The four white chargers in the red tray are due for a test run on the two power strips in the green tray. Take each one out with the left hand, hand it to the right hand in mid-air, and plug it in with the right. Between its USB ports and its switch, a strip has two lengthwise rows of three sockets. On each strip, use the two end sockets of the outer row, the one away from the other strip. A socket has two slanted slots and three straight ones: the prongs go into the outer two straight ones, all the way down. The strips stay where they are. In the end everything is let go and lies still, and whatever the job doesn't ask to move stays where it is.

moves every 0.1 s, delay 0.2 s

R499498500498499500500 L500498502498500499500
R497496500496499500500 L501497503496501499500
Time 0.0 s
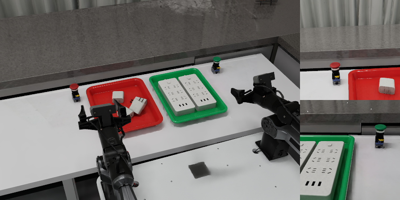C539 R586692505457523587590503543099 L456678463469496595595504532099

R493490501490498499500 L501493509491502497500
R490481502487497498500 L502487513488502496500
R484469506484496498460 L503483522483504495467
R480465510482496498460 L504483528480505494467
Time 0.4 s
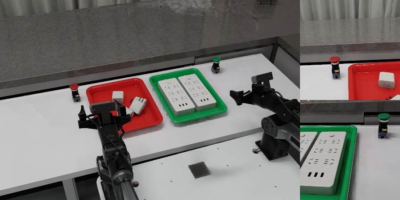C539 R585694504456535583589507545099 L456678465469506595595504531099

R475467515481496497465 L504487534479505494481
R473471518480497496484 L504491537478505494500
R469476521481499495495 L504497541478505494500
R469480524482501493500 L504501543478505494500
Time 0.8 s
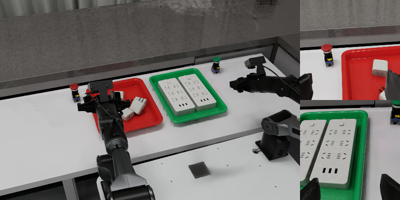C539 R579687507454553571587513547053 L457675473474528592596504526067

R479483518489502495500 L504500530486503496500
R479487519491502494500 L505503528487504496500
R475491520490502493500 L506508532485504496500
R478489519492502494500 L506504529488504497500
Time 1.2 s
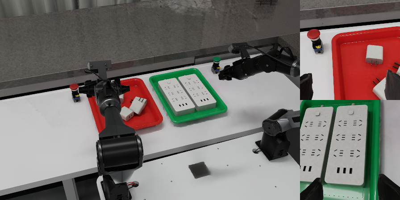C539 R569685513458570557588517544050 L457677485480551584598504521067

R477493518492503493500 L507509529487504496500
R475496518492503492500 L508512530486504496500
R475495518493503493500 L509511529486504496500
R475498517494504492500 L510515528486504497500
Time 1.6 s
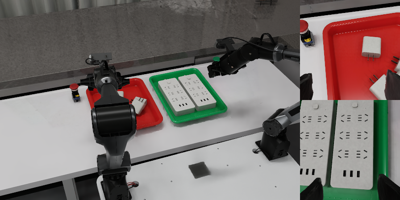C539 R560687518466581547590515540050 L457682496485566574598504517067

R475501517494504491500 L511518527486504497500
R475502516495504490500 L511519526486504497500
R478501514496504491500 L511521524486504497500
R482500511498504492500 L512522522487503497500
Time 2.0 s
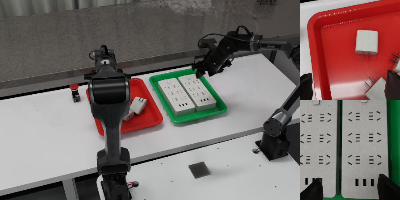C539 R549693523476589538593510536050 L459691507490579561599503513067

R485497510499504493500 L513521519487503497500
R492492508500503494500 L511511511491503498500
R498487506501503496500 L510507507492502498500
R502483505502502497500 L510504504493502498500
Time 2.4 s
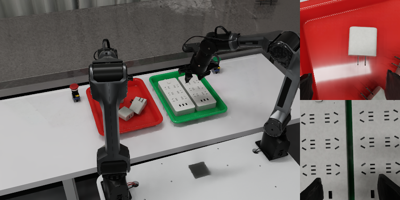C539 R541700526485593532595504532050 L461702516494588548600502509067

R503481505503502497500 L511502503494502498500
R504481504503502498500 L510499501495502498500
R505480504504502498500 L509496500496502498500
R506479504504501498500 L509493498496502498500
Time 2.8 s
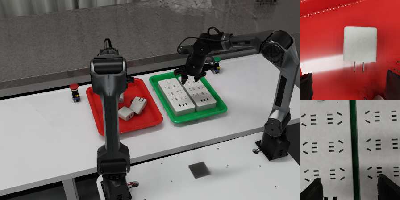C539 R538703527488595530595502531050 L462710520495591540600502507067

R507477504504501499500 L509491497497501498500
R508476504504501499500 L510489496497502499500
R509476503504501499500 L510489496498502499500
R509476503504501499500 L509489496498501498500
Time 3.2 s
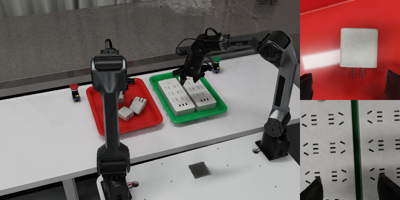C539 R537703527489595530595501531050 L463714522496593536600501507067

R509476503504501499500 L507487495
R508479502503501499500 L507484494
R505485501 L507481493
R503492500 L507480493
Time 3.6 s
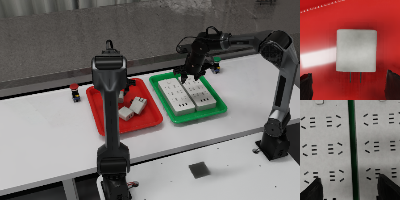C539 R538700528490594532595499531050 L463716522497594534600501506067

R502497500 L507480493
L507480493
L506482494
L504487497
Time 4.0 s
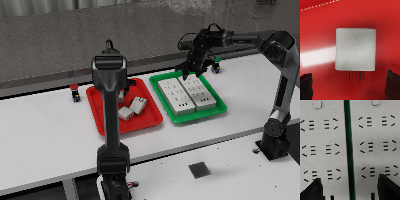C539 R539698528491594533595499530050 L464715521497594533600501506067

L502493498
L501498499
hold
hold
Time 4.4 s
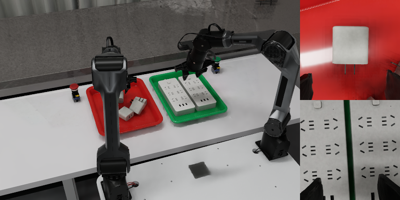C539 R539698528491594533595499530050 L465712521498594534600500506067

hold
L500508506501501500500
L501515513502502500500
L501521517503502501500
L500524517503502501500
L500518512
L499516510
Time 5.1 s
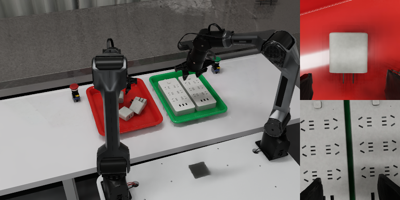C539 R539698528491594533595499530050 L466715524499594535600500504067

L499515508
L499512507
L500511507
L500510507
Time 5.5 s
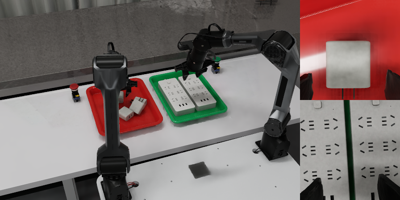C539 R539697528491594533595499530050 L465720526499593536600500504067

L500510507
L499509507
L499509507
L499509507
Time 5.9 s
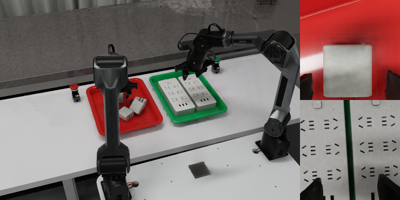C539 R539697528491594533595499530050 L466723527499593536600500504067

L499507506
L499504504
L499502504
L500501503
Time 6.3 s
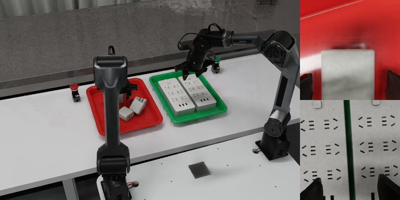C539 R539697528491594533595499530050 L466726528499593536600500504067

L499501503
L499501503
L499501502
hold
hold
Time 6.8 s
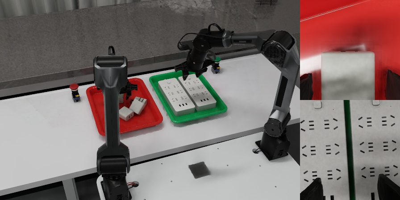C539 R539697528491594533595499530050 L465726528499593537600500503067

hold
hold
L500500500500500500471
L500500500500500500471
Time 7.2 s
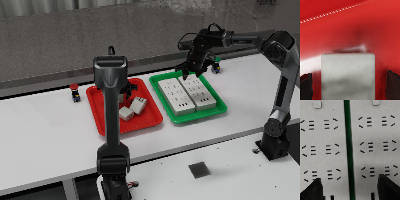C539 R539697528491594533595499530050 L465726529499593537600500503067

L500500500500500500484
L500500500500500500490
L500500500500500500490
L500500500500500500490
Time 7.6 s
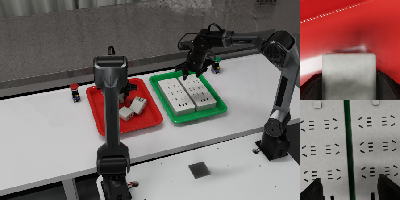C539 R539697528491594533595499530050 L465726529499593537600500503048

L500493500
L500486501
L500472500
L500460500
L500458500
L503459497499503499490
L507462493498506498490
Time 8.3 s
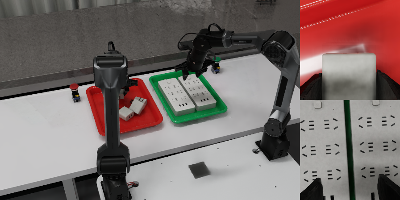C539 R539697528491594533595499530050 L466719529499593537600500502047

R499501499499500501500 L516476488497513495490
R499502498498500501500 L524488485497518493490
R497506493493498503500 L529497484498522491490
R495509487488497505500 L530501483498523490490
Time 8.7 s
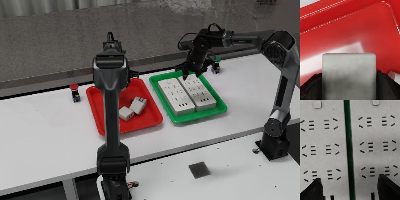C539 R539697528491594533595499530050 L470710528506594535600497493047

R492509483483496509500 L531500483500523489490
R488509481481495512500 L532498483501522488490
R484506481481494515500 L533496484503522488490
R480503482481494517500 L533493485505522487490
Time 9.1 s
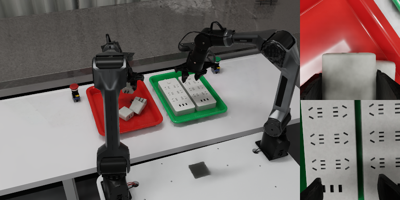C539 R538699524484596521594509532050 L479710525524592531594487468047

R477498485482495519500 L533490487507521486490
R475494487484496521500 L533488488508521485490
R474487491486497523500 L533485489510520485490
R472482494487498525500 L533483490511519484490
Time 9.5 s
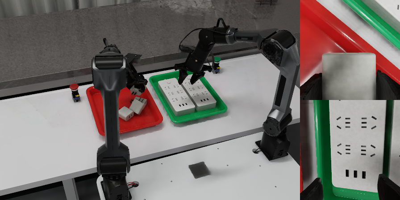C539 R533699520467594502589530534050 L488709522541586530581481445047

R472478500489499526500 L533480491513518484490
R472475503491500527500 L532478492514517484490
R479480502493500520500 L524482493509512487490
R481477506495501520500 L523479494510511487490
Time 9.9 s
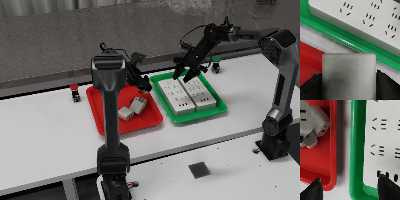C539 R526694519446584492578553532050 L496706522556576533566483427047

R480473509495503523500 L524476495512511485490
R482475508496503520500 L524476495513511485490
R486480505496503516500 L521476495511509486490
R489486503496502512500 L518478494508507487490
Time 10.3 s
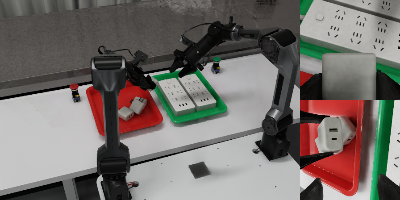C539 R522688522432573490567567531050 L501703523565567536555490417047

R491488502496502510500 L517478494507506488490
R491489501495502509500 L516480493505506488490
R492491499495502508500 L515479493505506488490
R492491499495502507500 L515479493505506488490
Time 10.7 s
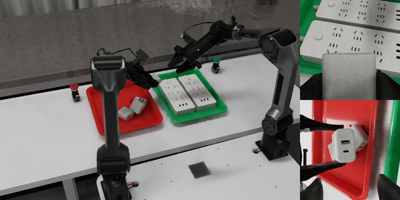C539 R521686524427568491563571532050 L503700524570560540550498414047

R492491499495502507500 L514481492503505489490
R493492498495502507500 L514483492501504489490
R493492498495502507500 L513484491499504489490
R493492498496501506500 L512484491499503490490
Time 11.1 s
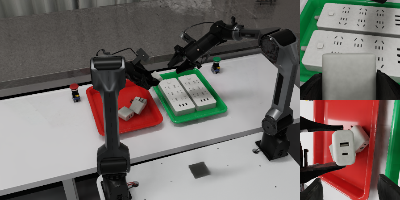C539 R520685524426567491562572531050 L504699525572556541548503412047

R495495498496501504500 L512485491499503490490
R497497498497501502500 L512485491499503490490
R499498498 L511487492499503491490
L508490493499503494490
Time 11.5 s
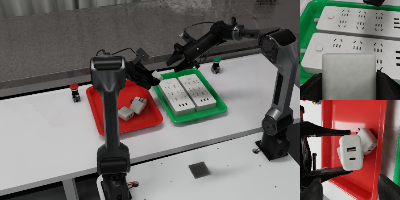C539 R519684525423563491559576528050 L505697524573554541548502412047

L505494495499503496490
L503498497
L501499499
hold
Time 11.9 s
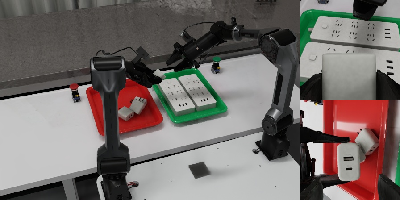C539 R519683525423563491559576528050 L507695523577550539546498411047

hold
hold
hold
hold
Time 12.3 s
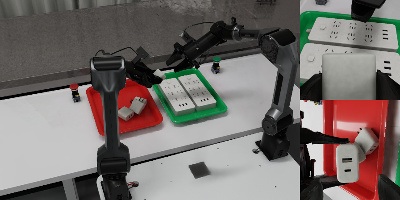C539 R519684524423563491559576527050 L507694522578549539545498411047

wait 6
R492505498501499500500
R484509496
R479514496
R478517498501500500500
R481516501
R484513501
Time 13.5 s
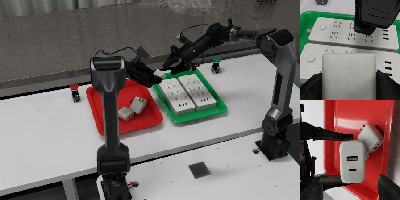C539 R515686522423563489558576528050 L507694522578549539545498411047

R487510501502500500500
R491507502
R492506502
R492506503
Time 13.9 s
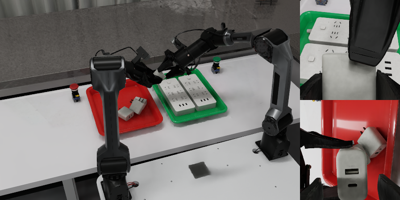C539 R510690522423563489559576527050 L507694522578549539545498411047

R491506503
R490506503
R491505503
R493502503
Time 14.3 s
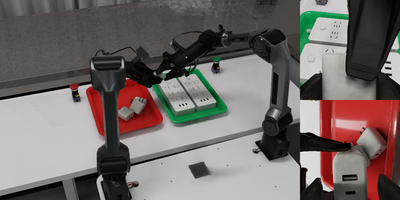C539 R508692521423563489559576527050 L507694522578549539545498411047

R495499504
R496498504
R496498504
R496498504
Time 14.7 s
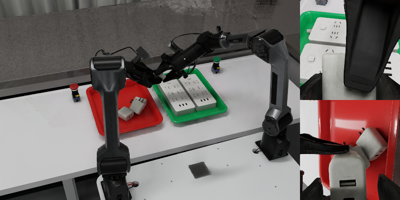C539 R507693521423563489559576527050 L507694522578549539545498411047

R497498503
R498498502
hold
hold
hold
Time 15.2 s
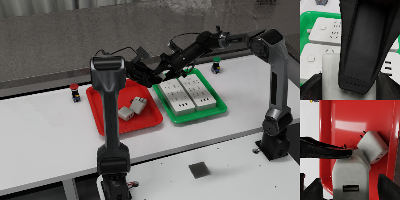C539 R506693522423563490559576529050 L507694522578549539545498411047

hold
R500500500499500502500
R499499500497500504500
R500500499497500504464
R502502498498500502464
R504503497498500500479
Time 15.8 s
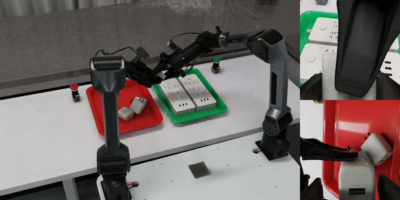C539 R505692522421560490556578528036 L507694522578549539545498411047

R502501496498499500488
R502501496498499500488
R502501496498499500488
R502500496 L501500500500500500524
R502501496 L501500500500500500524
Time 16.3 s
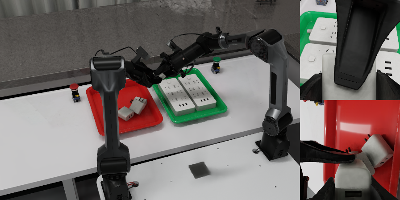C539 R505692523421560491556578528027 L507694523578549539545498411047

R501500498 L500500500500499500515
R500498502
R500498503
R500498502
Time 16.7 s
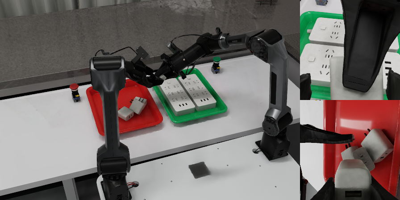C539 R506693521421560488556579527027 L507694523578549539546498411070

R500498502
R500498502 L496499497
R500498501 L493496496
R500499501 L486494491498500501500
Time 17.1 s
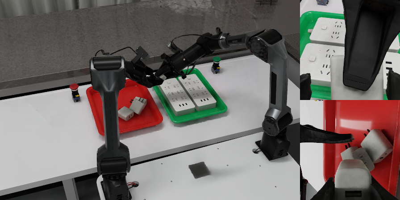C539 R506693521421560488556579527027 L507694523578549539546498411070

L479493485497499503500
R505505501502499495490 L478502480492497506500
R510510502503498491490 L480511478487495508500
R519517505505497485490 L482520478484492511491
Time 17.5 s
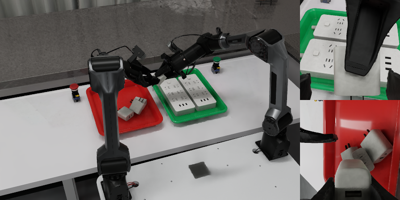C539 R506693521421561488556578527027 L502692520576551540548498412070

R525521507506497481490 L481525480484489513491
R531523512507498478490 L478527482485486515495
R534523516508499476490 L476527483486485515500
R536521521510501476490 L475525484488484516500
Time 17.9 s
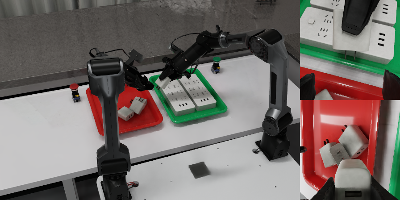C539 R512698522432573489567567532027 L496697513566565537556490418062

R537519525511502477490 L472523486490483517500
R538516530512504478490 L471520489492483517500
R538512534514504478490 L469517491495483516500
R527509527511503485490 L477512496498488512500
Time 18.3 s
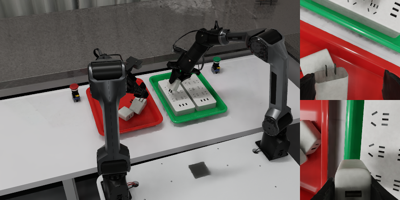C539 R524704527453588494581546537027 L490703507549579537571489430062

R527506528512504485490 L481509500500491510500
R529505532513504484490 L483507503501493509500
R524504529512504487490 L485507504501495508500
R523502529512503488490 L488506505502497507500
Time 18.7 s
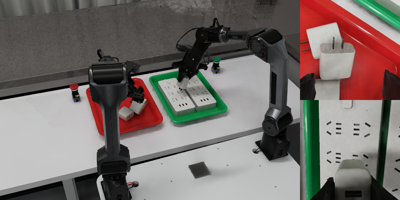C539 R533706534469595504589527537027 L485705503537585538579492440062

R521502528512503489490 L490505506502499506500
R521501529512503489490 L491505506502499506500
R518502526511502491490 L491505506502499506500
R515504523510501493490 L491504507502499506500
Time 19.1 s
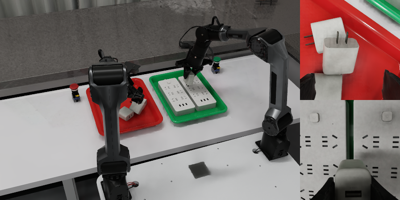C539 R539705540481597513593514534027 L484706502535586538581493442062

R513505521509500494490 L492504506502500504500
R512506520508499495490 L495503504
R511507519508499495490 L497502503
R511507519507499495490 L498502502
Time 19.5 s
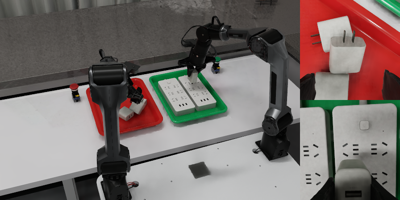C539 R543705543486597518594507532027 L482706503531586540582497442062

R509507517507499495490 L498501501
R509509516506498496490
R509510515506498497490
R508509514506498497490
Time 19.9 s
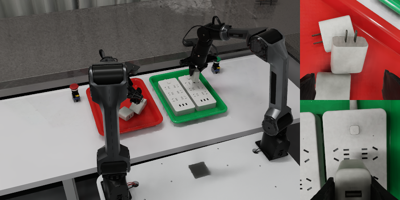C539 R545706545488597520595505531027 L482707504531587540582497442062

R506508512506497497490
R504507512506497497490
R504506512506497497490
R503505511506496497490
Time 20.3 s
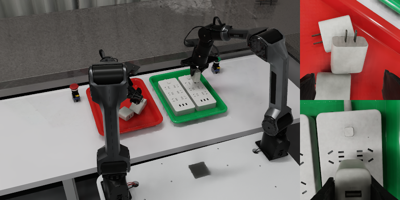C539 R547707546488597520595505530027 L482707504531587540581498442062

R504506511505496496490
R504505509504497497490
R503503506503498498490
R501501504
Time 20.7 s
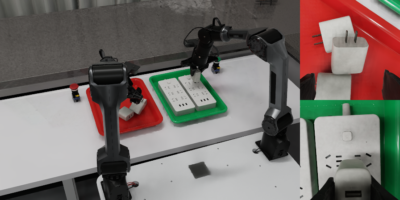C539 R547708548489597523595503532027 L482707504531586540581498442062

hold
hold
hold
hold
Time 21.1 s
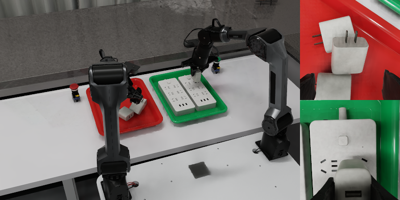C539 R548708549490596525594501533027 L482707504531586540581498442062

R501500502
R502501504502500501490
R502502504
R501503504
R500503502
R500504502
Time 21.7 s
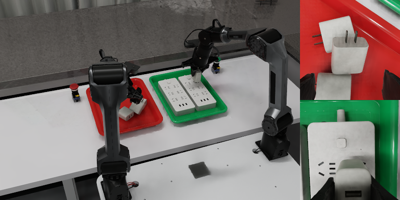C539 R548709550490596526594501533027 L482707504531586540581498442062

R500505501
R501505500
R501504501
R500504501
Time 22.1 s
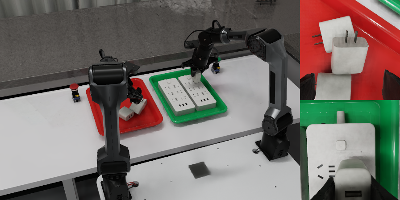C539 R548710550489596526594501534027 L482707504531586540581498442062

R500504501
R500505502
R500505502
R500505502
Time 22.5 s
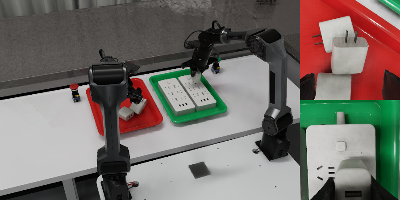C539 R548711551489596527594501534027 L482707504531586540581498442062

R500505503
R499505504
R499505504
R499506504
R499508503
R500509503
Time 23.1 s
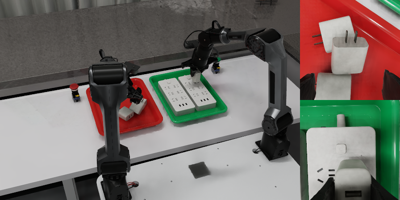C539 R547711551489596527594501534027 L482707504531586540581498442062

R500508501
R500505501
R499505500501500500490
R500506499
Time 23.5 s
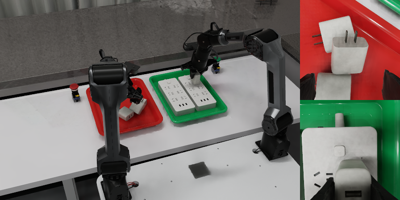C539 R547714552490596526594501534027 L482707504531586540581498442062

R500504499
R499503499
R499503499
R499502499
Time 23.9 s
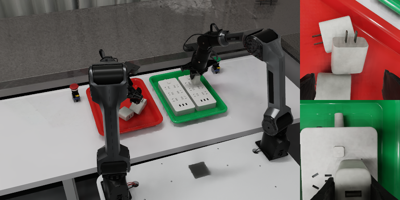C539 R548715552490596527594500534027 L482707504531586540581498442062

R499502499
R499503499
R499502499
R499502499
R499502499500501500523 L501504498499498504500
R499502499500501500523 L501508496498497507500
R499502498500500500515 L502511496499495513500
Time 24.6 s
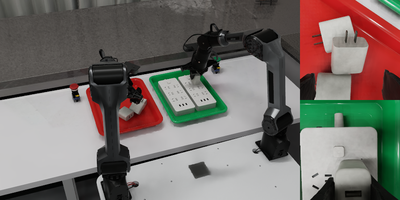C539 R548715552490596527594500534031 L482707504531587540581498442062

L504513496501494517500
R500497499 L508509501505495517500
R500495500 L510504507510496514500
R500487500 L507504511510498509500
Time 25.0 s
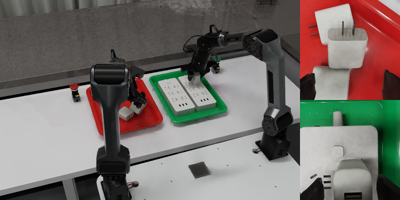C539 R548716552490596527594500533049 L483711502517591537583508444062

R500479500 L504506513508499505500
R496469494 L502509514506500502500
R492462488 L502512513504501501500
R488464477502501500500 L501512512504501501500
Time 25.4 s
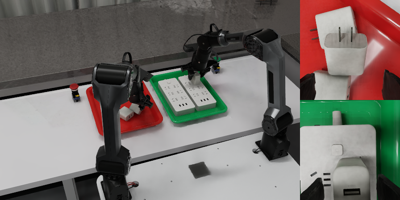C539 R548714551491596527594500533049 L485713504506590543583519447062

R486469470502502500500 L502511511504501501500
R487476470502502500500 L502508511504501501500
R492483471502502500500 L502507510504501501500
R496488474 L502505509504501501500
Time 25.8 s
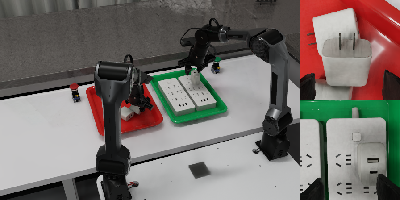C539 R543703544490595529594500534049 L485718506506590543583519448062

R498491478501502499500 L502503509504502501500
R499492482 L501502509504502501500
R500494486501502499500 L501501509504502501500
R501496489 L502499509505502501500
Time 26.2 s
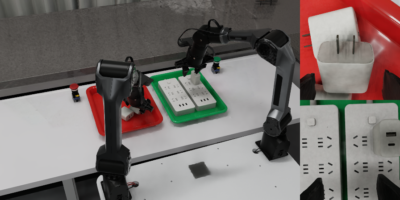C539 R540699536489595531595500532049 L486721507506590542583519448062

R502497491 L501498509505502501500
R503497492501501499500 L501497510505502501500
R503497492 L502498509505502501500
R503497492 L502498510505502501500
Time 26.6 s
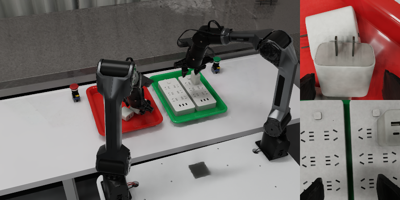C539 R539697532489594532595501531049 L486723507506591542583519448062

R502498494 L502497510505501501500
R503499496 L502496509505502501500
R504500498 L502495508505502501500
R505501499 L502494508505502501500
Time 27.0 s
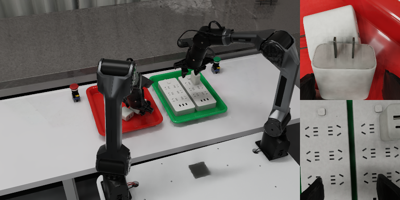C539 R538696530488594533595501531049 L486724508506591542583519448062

R505501500 L502494508505502501500
R504501500 L502494508505502501500
R503500500 L501495507504501501500
R502500500 L500496505
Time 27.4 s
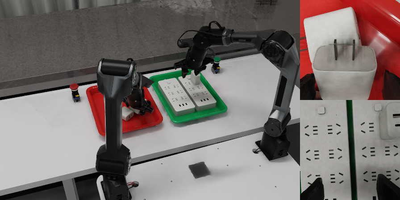C539 R538696529489594533595500531049 L486723508506590543583520448062

L500497503
L500498501
hold
hold
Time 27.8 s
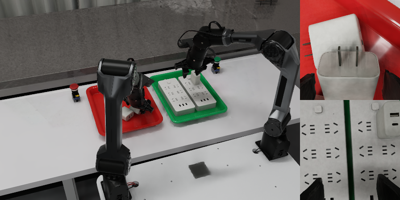C539 R539696529490594533595499531049 L486723510505589545582522448062

L500499500500500500476
L500499500500500500476
L500499500500500500488
L500499500500500500491
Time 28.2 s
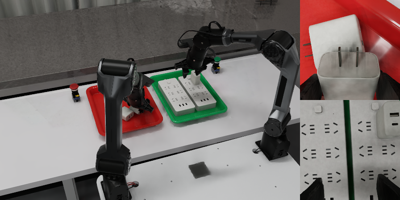C539 R539696529490594533595499531049 L486723510505589545582522448049

L500499500500500500490
L500499500500500500490
L500493500
L500487501
L500477500499498498490
L500470498499497497490
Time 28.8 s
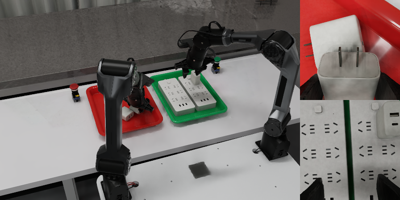C539 R539696529490594533595499531049 L486722510505589545582522448047

L501477496496492494490
L501487494494487490490
L502499493492483487490
L502505492492480486490
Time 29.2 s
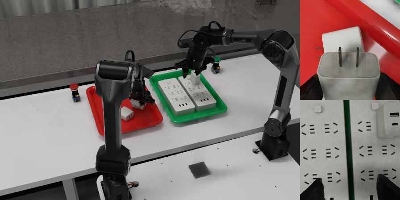C539 R539696529490594533595499531049 L487713510507589545585518450047

L503506493491480486490
L503507493491479485490
L504508493490479485490
L504510493489479485490
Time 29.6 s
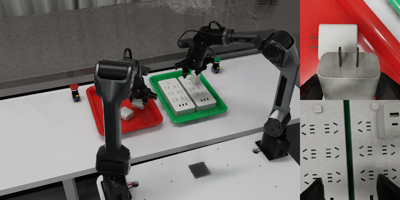C539 R539696529490594533595499531049 L488713508511591540595503468047

L505510493489480485490
L506509494489480485490
L507508494488480484490
L508507494488480484490
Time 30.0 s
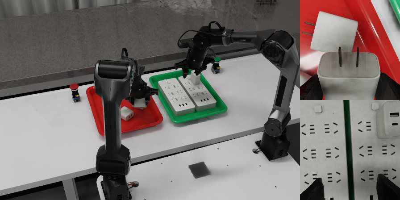C539 R539696529490594533595499531049 L490714506516592535599487490047

L509507494488480484490
L510506493488480484490
L510505494487480483490
L511504494487480483490
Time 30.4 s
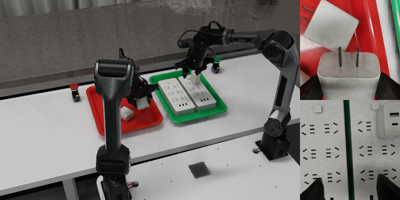C539 R539696529490594533595499531049 L493715506523592531595472513047

L512503495487481483490
L512502495487481483490
L513501495486481482490
L513500495486481482490
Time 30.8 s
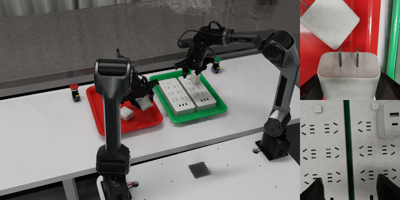C539 R539696529490594533595499531049 L495715506530591528585461535047

L514499496486481481490
L514498497486482481490
R499501499 L515497497486482480490
R499502498499500501500 L516496497485482480490
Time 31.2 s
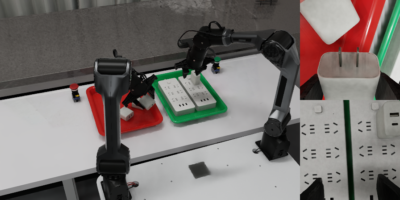C539 R539696529490594533595499531049 L498714507539588527566453558047

R495504492494497504500 L516494498485483479490
R491507486490495507500 L516493499485483479490
R485507480486493512500 L516491500485483478490
R480507478484492515500 L516490500485483478490
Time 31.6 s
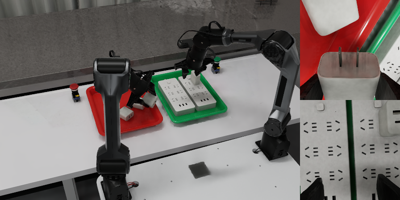C539 R538697528488595530595502532049 L501713509546585527548451573047

R477502478484492518500 L516488501485484477490
R474498480485492521500 L516487501485485477490
R472492484487494523500 L516485502485485476490
R470487487489495525500 L516483503485485476490
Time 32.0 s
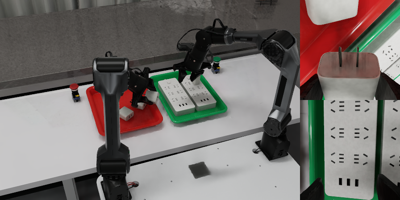C539 R533698522473596512590521537049 L503711511554579528524454585047

R470481493491497527500 L516482504486485475490
R470477497492498528500 L515480504486486474490
R472473503494501528500 L514479505486486474490
R475472506496502526500 L514478505487487474490
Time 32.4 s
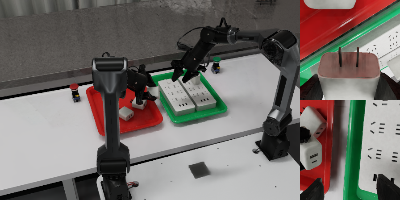C539 R525695518451587499580545539049 L505708514561573530500461592047

R481477506497503520500 L513481502490491478490
R486480505498503516500 L512479503490492477490
R488482505498504514500 L512476505489491475490
R491486503497503511500 L511475504489491475490
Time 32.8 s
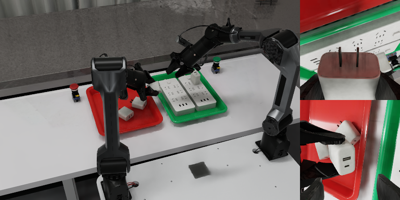C539 R519688520433574498567563539049 L506704518568565535479472594047

R493489501497503509500 L511476503491493477490
R495491500497503507500 L511478501493495479490
R495492499496503506500 L511479501493496480490
R495492499496503506500 L511480499495498483490
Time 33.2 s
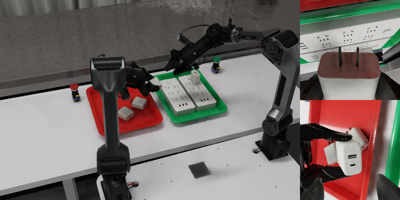C539 R518686521429571498565566538049 L506702521571559538466482592047

R495492499496503506500 L510480499495499483490
R495493499497502505500 L510479499496499482490
R496495499498501503500 L510480498496500484490
R498497500 L510482496497501486490
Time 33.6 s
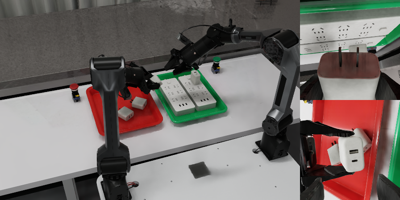C539 R517686521427569498563568536049 L506700522573556540460488591047

R499498500 L510483495498502487490
L511483494499502487490
L511484494499502487490
L511484494499503488490
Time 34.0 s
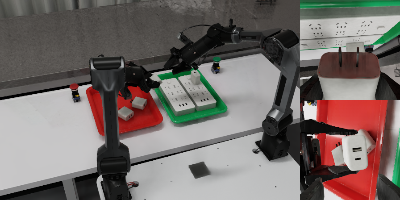C539 R517685521426567498563570535049 L506700523573555540457491590047

L510487493499503489490
L508490493499503492490
L506493494499503495490
L504497496499502497490
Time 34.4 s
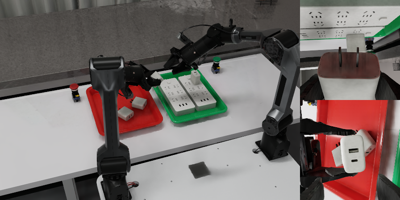C539 R517685521426567498562570535049 L507696523577549540457495590047

L502499497
hold
hold
hold
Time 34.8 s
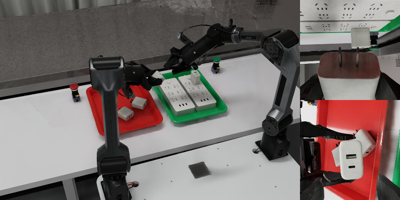C539 R517685521426567498562570535049 L508695522579547539458496591047

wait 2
R494506501499499503500
R487512501498498506500
R482518501498497506500
R482521502498499504500
R484520500
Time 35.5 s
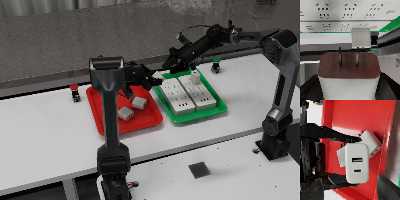C539 R514685521423564496559573536049 L508695522579547538458497591047

R486517498499499501500
R489514497
R493509496
R494506496
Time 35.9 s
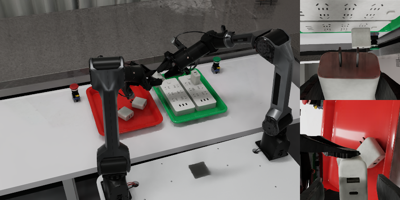C539 R509691523421562496557575535049 L508695522579547538458497591047

R493505497
R492506497
R492507497
R492505497
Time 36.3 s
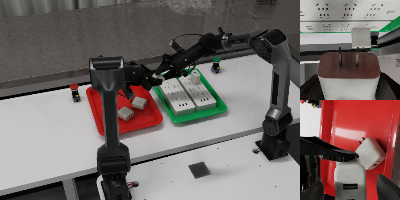C539 R507693523421562496557575534049 L508695522579547538458497591047

R494503497
R496501497
R498500497
R498499497
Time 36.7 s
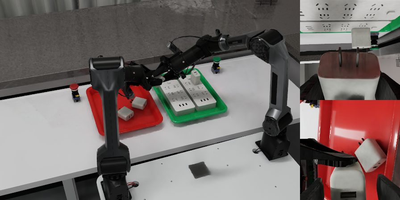C539 R506695523422562496557575534049 L508695522579547538458497591047

R498499497
R499499497
R499500498
hold
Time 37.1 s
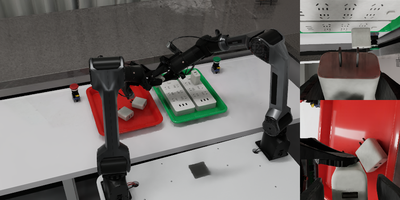C539 R505695522421562496557575534049 L508695522579547538458497591047

hold
hold
hold
R500500500500500500466
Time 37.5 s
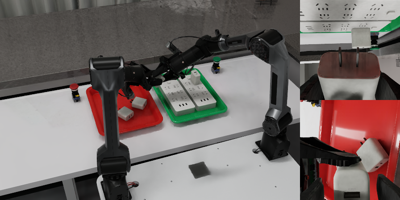C539 R505695522421561495556575535049 L508695522579547538458497591047

R500500500500500500466
R500500500500500500480
R501500500500500500488
R501500500500500500488
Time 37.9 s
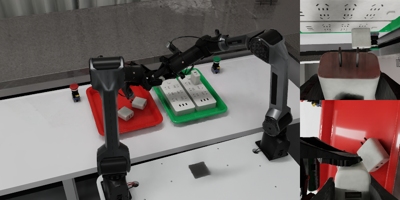C539 R505694522421561495556575535027 L508696522579547538458497591047

R500500500500500500488
R500501500 L500499500500500500524
L500499500500500500524
L500500500500500500515
hold
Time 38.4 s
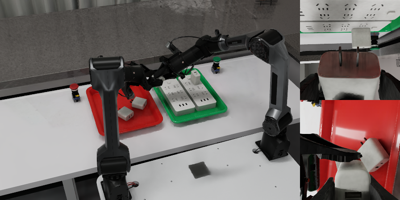C539 R505695522421561495556575535027 L508696522579547538458497591062

hold
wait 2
L496497498
L491495496
R501500499 L485494491500502503500
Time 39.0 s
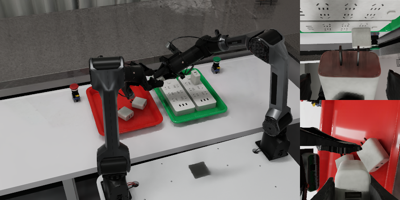C539 R505695522421561495556575535027 L508695522580547538458497591070

R501501499 L482493485500504505500
R507505496500499495490 L488502483499509510500
R513509493500498491490 L494510483499512515500
R524515490501497485490 L498517487499514519494
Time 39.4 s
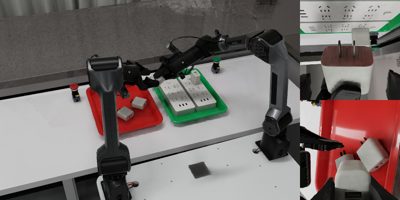C539 R505695522421562495556575535027 L503694519579549537460496592070

R533517488501497481490 L498520489500515520494
R539518490503498478490 L498521491501515521500
R543519495504499476490 L496523493501515522500
R545517501506501476490 L492524496501514523500
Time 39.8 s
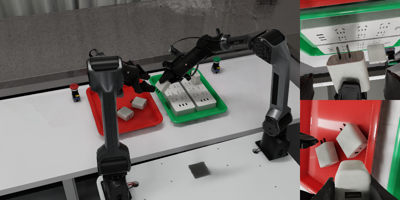C539 R512700519432573493566565537027 L501698515574563525476490597065

R547516506508503476490 L489524499502513523500
R547513512510505477490 L486522503503512524500
R547510517511507477490 L484521506504512524500
R533507514509505484490 L487515507504507518500
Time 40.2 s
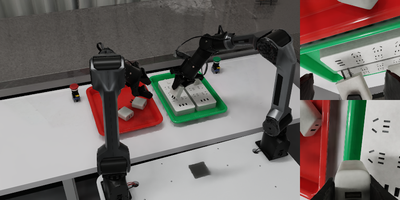C539 R526704518453588496580544540027 L500704512561578513497486599065

R532504517511505485490 L485513510505507518500
R534503520513505485490 L482512513506507520500
R529502519511505488490 L484510514506506517500
R528501521512505489490 L483508515507506517500
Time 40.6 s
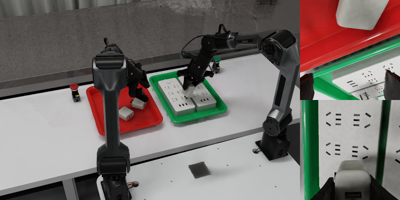C539 R537706520470595505589526538027 L496707512548588507511486598065

R526500521512504490490 L483507517508506517500
R526499522512504490490 L484506517508506517500
R521500519510503491490 L486505516508504514500
R518502518509502493490 L486503518509504513500
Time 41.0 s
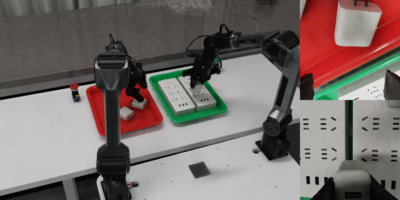C539 R545706524481597514593513535027 L493709513535593506521486597065

R517504516508501494490 L486502519509504513500
R515504516508500495490 L486501520509504513500
R514503517508500496490 L486501520509504513500
R512502518508500497490 L486501520509504512500
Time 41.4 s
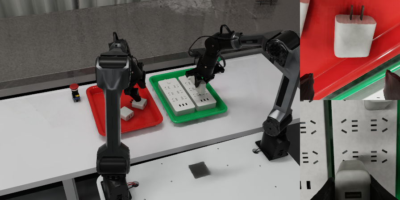C539 R550706525487597518594506533027 L490710514527596506528486595065

R511503517507500497490 L486500520510504512500
R511505517507499498490 L487499521510504512500
R509504515507499498490 L489499520509503510500
R507503514507499498490 L491498518509502508500
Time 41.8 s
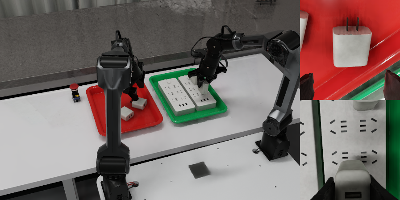C539 R552707526489597520595504532027 L488710516520598507533487594065

R504501514506498498490 L492499516508502507500
R504500514506498498490 L492499515508502506500
R504500514506498498490 L492498515508501506500
R504500514506498498490 L493498516508501506500
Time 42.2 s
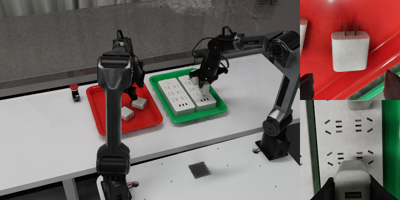C539 R554708527489597520595504531027 L487710516517598508534487593065

R503500511505498498490 L494498513507501505500
R502501507504499498490 L496498510505501503500
R501502504 L498499506503500501500
R501502502 L499499503
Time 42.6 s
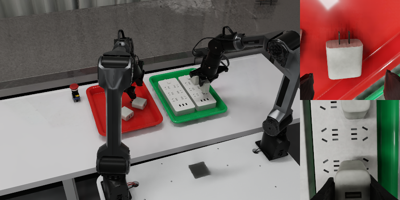C539 R554707530490596524594502533027 L486710519513598512536484592065

R500502499
R500502499
hold
hold
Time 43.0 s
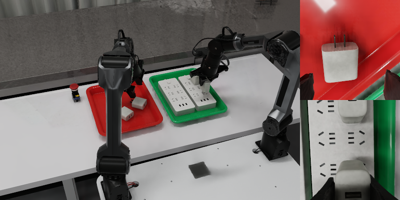C539 R555708530490596526594501533027 L485710520512598514536483592065

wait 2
R500502500
R501504501
R500505501
R500505501
R500505501499501500490
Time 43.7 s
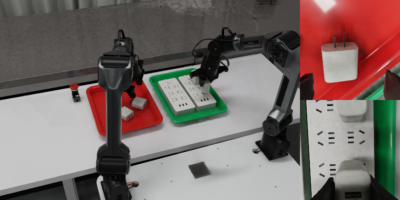C539 R555709530491596526594501533027 L485710520512598514536483592065

R501505501
R501504501
R501504502
R500503502
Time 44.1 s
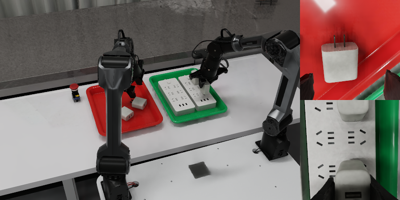C539 R554710530491596525594500533027 L485710520512598514536483592065

R501503502
R501504503
R501504503
R501504504
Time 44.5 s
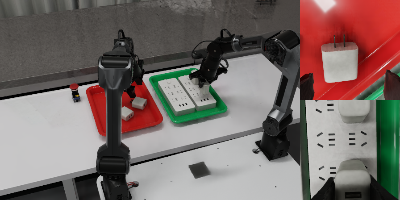C539 R554710531490596525594501533027 L485710520512598514536483592065

R501504504
R500504504
R500505505
R501507504
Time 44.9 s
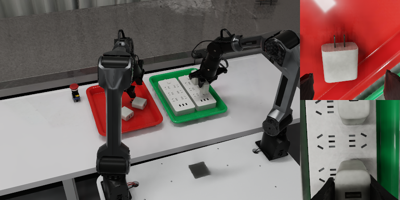C539 R554710531490596526594501533027 L485710520512598514536483592065

R501508503
R500510501
R500507500
R500506499
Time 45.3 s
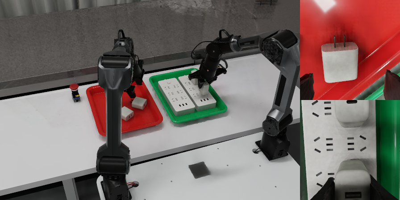C539 R554712532491596525595500532027 L485710520512598514536483592065

R500505499
R500503500
hold
hold
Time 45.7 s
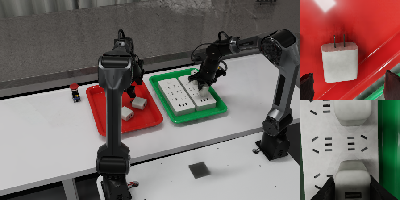C539 R554714532491596525595501532027 L485710520512598514536483592065

R501502499
R500502499
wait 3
R500501499500500500523 L502504500497501500500
R500501499500500500523 L503508499494501500500
R500501499500500500515 L505518498490501500500
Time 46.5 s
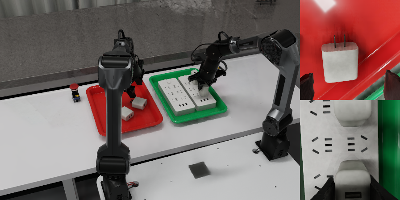C539 R554715532491596525595501532031 L485710520512598514536483592065

R500498500 L507527495486501500500
R500496501 L508532495486501501500
R500494501 L507534495488500501500
R500485501 L506527496491500501500
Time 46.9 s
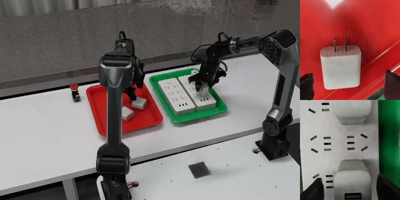C539 R554715532491596525595501532049 L487717521512599504537492593065

R499476501 L504521496493500501500
R491465500502500500500 L503511497495500501500
R483460498503500501500 L502504497497500501500
R485468497503500501500 L501500497
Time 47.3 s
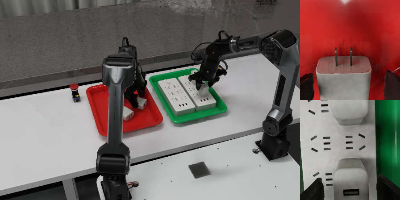C539 R554711532492597525595500532049 L488726520512599497537499593065

R484474497504501501500 L501500496
R483479497504501501500 L501500496
R483479498504502501500 L501500496
R485481499504501501500 L501500497
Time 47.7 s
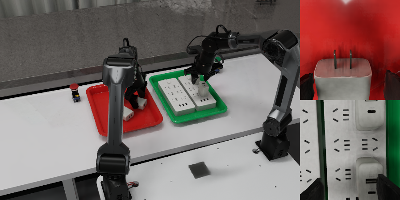C539 R548704531491596527595500532049 L488726520511599497537499593065

R488485499503501500500 L501500497
R491489500
R493490501
R493490501502501500500
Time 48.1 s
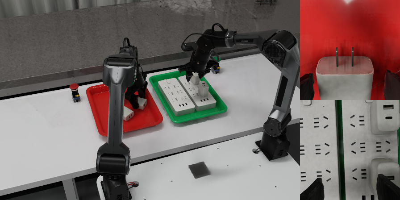C539 R543700529490595530595500532049 L488726519511599495537500593065

R493490501
R493490500503501500500
R494490500
R497491501
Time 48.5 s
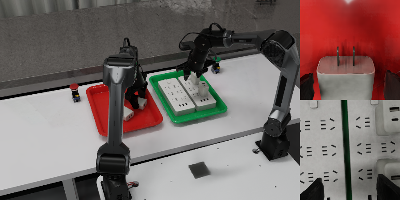C539 R540699529490595531595500531049 L488726519511599495537501593065

R499492503
R500493503
R500494503
R501494503
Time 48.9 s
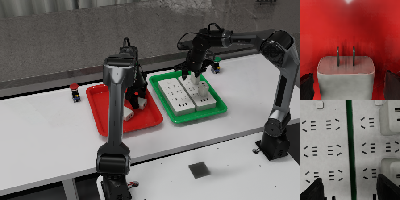C539 R539698528490594532595500531049 L488726519511599495537501593065

R501494503
R501494502
R501496502
R500497501
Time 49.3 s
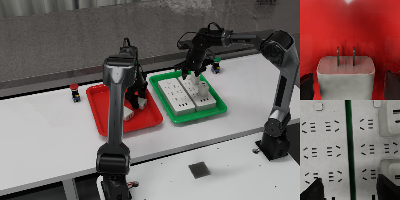C539 R539697529491594532595499530049 L488726519511599495537501593065

R500498500
hold
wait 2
L500499500500500500473
L500500500500500500473
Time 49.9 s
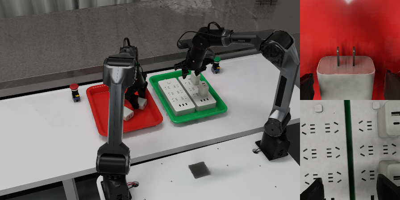C539 R539697529491594533595499530049 L488726519511599495537501593065

L500500500500500500486
L500500501500500500490
L500500501500500500490
L500500500500500500490
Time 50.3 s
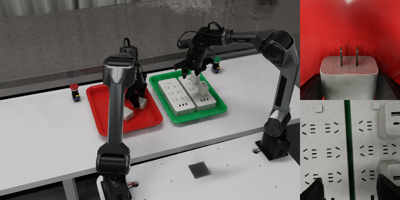C539 R539697529491594533595499530049 L488726519511599495537501593047

L500494501501500500490
L500488501502500500490
L501474501506500499490
L502461501510500497490
R498501498499499501500 L506460499510497493490
R496502496498499502500 L510467497509495490490
R489503490493497507500 L515479496505491485490
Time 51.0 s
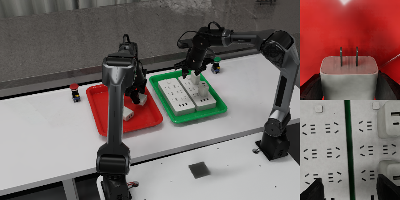C539 R539696529491594533595499530049 L489719519512599500537496593047

R482504484489495512500 L517487496502489482490
R475501481487494517500 L519490498501487480490
R471499480487494519500 L520489499500487479490
R468494482488494522500 L519486502500486479490
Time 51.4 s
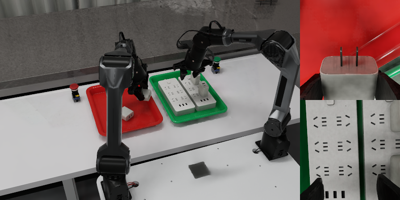C539 R536697526483595526594508532049 L494712516526596504527489596047

R466491485488495523500 L518484503500485478490
R466484490490497525500 L517483505500484478490
R465480493491498527500 L517481507500484478490
R468476498493500527500 L515479509500484479490
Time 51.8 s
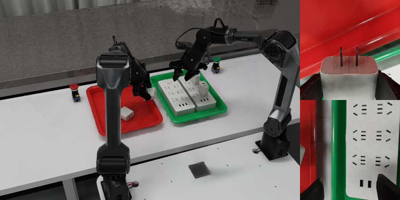C539 R527695520462592512588532536049 L500710515544589506510488599047

R471475502495502524500 L513479509501485480490
R478478503497503519500 L509482509501487484490
R483481504497503516500 L508481510501487483490
R486483504497503514500 L507478512500485481490
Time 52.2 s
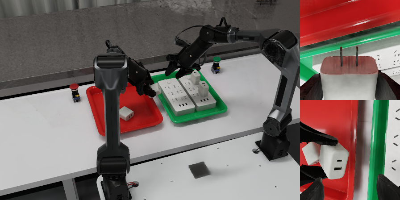C539 R518689519442581505577553534049 L504706516559580513492490599047

R489487504498503511500 L506478511500485482490
R491491503498503508500 L504479511501487484490
R493493502498503506500 L503481510501489486490
R494493501498503506500 L503482510501490487490
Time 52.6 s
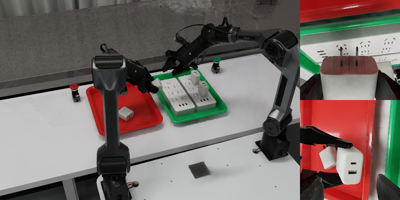C539 R516686520435576505573560533049 L505702518567571520478493597047

R495494501498503506500 L502483509501491488490
R494493501498503506500 L502483509501491489490
R495494501498502504500 L501485508501493491490
R497496501498501503500 L501487506501495493490
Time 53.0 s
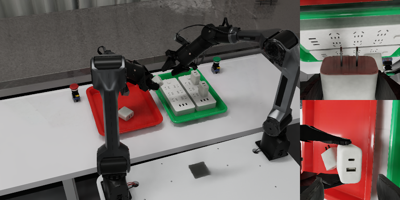C539 R515686520433574505572562533049 L506700519571566526469496595047

R498497501 L501489505502496494490
R499498500 L502489505502497494490
L502490505501497494490
L502489505501497494490
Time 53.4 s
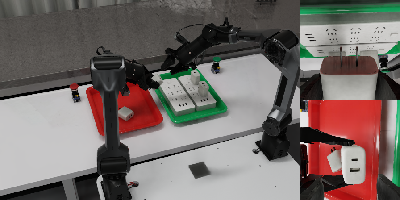C539 R514685521431572505570565530049 L506699520571564528467496594047

L502491503501498495490
L502494501501499497490
L501496500
L501498499
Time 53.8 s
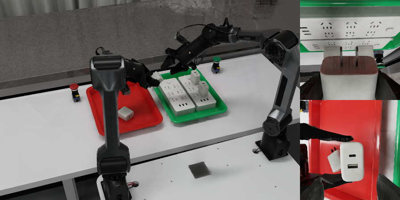C539 R514685521431572505570565530049 L506697522573561531464496593047

hold
hold
hold
hold
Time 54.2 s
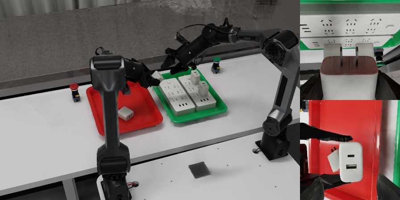C539 R514685521431572505570565530049 L506696521573561531464497593047

R497503500500500502500
R494506500499500504500
R489513501498500505500
R486520503497500505500
R489520503497501504500
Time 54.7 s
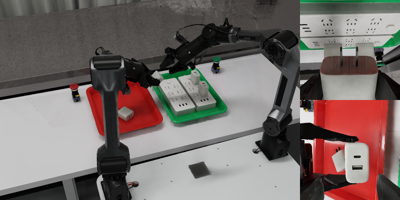C539 R513684520428570504567567531049 L506696521573561531464497593047

R490518501
R491515500
R491514498
R492513496
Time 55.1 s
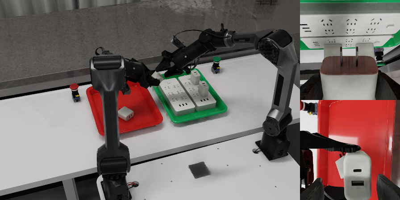C539 R509688522425566504564571529049 L506696521573561531464497593047

R493511496
R495508497
R495507497
R494507497
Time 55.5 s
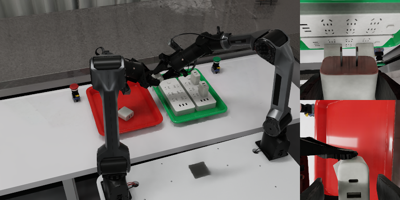C539 R506692522425566504565571528049 L506696521573561531464497593047

R492507497
R494504497
R496501497
R498500497
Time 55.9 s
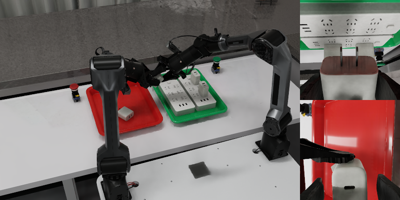C539 R505694522426567504565571528049 L506696521573561531464497593047

R498500497
R498500497
R499500497
R499500498
hold
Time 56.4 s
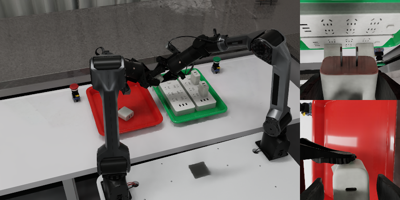C539 R504695522426567503565571528049 L506696521573561531464497593047

hold
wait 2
R500500500500500500466
R500500500500500500466
R500500500500499500480
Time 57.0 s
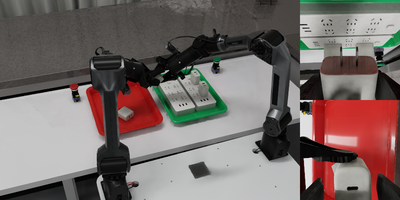C539 R504695521426567503565571528042 L506696521573561531464497593047

R500499500500500500488
R500499500500500500488
R500499500500500500488
L501500500500500500520
L501501500500500500520
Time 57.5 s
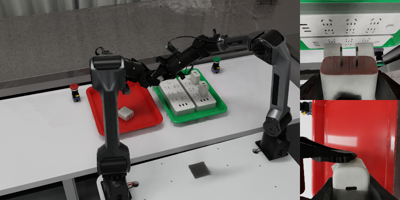C539 R504695522426567503565571528027 L506696521573561531464496593047

L501501500500500500512
hold
hold
hold
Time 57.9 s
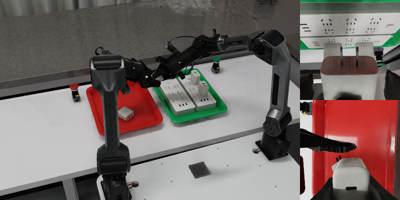C539 R504695522426567503565571528027 L506696521573561531464496593065

L496499499
L493498498
R500501499500499499490 L484494493
R500501498 L476490490
R499506495500495494490 L473492486499502502500
R498510493499492490490 L475496483499505504500
R502516494500491484490 L483506481499509509500
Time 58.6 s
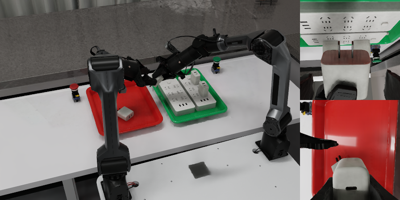C539 R504694522426567503565570529027 L501693520574560532463496593065

R506521496501491480490 L489514481500513513500
R510522503504494477490 L493520481501515516500
R513521509506497475490 L494522481501517518500
R516518517508500475490 L495523482501518519500
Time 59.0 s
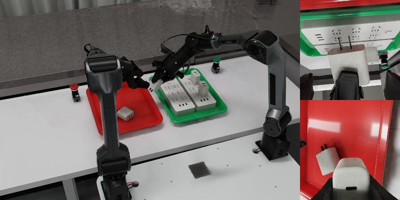C539 R504699520439579496573558537027 L495694515570566525472493596065

R519515522510503476490 L494522483501519519500
R520510528512506478490 L491522484502519519500
R520506532514507479490 L489522485502518520500
R520502535516509481490 L486521487501518520500
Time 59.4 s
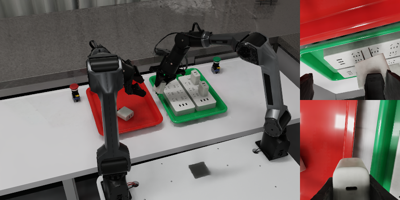C539 R509705524463593501585533541027 L493700509560578514493487599065

R520499536517510483490 L484519489502518520500
R520500533515508487490 L481517491502519521500
R520502529512506490490 L480517492502519521500
R517504522509503494490 L478516494502519521500
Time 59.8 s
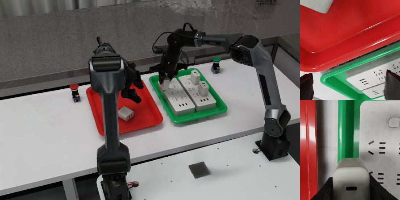C539 R514707533484597516593510536027 L490704505546588505516486598065

R514504517507501496490 L476515495502519521500
R512503514505500497490 L475513497503519521500
R510501511505500498490 L475512499503517520500
R508500510505499498490 L478510501502514517500
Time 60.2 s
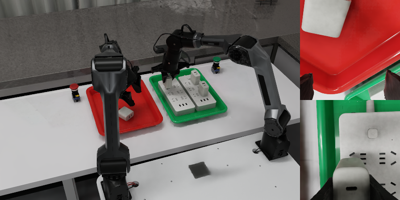C539 R517708537490597522594503533027 L485707503530596500537489592065

R507500510505499498490 L480507503502512515500
R507499510505499498490 L481506504502511514500
R507499510505499499490 L481506503502511514500
R505498508504500499490 L481507503502510513500
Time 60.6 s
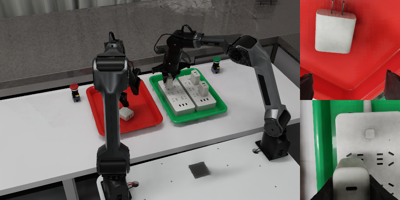C539 R518709537490597522595502533027 L481708502517599498551493586065

R503497505 L481506504502510513500
R501496503 L481505505502509512500
R500497501 L484505505502507510500
L487505505502505508500
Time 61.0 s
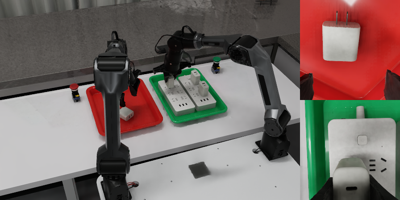C539 R519709539492596525594500533027 L478708502509600498558497581065

L488505505501504507500
L489505505501504507500
L489505504501503507500
L489506503501503506500
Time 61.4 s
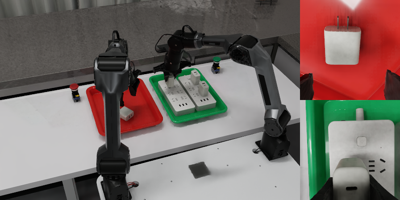C539 R519708539491596526594500533027 L477708503506600498560497580065

L490506503501502505500
L493505503501502503500
L496503502
L498502500
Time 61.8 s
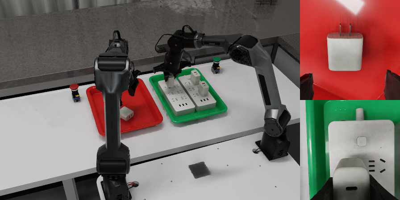C539 R519708539491596526594500533027 L475709503502600499562500578065

hold
hold
hold
hold
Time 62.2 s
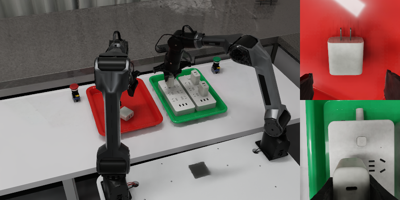C539 R519708539491596526594500533027 L475709503501600499563500578065

hold
R501501501
R502503503500501501490
R502504503
R502505502
R501504501
R500504501
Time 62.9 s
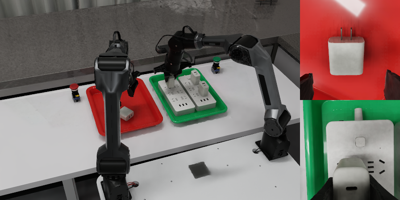C539 R520709540491596526595500533027 L475709503501600499563500578065

R500503502
R500503502
R500504503
R500504503
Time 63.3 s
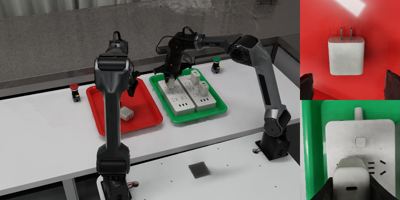C539 R519710540491596526595501533027 L475709503501600499563500578065

R500505503
R499505503
R499505504
R499504504
R499504505
R498505506
R498506505
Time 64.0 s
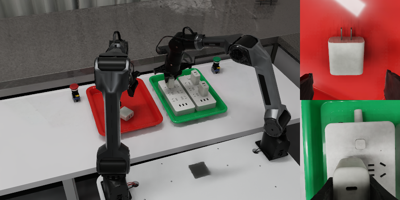C539 R519711540490596526595501532027 L475709503501600499563500578065

R499508504
R499511502
R499513502
R500514501
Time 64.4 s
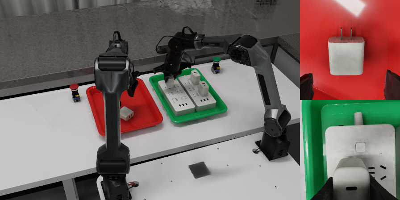C539 R519711541490596526595501532027 L475709503501600499563500578065

R500512500
R500509500
R500507500
R500505500
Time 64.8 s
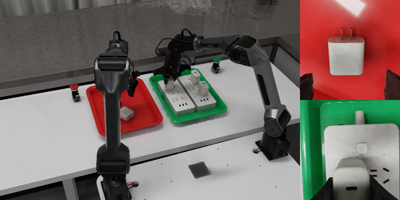C539 R519714541490596526595501532027 L475709503501600499563500578065

R500505500
R500504500
R500504500
R500504500
R500503500
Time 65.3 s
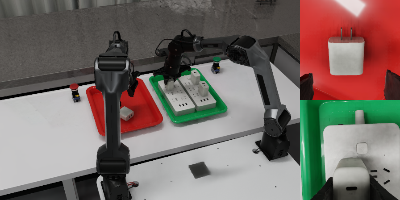C539 R519714541490596526595501532027 L475709503501600499563500578065

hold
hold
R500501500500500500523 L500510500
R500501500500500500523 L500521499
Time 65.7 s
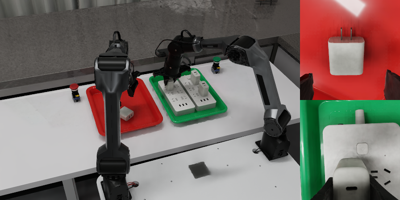C539 R519715541490596526595501532027 L475709503501600499563500578065

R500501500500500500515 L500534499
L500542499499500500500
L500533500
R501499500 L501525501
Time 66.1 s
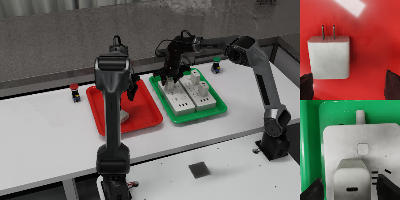C539 R519715541490596526595501532049 L474716503501600499563500578065

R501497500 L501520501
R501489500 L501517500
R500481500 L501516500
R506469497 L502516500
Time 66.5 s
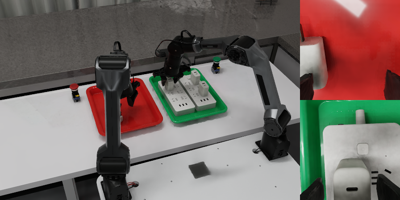C539 R519715541490596526595501532049 L474721502501600499563500578065

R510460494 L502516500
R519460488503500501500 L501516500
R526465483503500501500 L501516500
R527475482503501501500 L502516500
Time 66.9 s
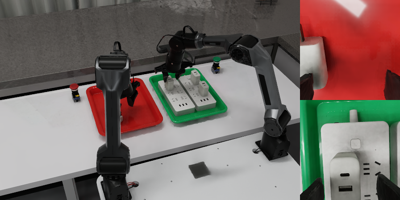C539 R521708540491596526595500531049 L474721502501600499563500578065

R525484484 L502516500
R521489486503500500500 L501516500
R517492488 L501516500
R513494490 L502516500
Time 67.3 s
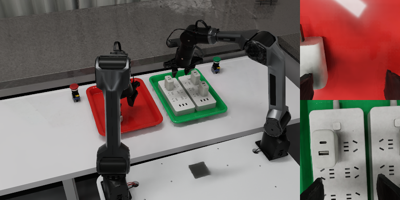C539 R530699535491595529595500531049 L474721502501600499563500578066

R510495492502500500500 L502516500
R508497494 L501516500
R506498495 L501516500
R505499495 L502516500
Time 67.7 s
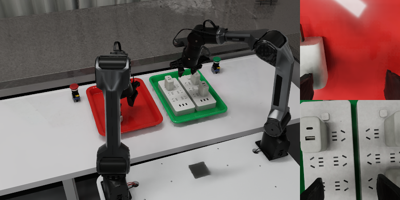C539 R535697532491595531595499530049 L474721502501600499563500578066

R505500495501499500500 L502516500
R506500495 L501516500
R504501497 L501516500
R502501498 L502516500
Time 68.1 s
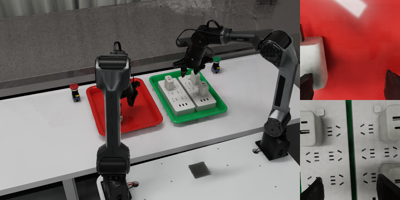C539 R538696530490594532595500530049 L474721502501600499563500578066

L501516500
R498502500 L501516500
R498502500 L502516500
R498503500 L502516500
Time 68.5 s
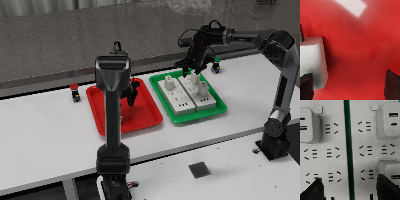C539 R539695529490594533595500530049 L474721502501600499563500578066

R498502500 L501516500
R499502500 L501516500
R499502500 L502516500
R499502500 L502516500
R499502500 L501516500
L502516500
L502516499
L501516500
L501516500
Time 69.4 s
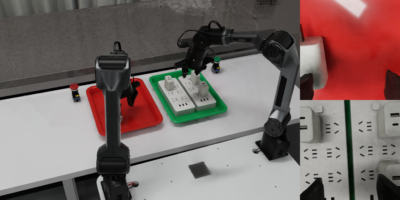C539 R539696529490594532595499531049 L474721502501600499563500578066

L502510500
L502503500
L499487498
L496472496
L489470492499498499500
L484474490
L483483489500497500500
L486489490500497500500
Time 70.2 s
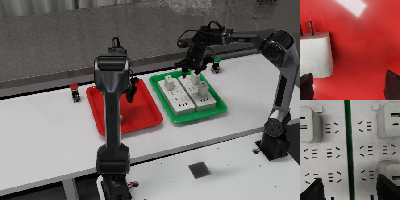C539 R539696529490594532595499531049 L472715501501600499563500578066

L489492490499497499500
L493496492
L494498492
L495499492
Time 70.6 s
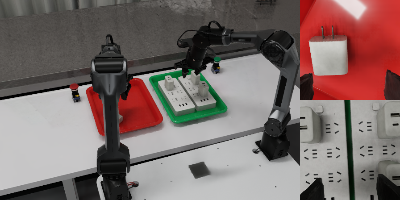C539 R539696529490594533595499531049 L467710499501600500560499580066

L494499491499498499500
L494499492
L494499492
L495500494
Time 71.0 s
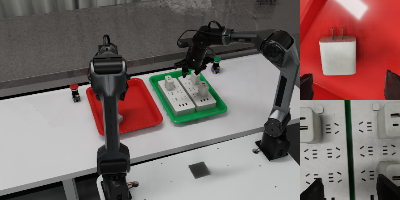C539 R539696529490594533595499531049 L465709497501600500560499580066

L498500496
L500501498
L501501498
L501501498
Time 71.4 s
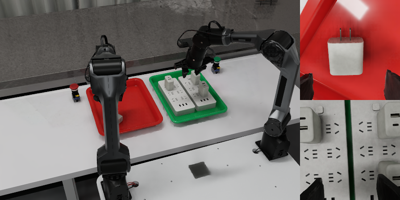C539 R539696529490594533595499531049 L464709496501600500559499580066

L501501498
hold
hold
hold
hold
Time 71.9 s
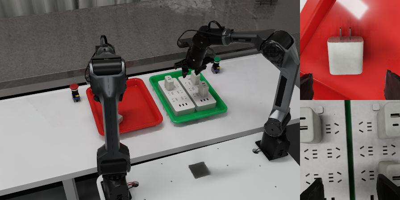C539 R539696529490594533595499531049 L464709496502600500559499581066

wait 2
L500511500499499500500
L499522500
L499529501
L499529503499500500500
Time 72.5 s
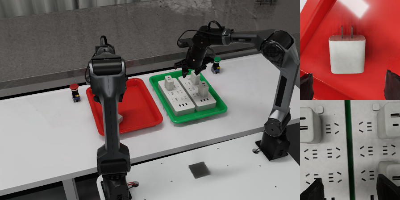C539 R539696529490594533595499531049 L464711494502600498559500581066

L499525504
L500520503
L500516502
L500512503
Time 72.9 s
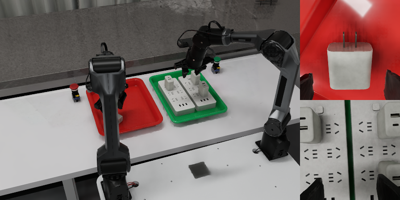C539 R539696529490594533595499531049 L464719494502600497559501581066

L500510503
L500511503
L500511502
L500512502
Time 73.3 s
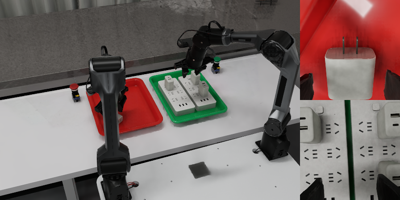C539 R539696529490594533595499531049 L464722494502600497559501581066

L500510502
L500507502
L501505502
L501503502
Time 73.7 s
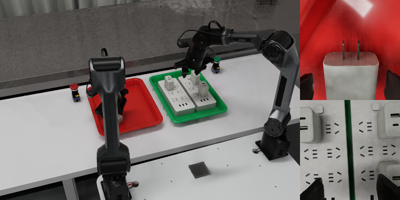C539 R539696529490594533595499531049 L464725494502600497559501581066

L501503502
L501503502
L501503502
L500502502
hold
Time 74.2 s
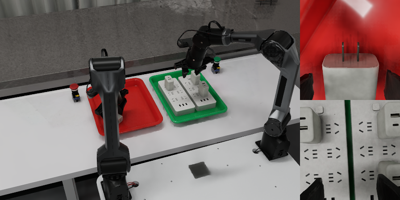C539 R539696529490594533595499531049 L464725495502600498559501581066

hold
hold
hold
L500500500500500501472
L500500500500500501472
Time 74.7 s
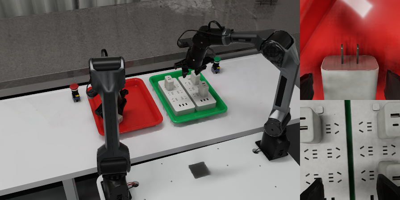C539 R539696529490594533595499531049 L464726495502600498558501581066

L500500500500500500484
L500500500500500500491
L500500500500500500491
L500500500500500500491
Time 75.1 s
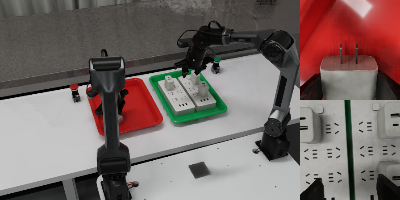C539 R539696529490594533595499531049 L464726495502600498558501581047

L500493500
L500487500
L503476501500498499490
L505465503501497498490
L514466507502492494490
L522473508502489489490
R499501499 L530482510502485486490
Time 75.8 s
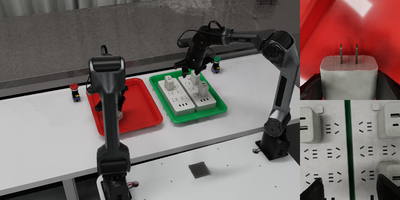C539 R539696529490594533595499531049 L465720495503600498557500582047

R497502497499500502500 L534486512502483484490
R490503491495498506500 L535487515501482483490
R483504485491496511500 L537486516501482482490
R475503480487494516500 L537486517501483481490
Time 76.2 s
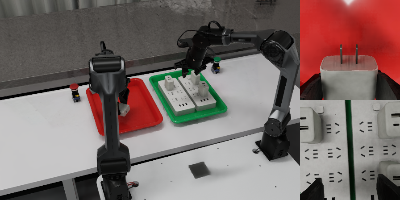C539 R538696529489594532595500531049 L473716499516599501543492590047

R472501479486494519500 L537486517500483481490
R470496480487495521500 L536484518500483481490
R468491482488496523500 L535482520499482480490
R468485487490497525500 L534480521499482480490
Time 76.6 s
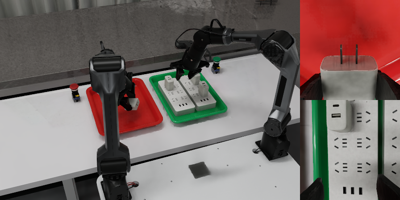C539 R530696524473594519592519535049 L483713503532594506523486596047

R467480490491499526500 L534478522499482479490
R469475495493501526500 L533476522499482479490
R471471499495503526500 L532474523499482479490
R478475501496503521500 L530473523499483479490
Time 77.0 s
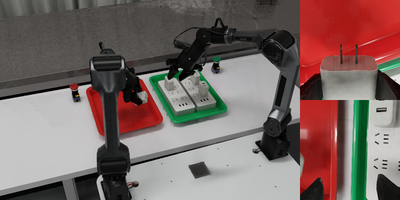C539 R521693520452587508583543534049 L491710509547588511502486599047

R484479502497504516500 L527473522499485480490
R490484501498503512500 L522475519499488483490
R494488500498503509500 L519476516499490485490
R496490499498503507500 L517477514500491486490
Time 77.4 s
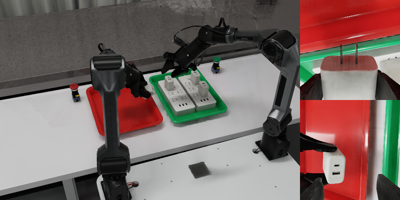C539 R515688520437578506575558532049 L498706514558579518483490598047

R496490499498503506500 L516477513500492487490
R497490499498502506500 L515478512500493488490
R497490499498502505500 L515478511500494488490
R497492500499502504500 L513480509501495490490
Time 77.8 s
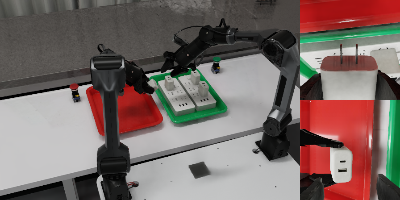C539 R514688521435576507574560531049 L501703517563574522474494596047

R498495500499502503500 L513479509501495490490
R499498500 L513479509501495490490
L512479508501495490490
L511481507501496491490
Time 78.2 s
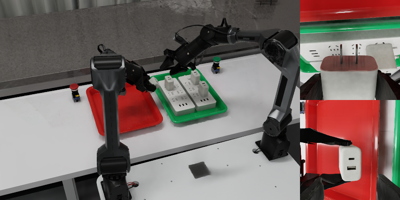C539 R514685521433574507572563529049 L502702519565572524470496595047

L510482506501497492490
L509483505501498493490
L509484504501498494490
L509483504502498494490
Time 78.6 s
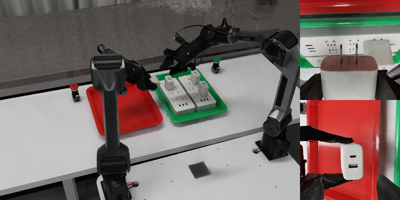C539 R513685520432573507572564529049 L503701520566570526467497594047

L508485503501499494490
L505488502501500496490
L503491500
L502495499
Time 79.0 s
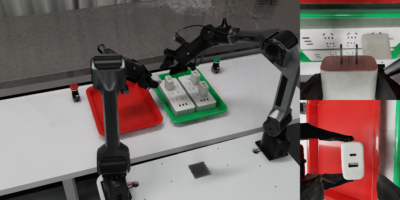C539 R513685520432573507572564529049 L505699521569567527465498594047

L501497499
hold
hold
hold
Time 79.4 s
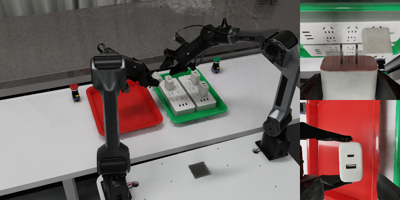C539 R513685520432573507572564529049 L505697521570566527466498594047

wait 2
R497503500499499501500
R494506500498499503500
R488512501498499505500
R484518502497499505500
R486517502497499504500
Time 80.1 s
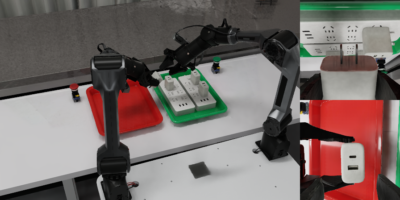C539 R513685521430572506570565529049 L505697521570566527466498594047

R487515500498499502500
R488512499
R488511497
R489509496
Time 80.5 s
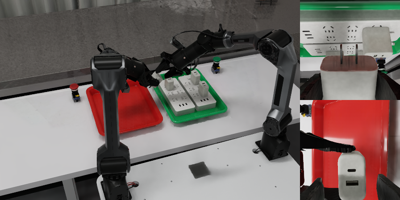C539 R509690522427569506567569528049 L505697521570566527466498594047

R489507496
R492504496
R491502496
R490502496
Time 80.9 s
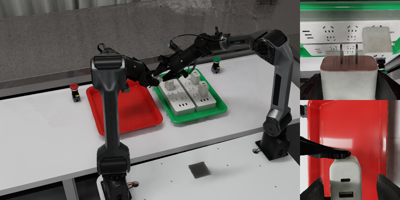C539 R507694522428569506568568527049 L505697521570566527466498594047

R490503496
R491501497
R493498497
R494496496
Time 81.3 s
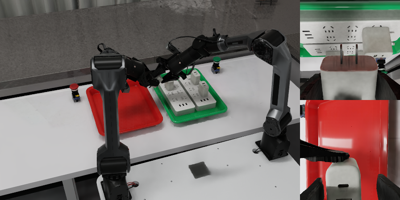C539 R505696522428569506568568527049 L505697521570566527466498594047

R495496496
R495496496
R495496496
R496497496
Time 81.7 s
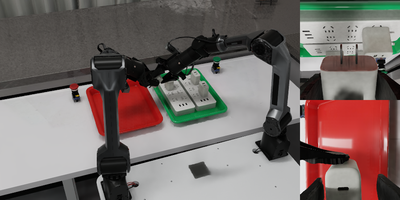C539 R505696523428569506568568527049 L505697521570566527466498594047

R498499496
R499500497
R500501498
hold
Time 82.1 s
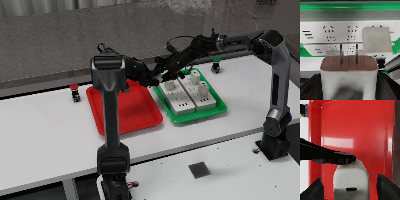C539 R504695522428569505567569528049 L505697521570566527466498594047

hold
hold
R500500500500500500466
R500500500500500500466
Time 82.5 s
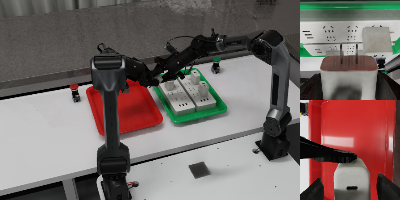C539 R504695522428569505567569528049 L505697521570566527466498594047

R500500500500500500480
R500500500500500500488
R500500500500500500488
R500500500500500500488
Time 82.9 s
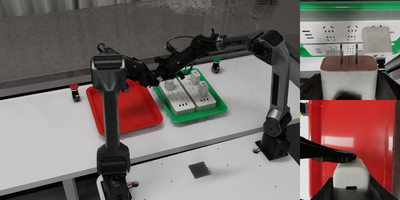C539 R504695522428569505567569528027 L505697521570566527466498594047

L500500500500500500522
L500500500500500500522
L500501500500500500514
hold
hold
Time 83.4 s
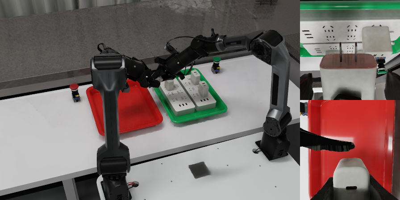C539 R504696522428569504567569528027 L505697521570566527466498594067

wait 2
L497498498
L494495497
R500500499 L483489493500500502500
R500500498499499499490 L474484490500500505500
R502505491499497495490 L463485489499499511500
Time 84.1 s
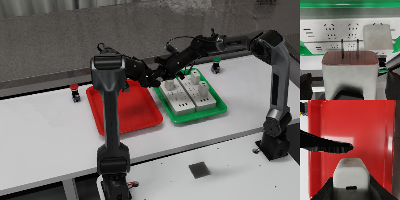C539 R504696522428569504567569528027 L505696521570566527466497594068

R504510484498495490490 L458488489498498516500
R509517479499493484490 L454491491498497521500
R514521477499493480490 L451494492498495523500
R512517486500495484490 L464498496499496517500
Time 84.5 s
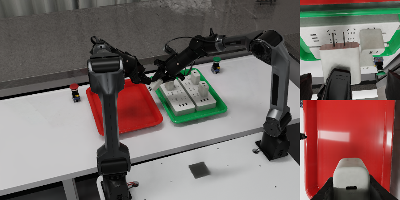C539 R504697518432573500570565530027 L495690517562574526467494594068

R515516492502498483490 L463497498499494516500
R518517495504499481490 L459495498500493518500
R523517500507501478490 L461495500500493517500
R526516503509502476490 L466496501501493514500
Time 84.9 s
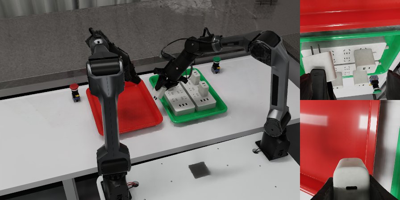C539 R508702511447585496579551535027 L485687515547584526467489594068

R526512511513504477490 L476500503501495509500
R526508517515506478490 L483502504501497506500
R524504522516507481490 L487503505501498504500
R521502524516507484490 L488503506502498504500
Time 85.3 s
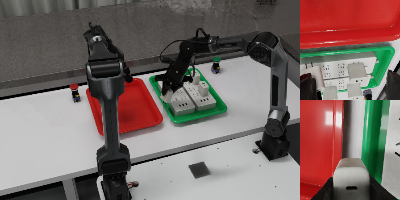C539 R516705511470595504588527538027 L478685513536589527464486592068

R517501522514505488490 L488504506502497504500
R515502519511504491490 L488504506502497504500
R513504517509502493490 L490503505501498503500
R512505516508502494490 L493502504
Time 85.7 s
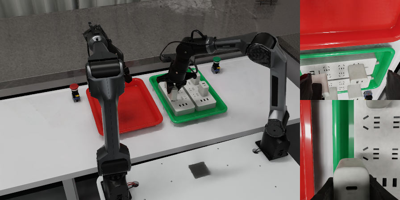C539 R521705515485597517593509535027 L477685513535589527464486592068

R513506515508501495490 L496502503
R512506512507501495490 L498502503
R512508511506500496490 L499502502
R511507511505500497490
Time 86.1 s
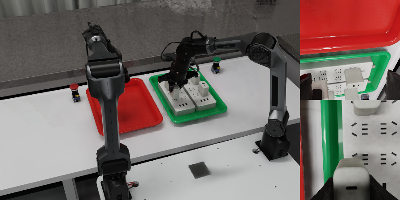C539 R523706517488597521594504533027 L475685514533590529463484592068

R509506511505499497490
R508503511505499498490
R507502511505499498490
R507502511505499498490
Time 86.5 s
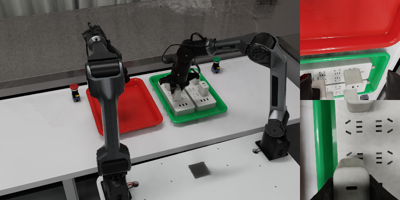C539 R524707517490597521595503532027 L475686514533590529463484592068

R507502511505499498490
R507501511505499498490
R506501509504499498490
R504500506503500499490
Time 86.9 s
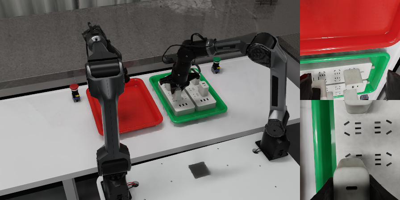C539 R525708518490597523594502533027 L475686514533590529463484592068

R502500503
hold
hold
hold
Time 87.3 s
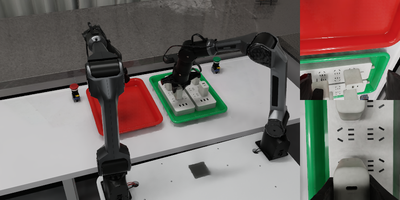C539 R526708520491596526594500534027 L475686514533590529463484592068

hold
R500502501
R501504502500500501490
R501505502
R501505502
R500505501
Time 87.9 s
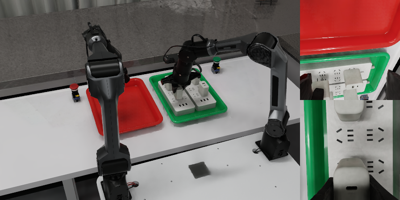C539 R526709520490596526594501533027 L475686514533590529463484592068

R499505500
R499505500
R499506501
R499506501
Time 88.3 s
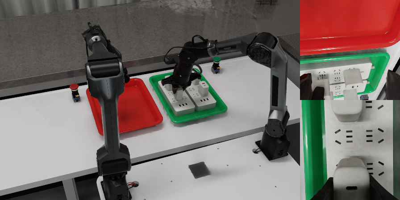C539 R527710520490596526594501533027 L475686514533590529463484592068

R499506502
R500507502
R499506502
R499506502
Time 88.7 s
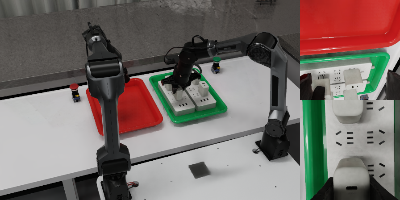C539 R526710521489596526594502533027 L475686514533590529463484592068

R499505502
R498504503
R498505504
R498506504
R497508503
R497510501
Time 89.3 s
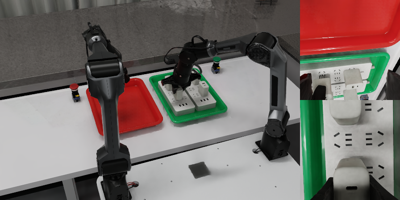C539 R527710521489596526595502533027 L475686514533590529463484592068

R497512501
R498513499
R499512499
R499509499
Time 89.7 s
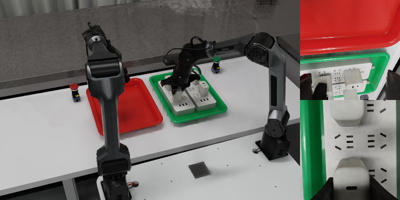C539 R526712522489596526594502533027 L475686514533590529463484592068

R499506499
R499505499
R499504499
R499504499
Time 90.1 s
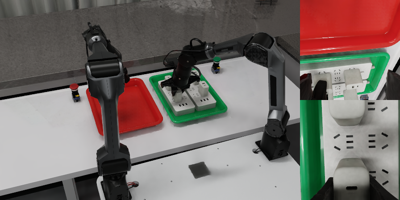C539 R526714522489596526594501533027 L475686514533590529463484592068

R499502499
hold
hold
R500501499500500500533
R500501500500500500533
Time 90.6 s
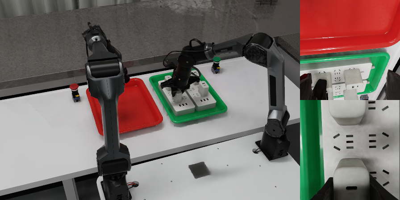C539 R526714522490596526594501533027 L475686514533590529463484592068

R500501500500500500523
R500500499500500500505
hold
hold
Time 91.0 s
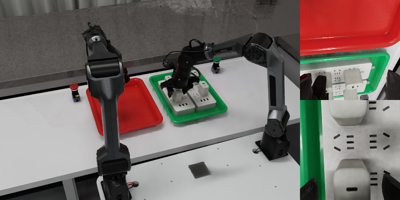C539 R526715522490596526594501533059 L475686514533590529463484592068

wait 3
R501497500
R500494500
R501483501
R502472501
R508457505502501500500
R515449508503501501500
R527447510504502501500
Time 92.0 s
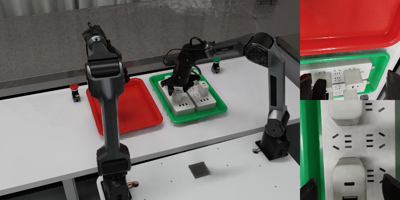C539 R526711522491596526595500533059 L475686514533590529463484592068

R535447513505502500500
R532459511504502500500
R525469509503501499500
R514483506
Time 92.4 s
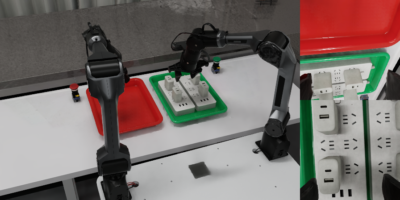C539 R534695525490595531595500531059 L475686514533590529463484592068

R506491504
R502495504
R501495504
R501495504
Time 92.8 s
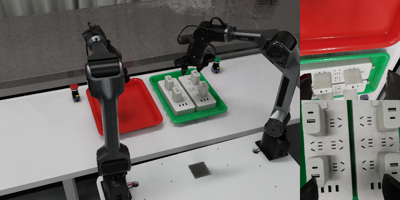C539 R539690526491594532595499530059 L475686514533590529463484592068

R501495504
R501497503
R501498502
hold
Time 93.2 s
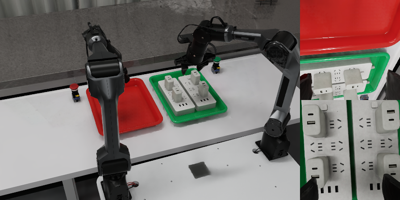C539 R539689526491594533595499530059 L475686514533590529463484592068

hold
hold
hold
hold
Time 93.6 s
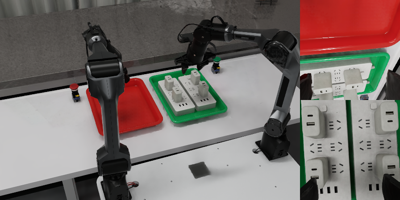C539 R539689527491594533595499530059 L475686514533590529463484592068

hold
hold
hold
hold
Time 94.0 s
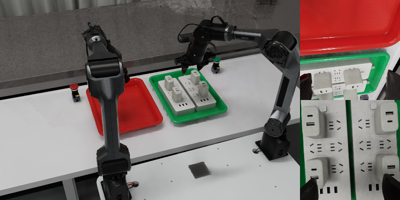C539 R539689527491594533595499530059 L475686514533590529463484592068

hold
hold
hold
hold
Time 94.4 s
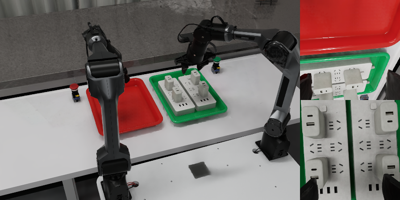C539 R539689527491594533595499530059 L475686514533590529463484592068

hold
hold
hold
hold
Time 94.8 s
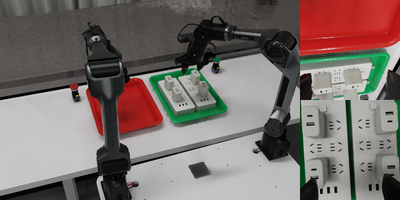C539 R539689527491594533595499530059 L475686514533590529463484592068

done
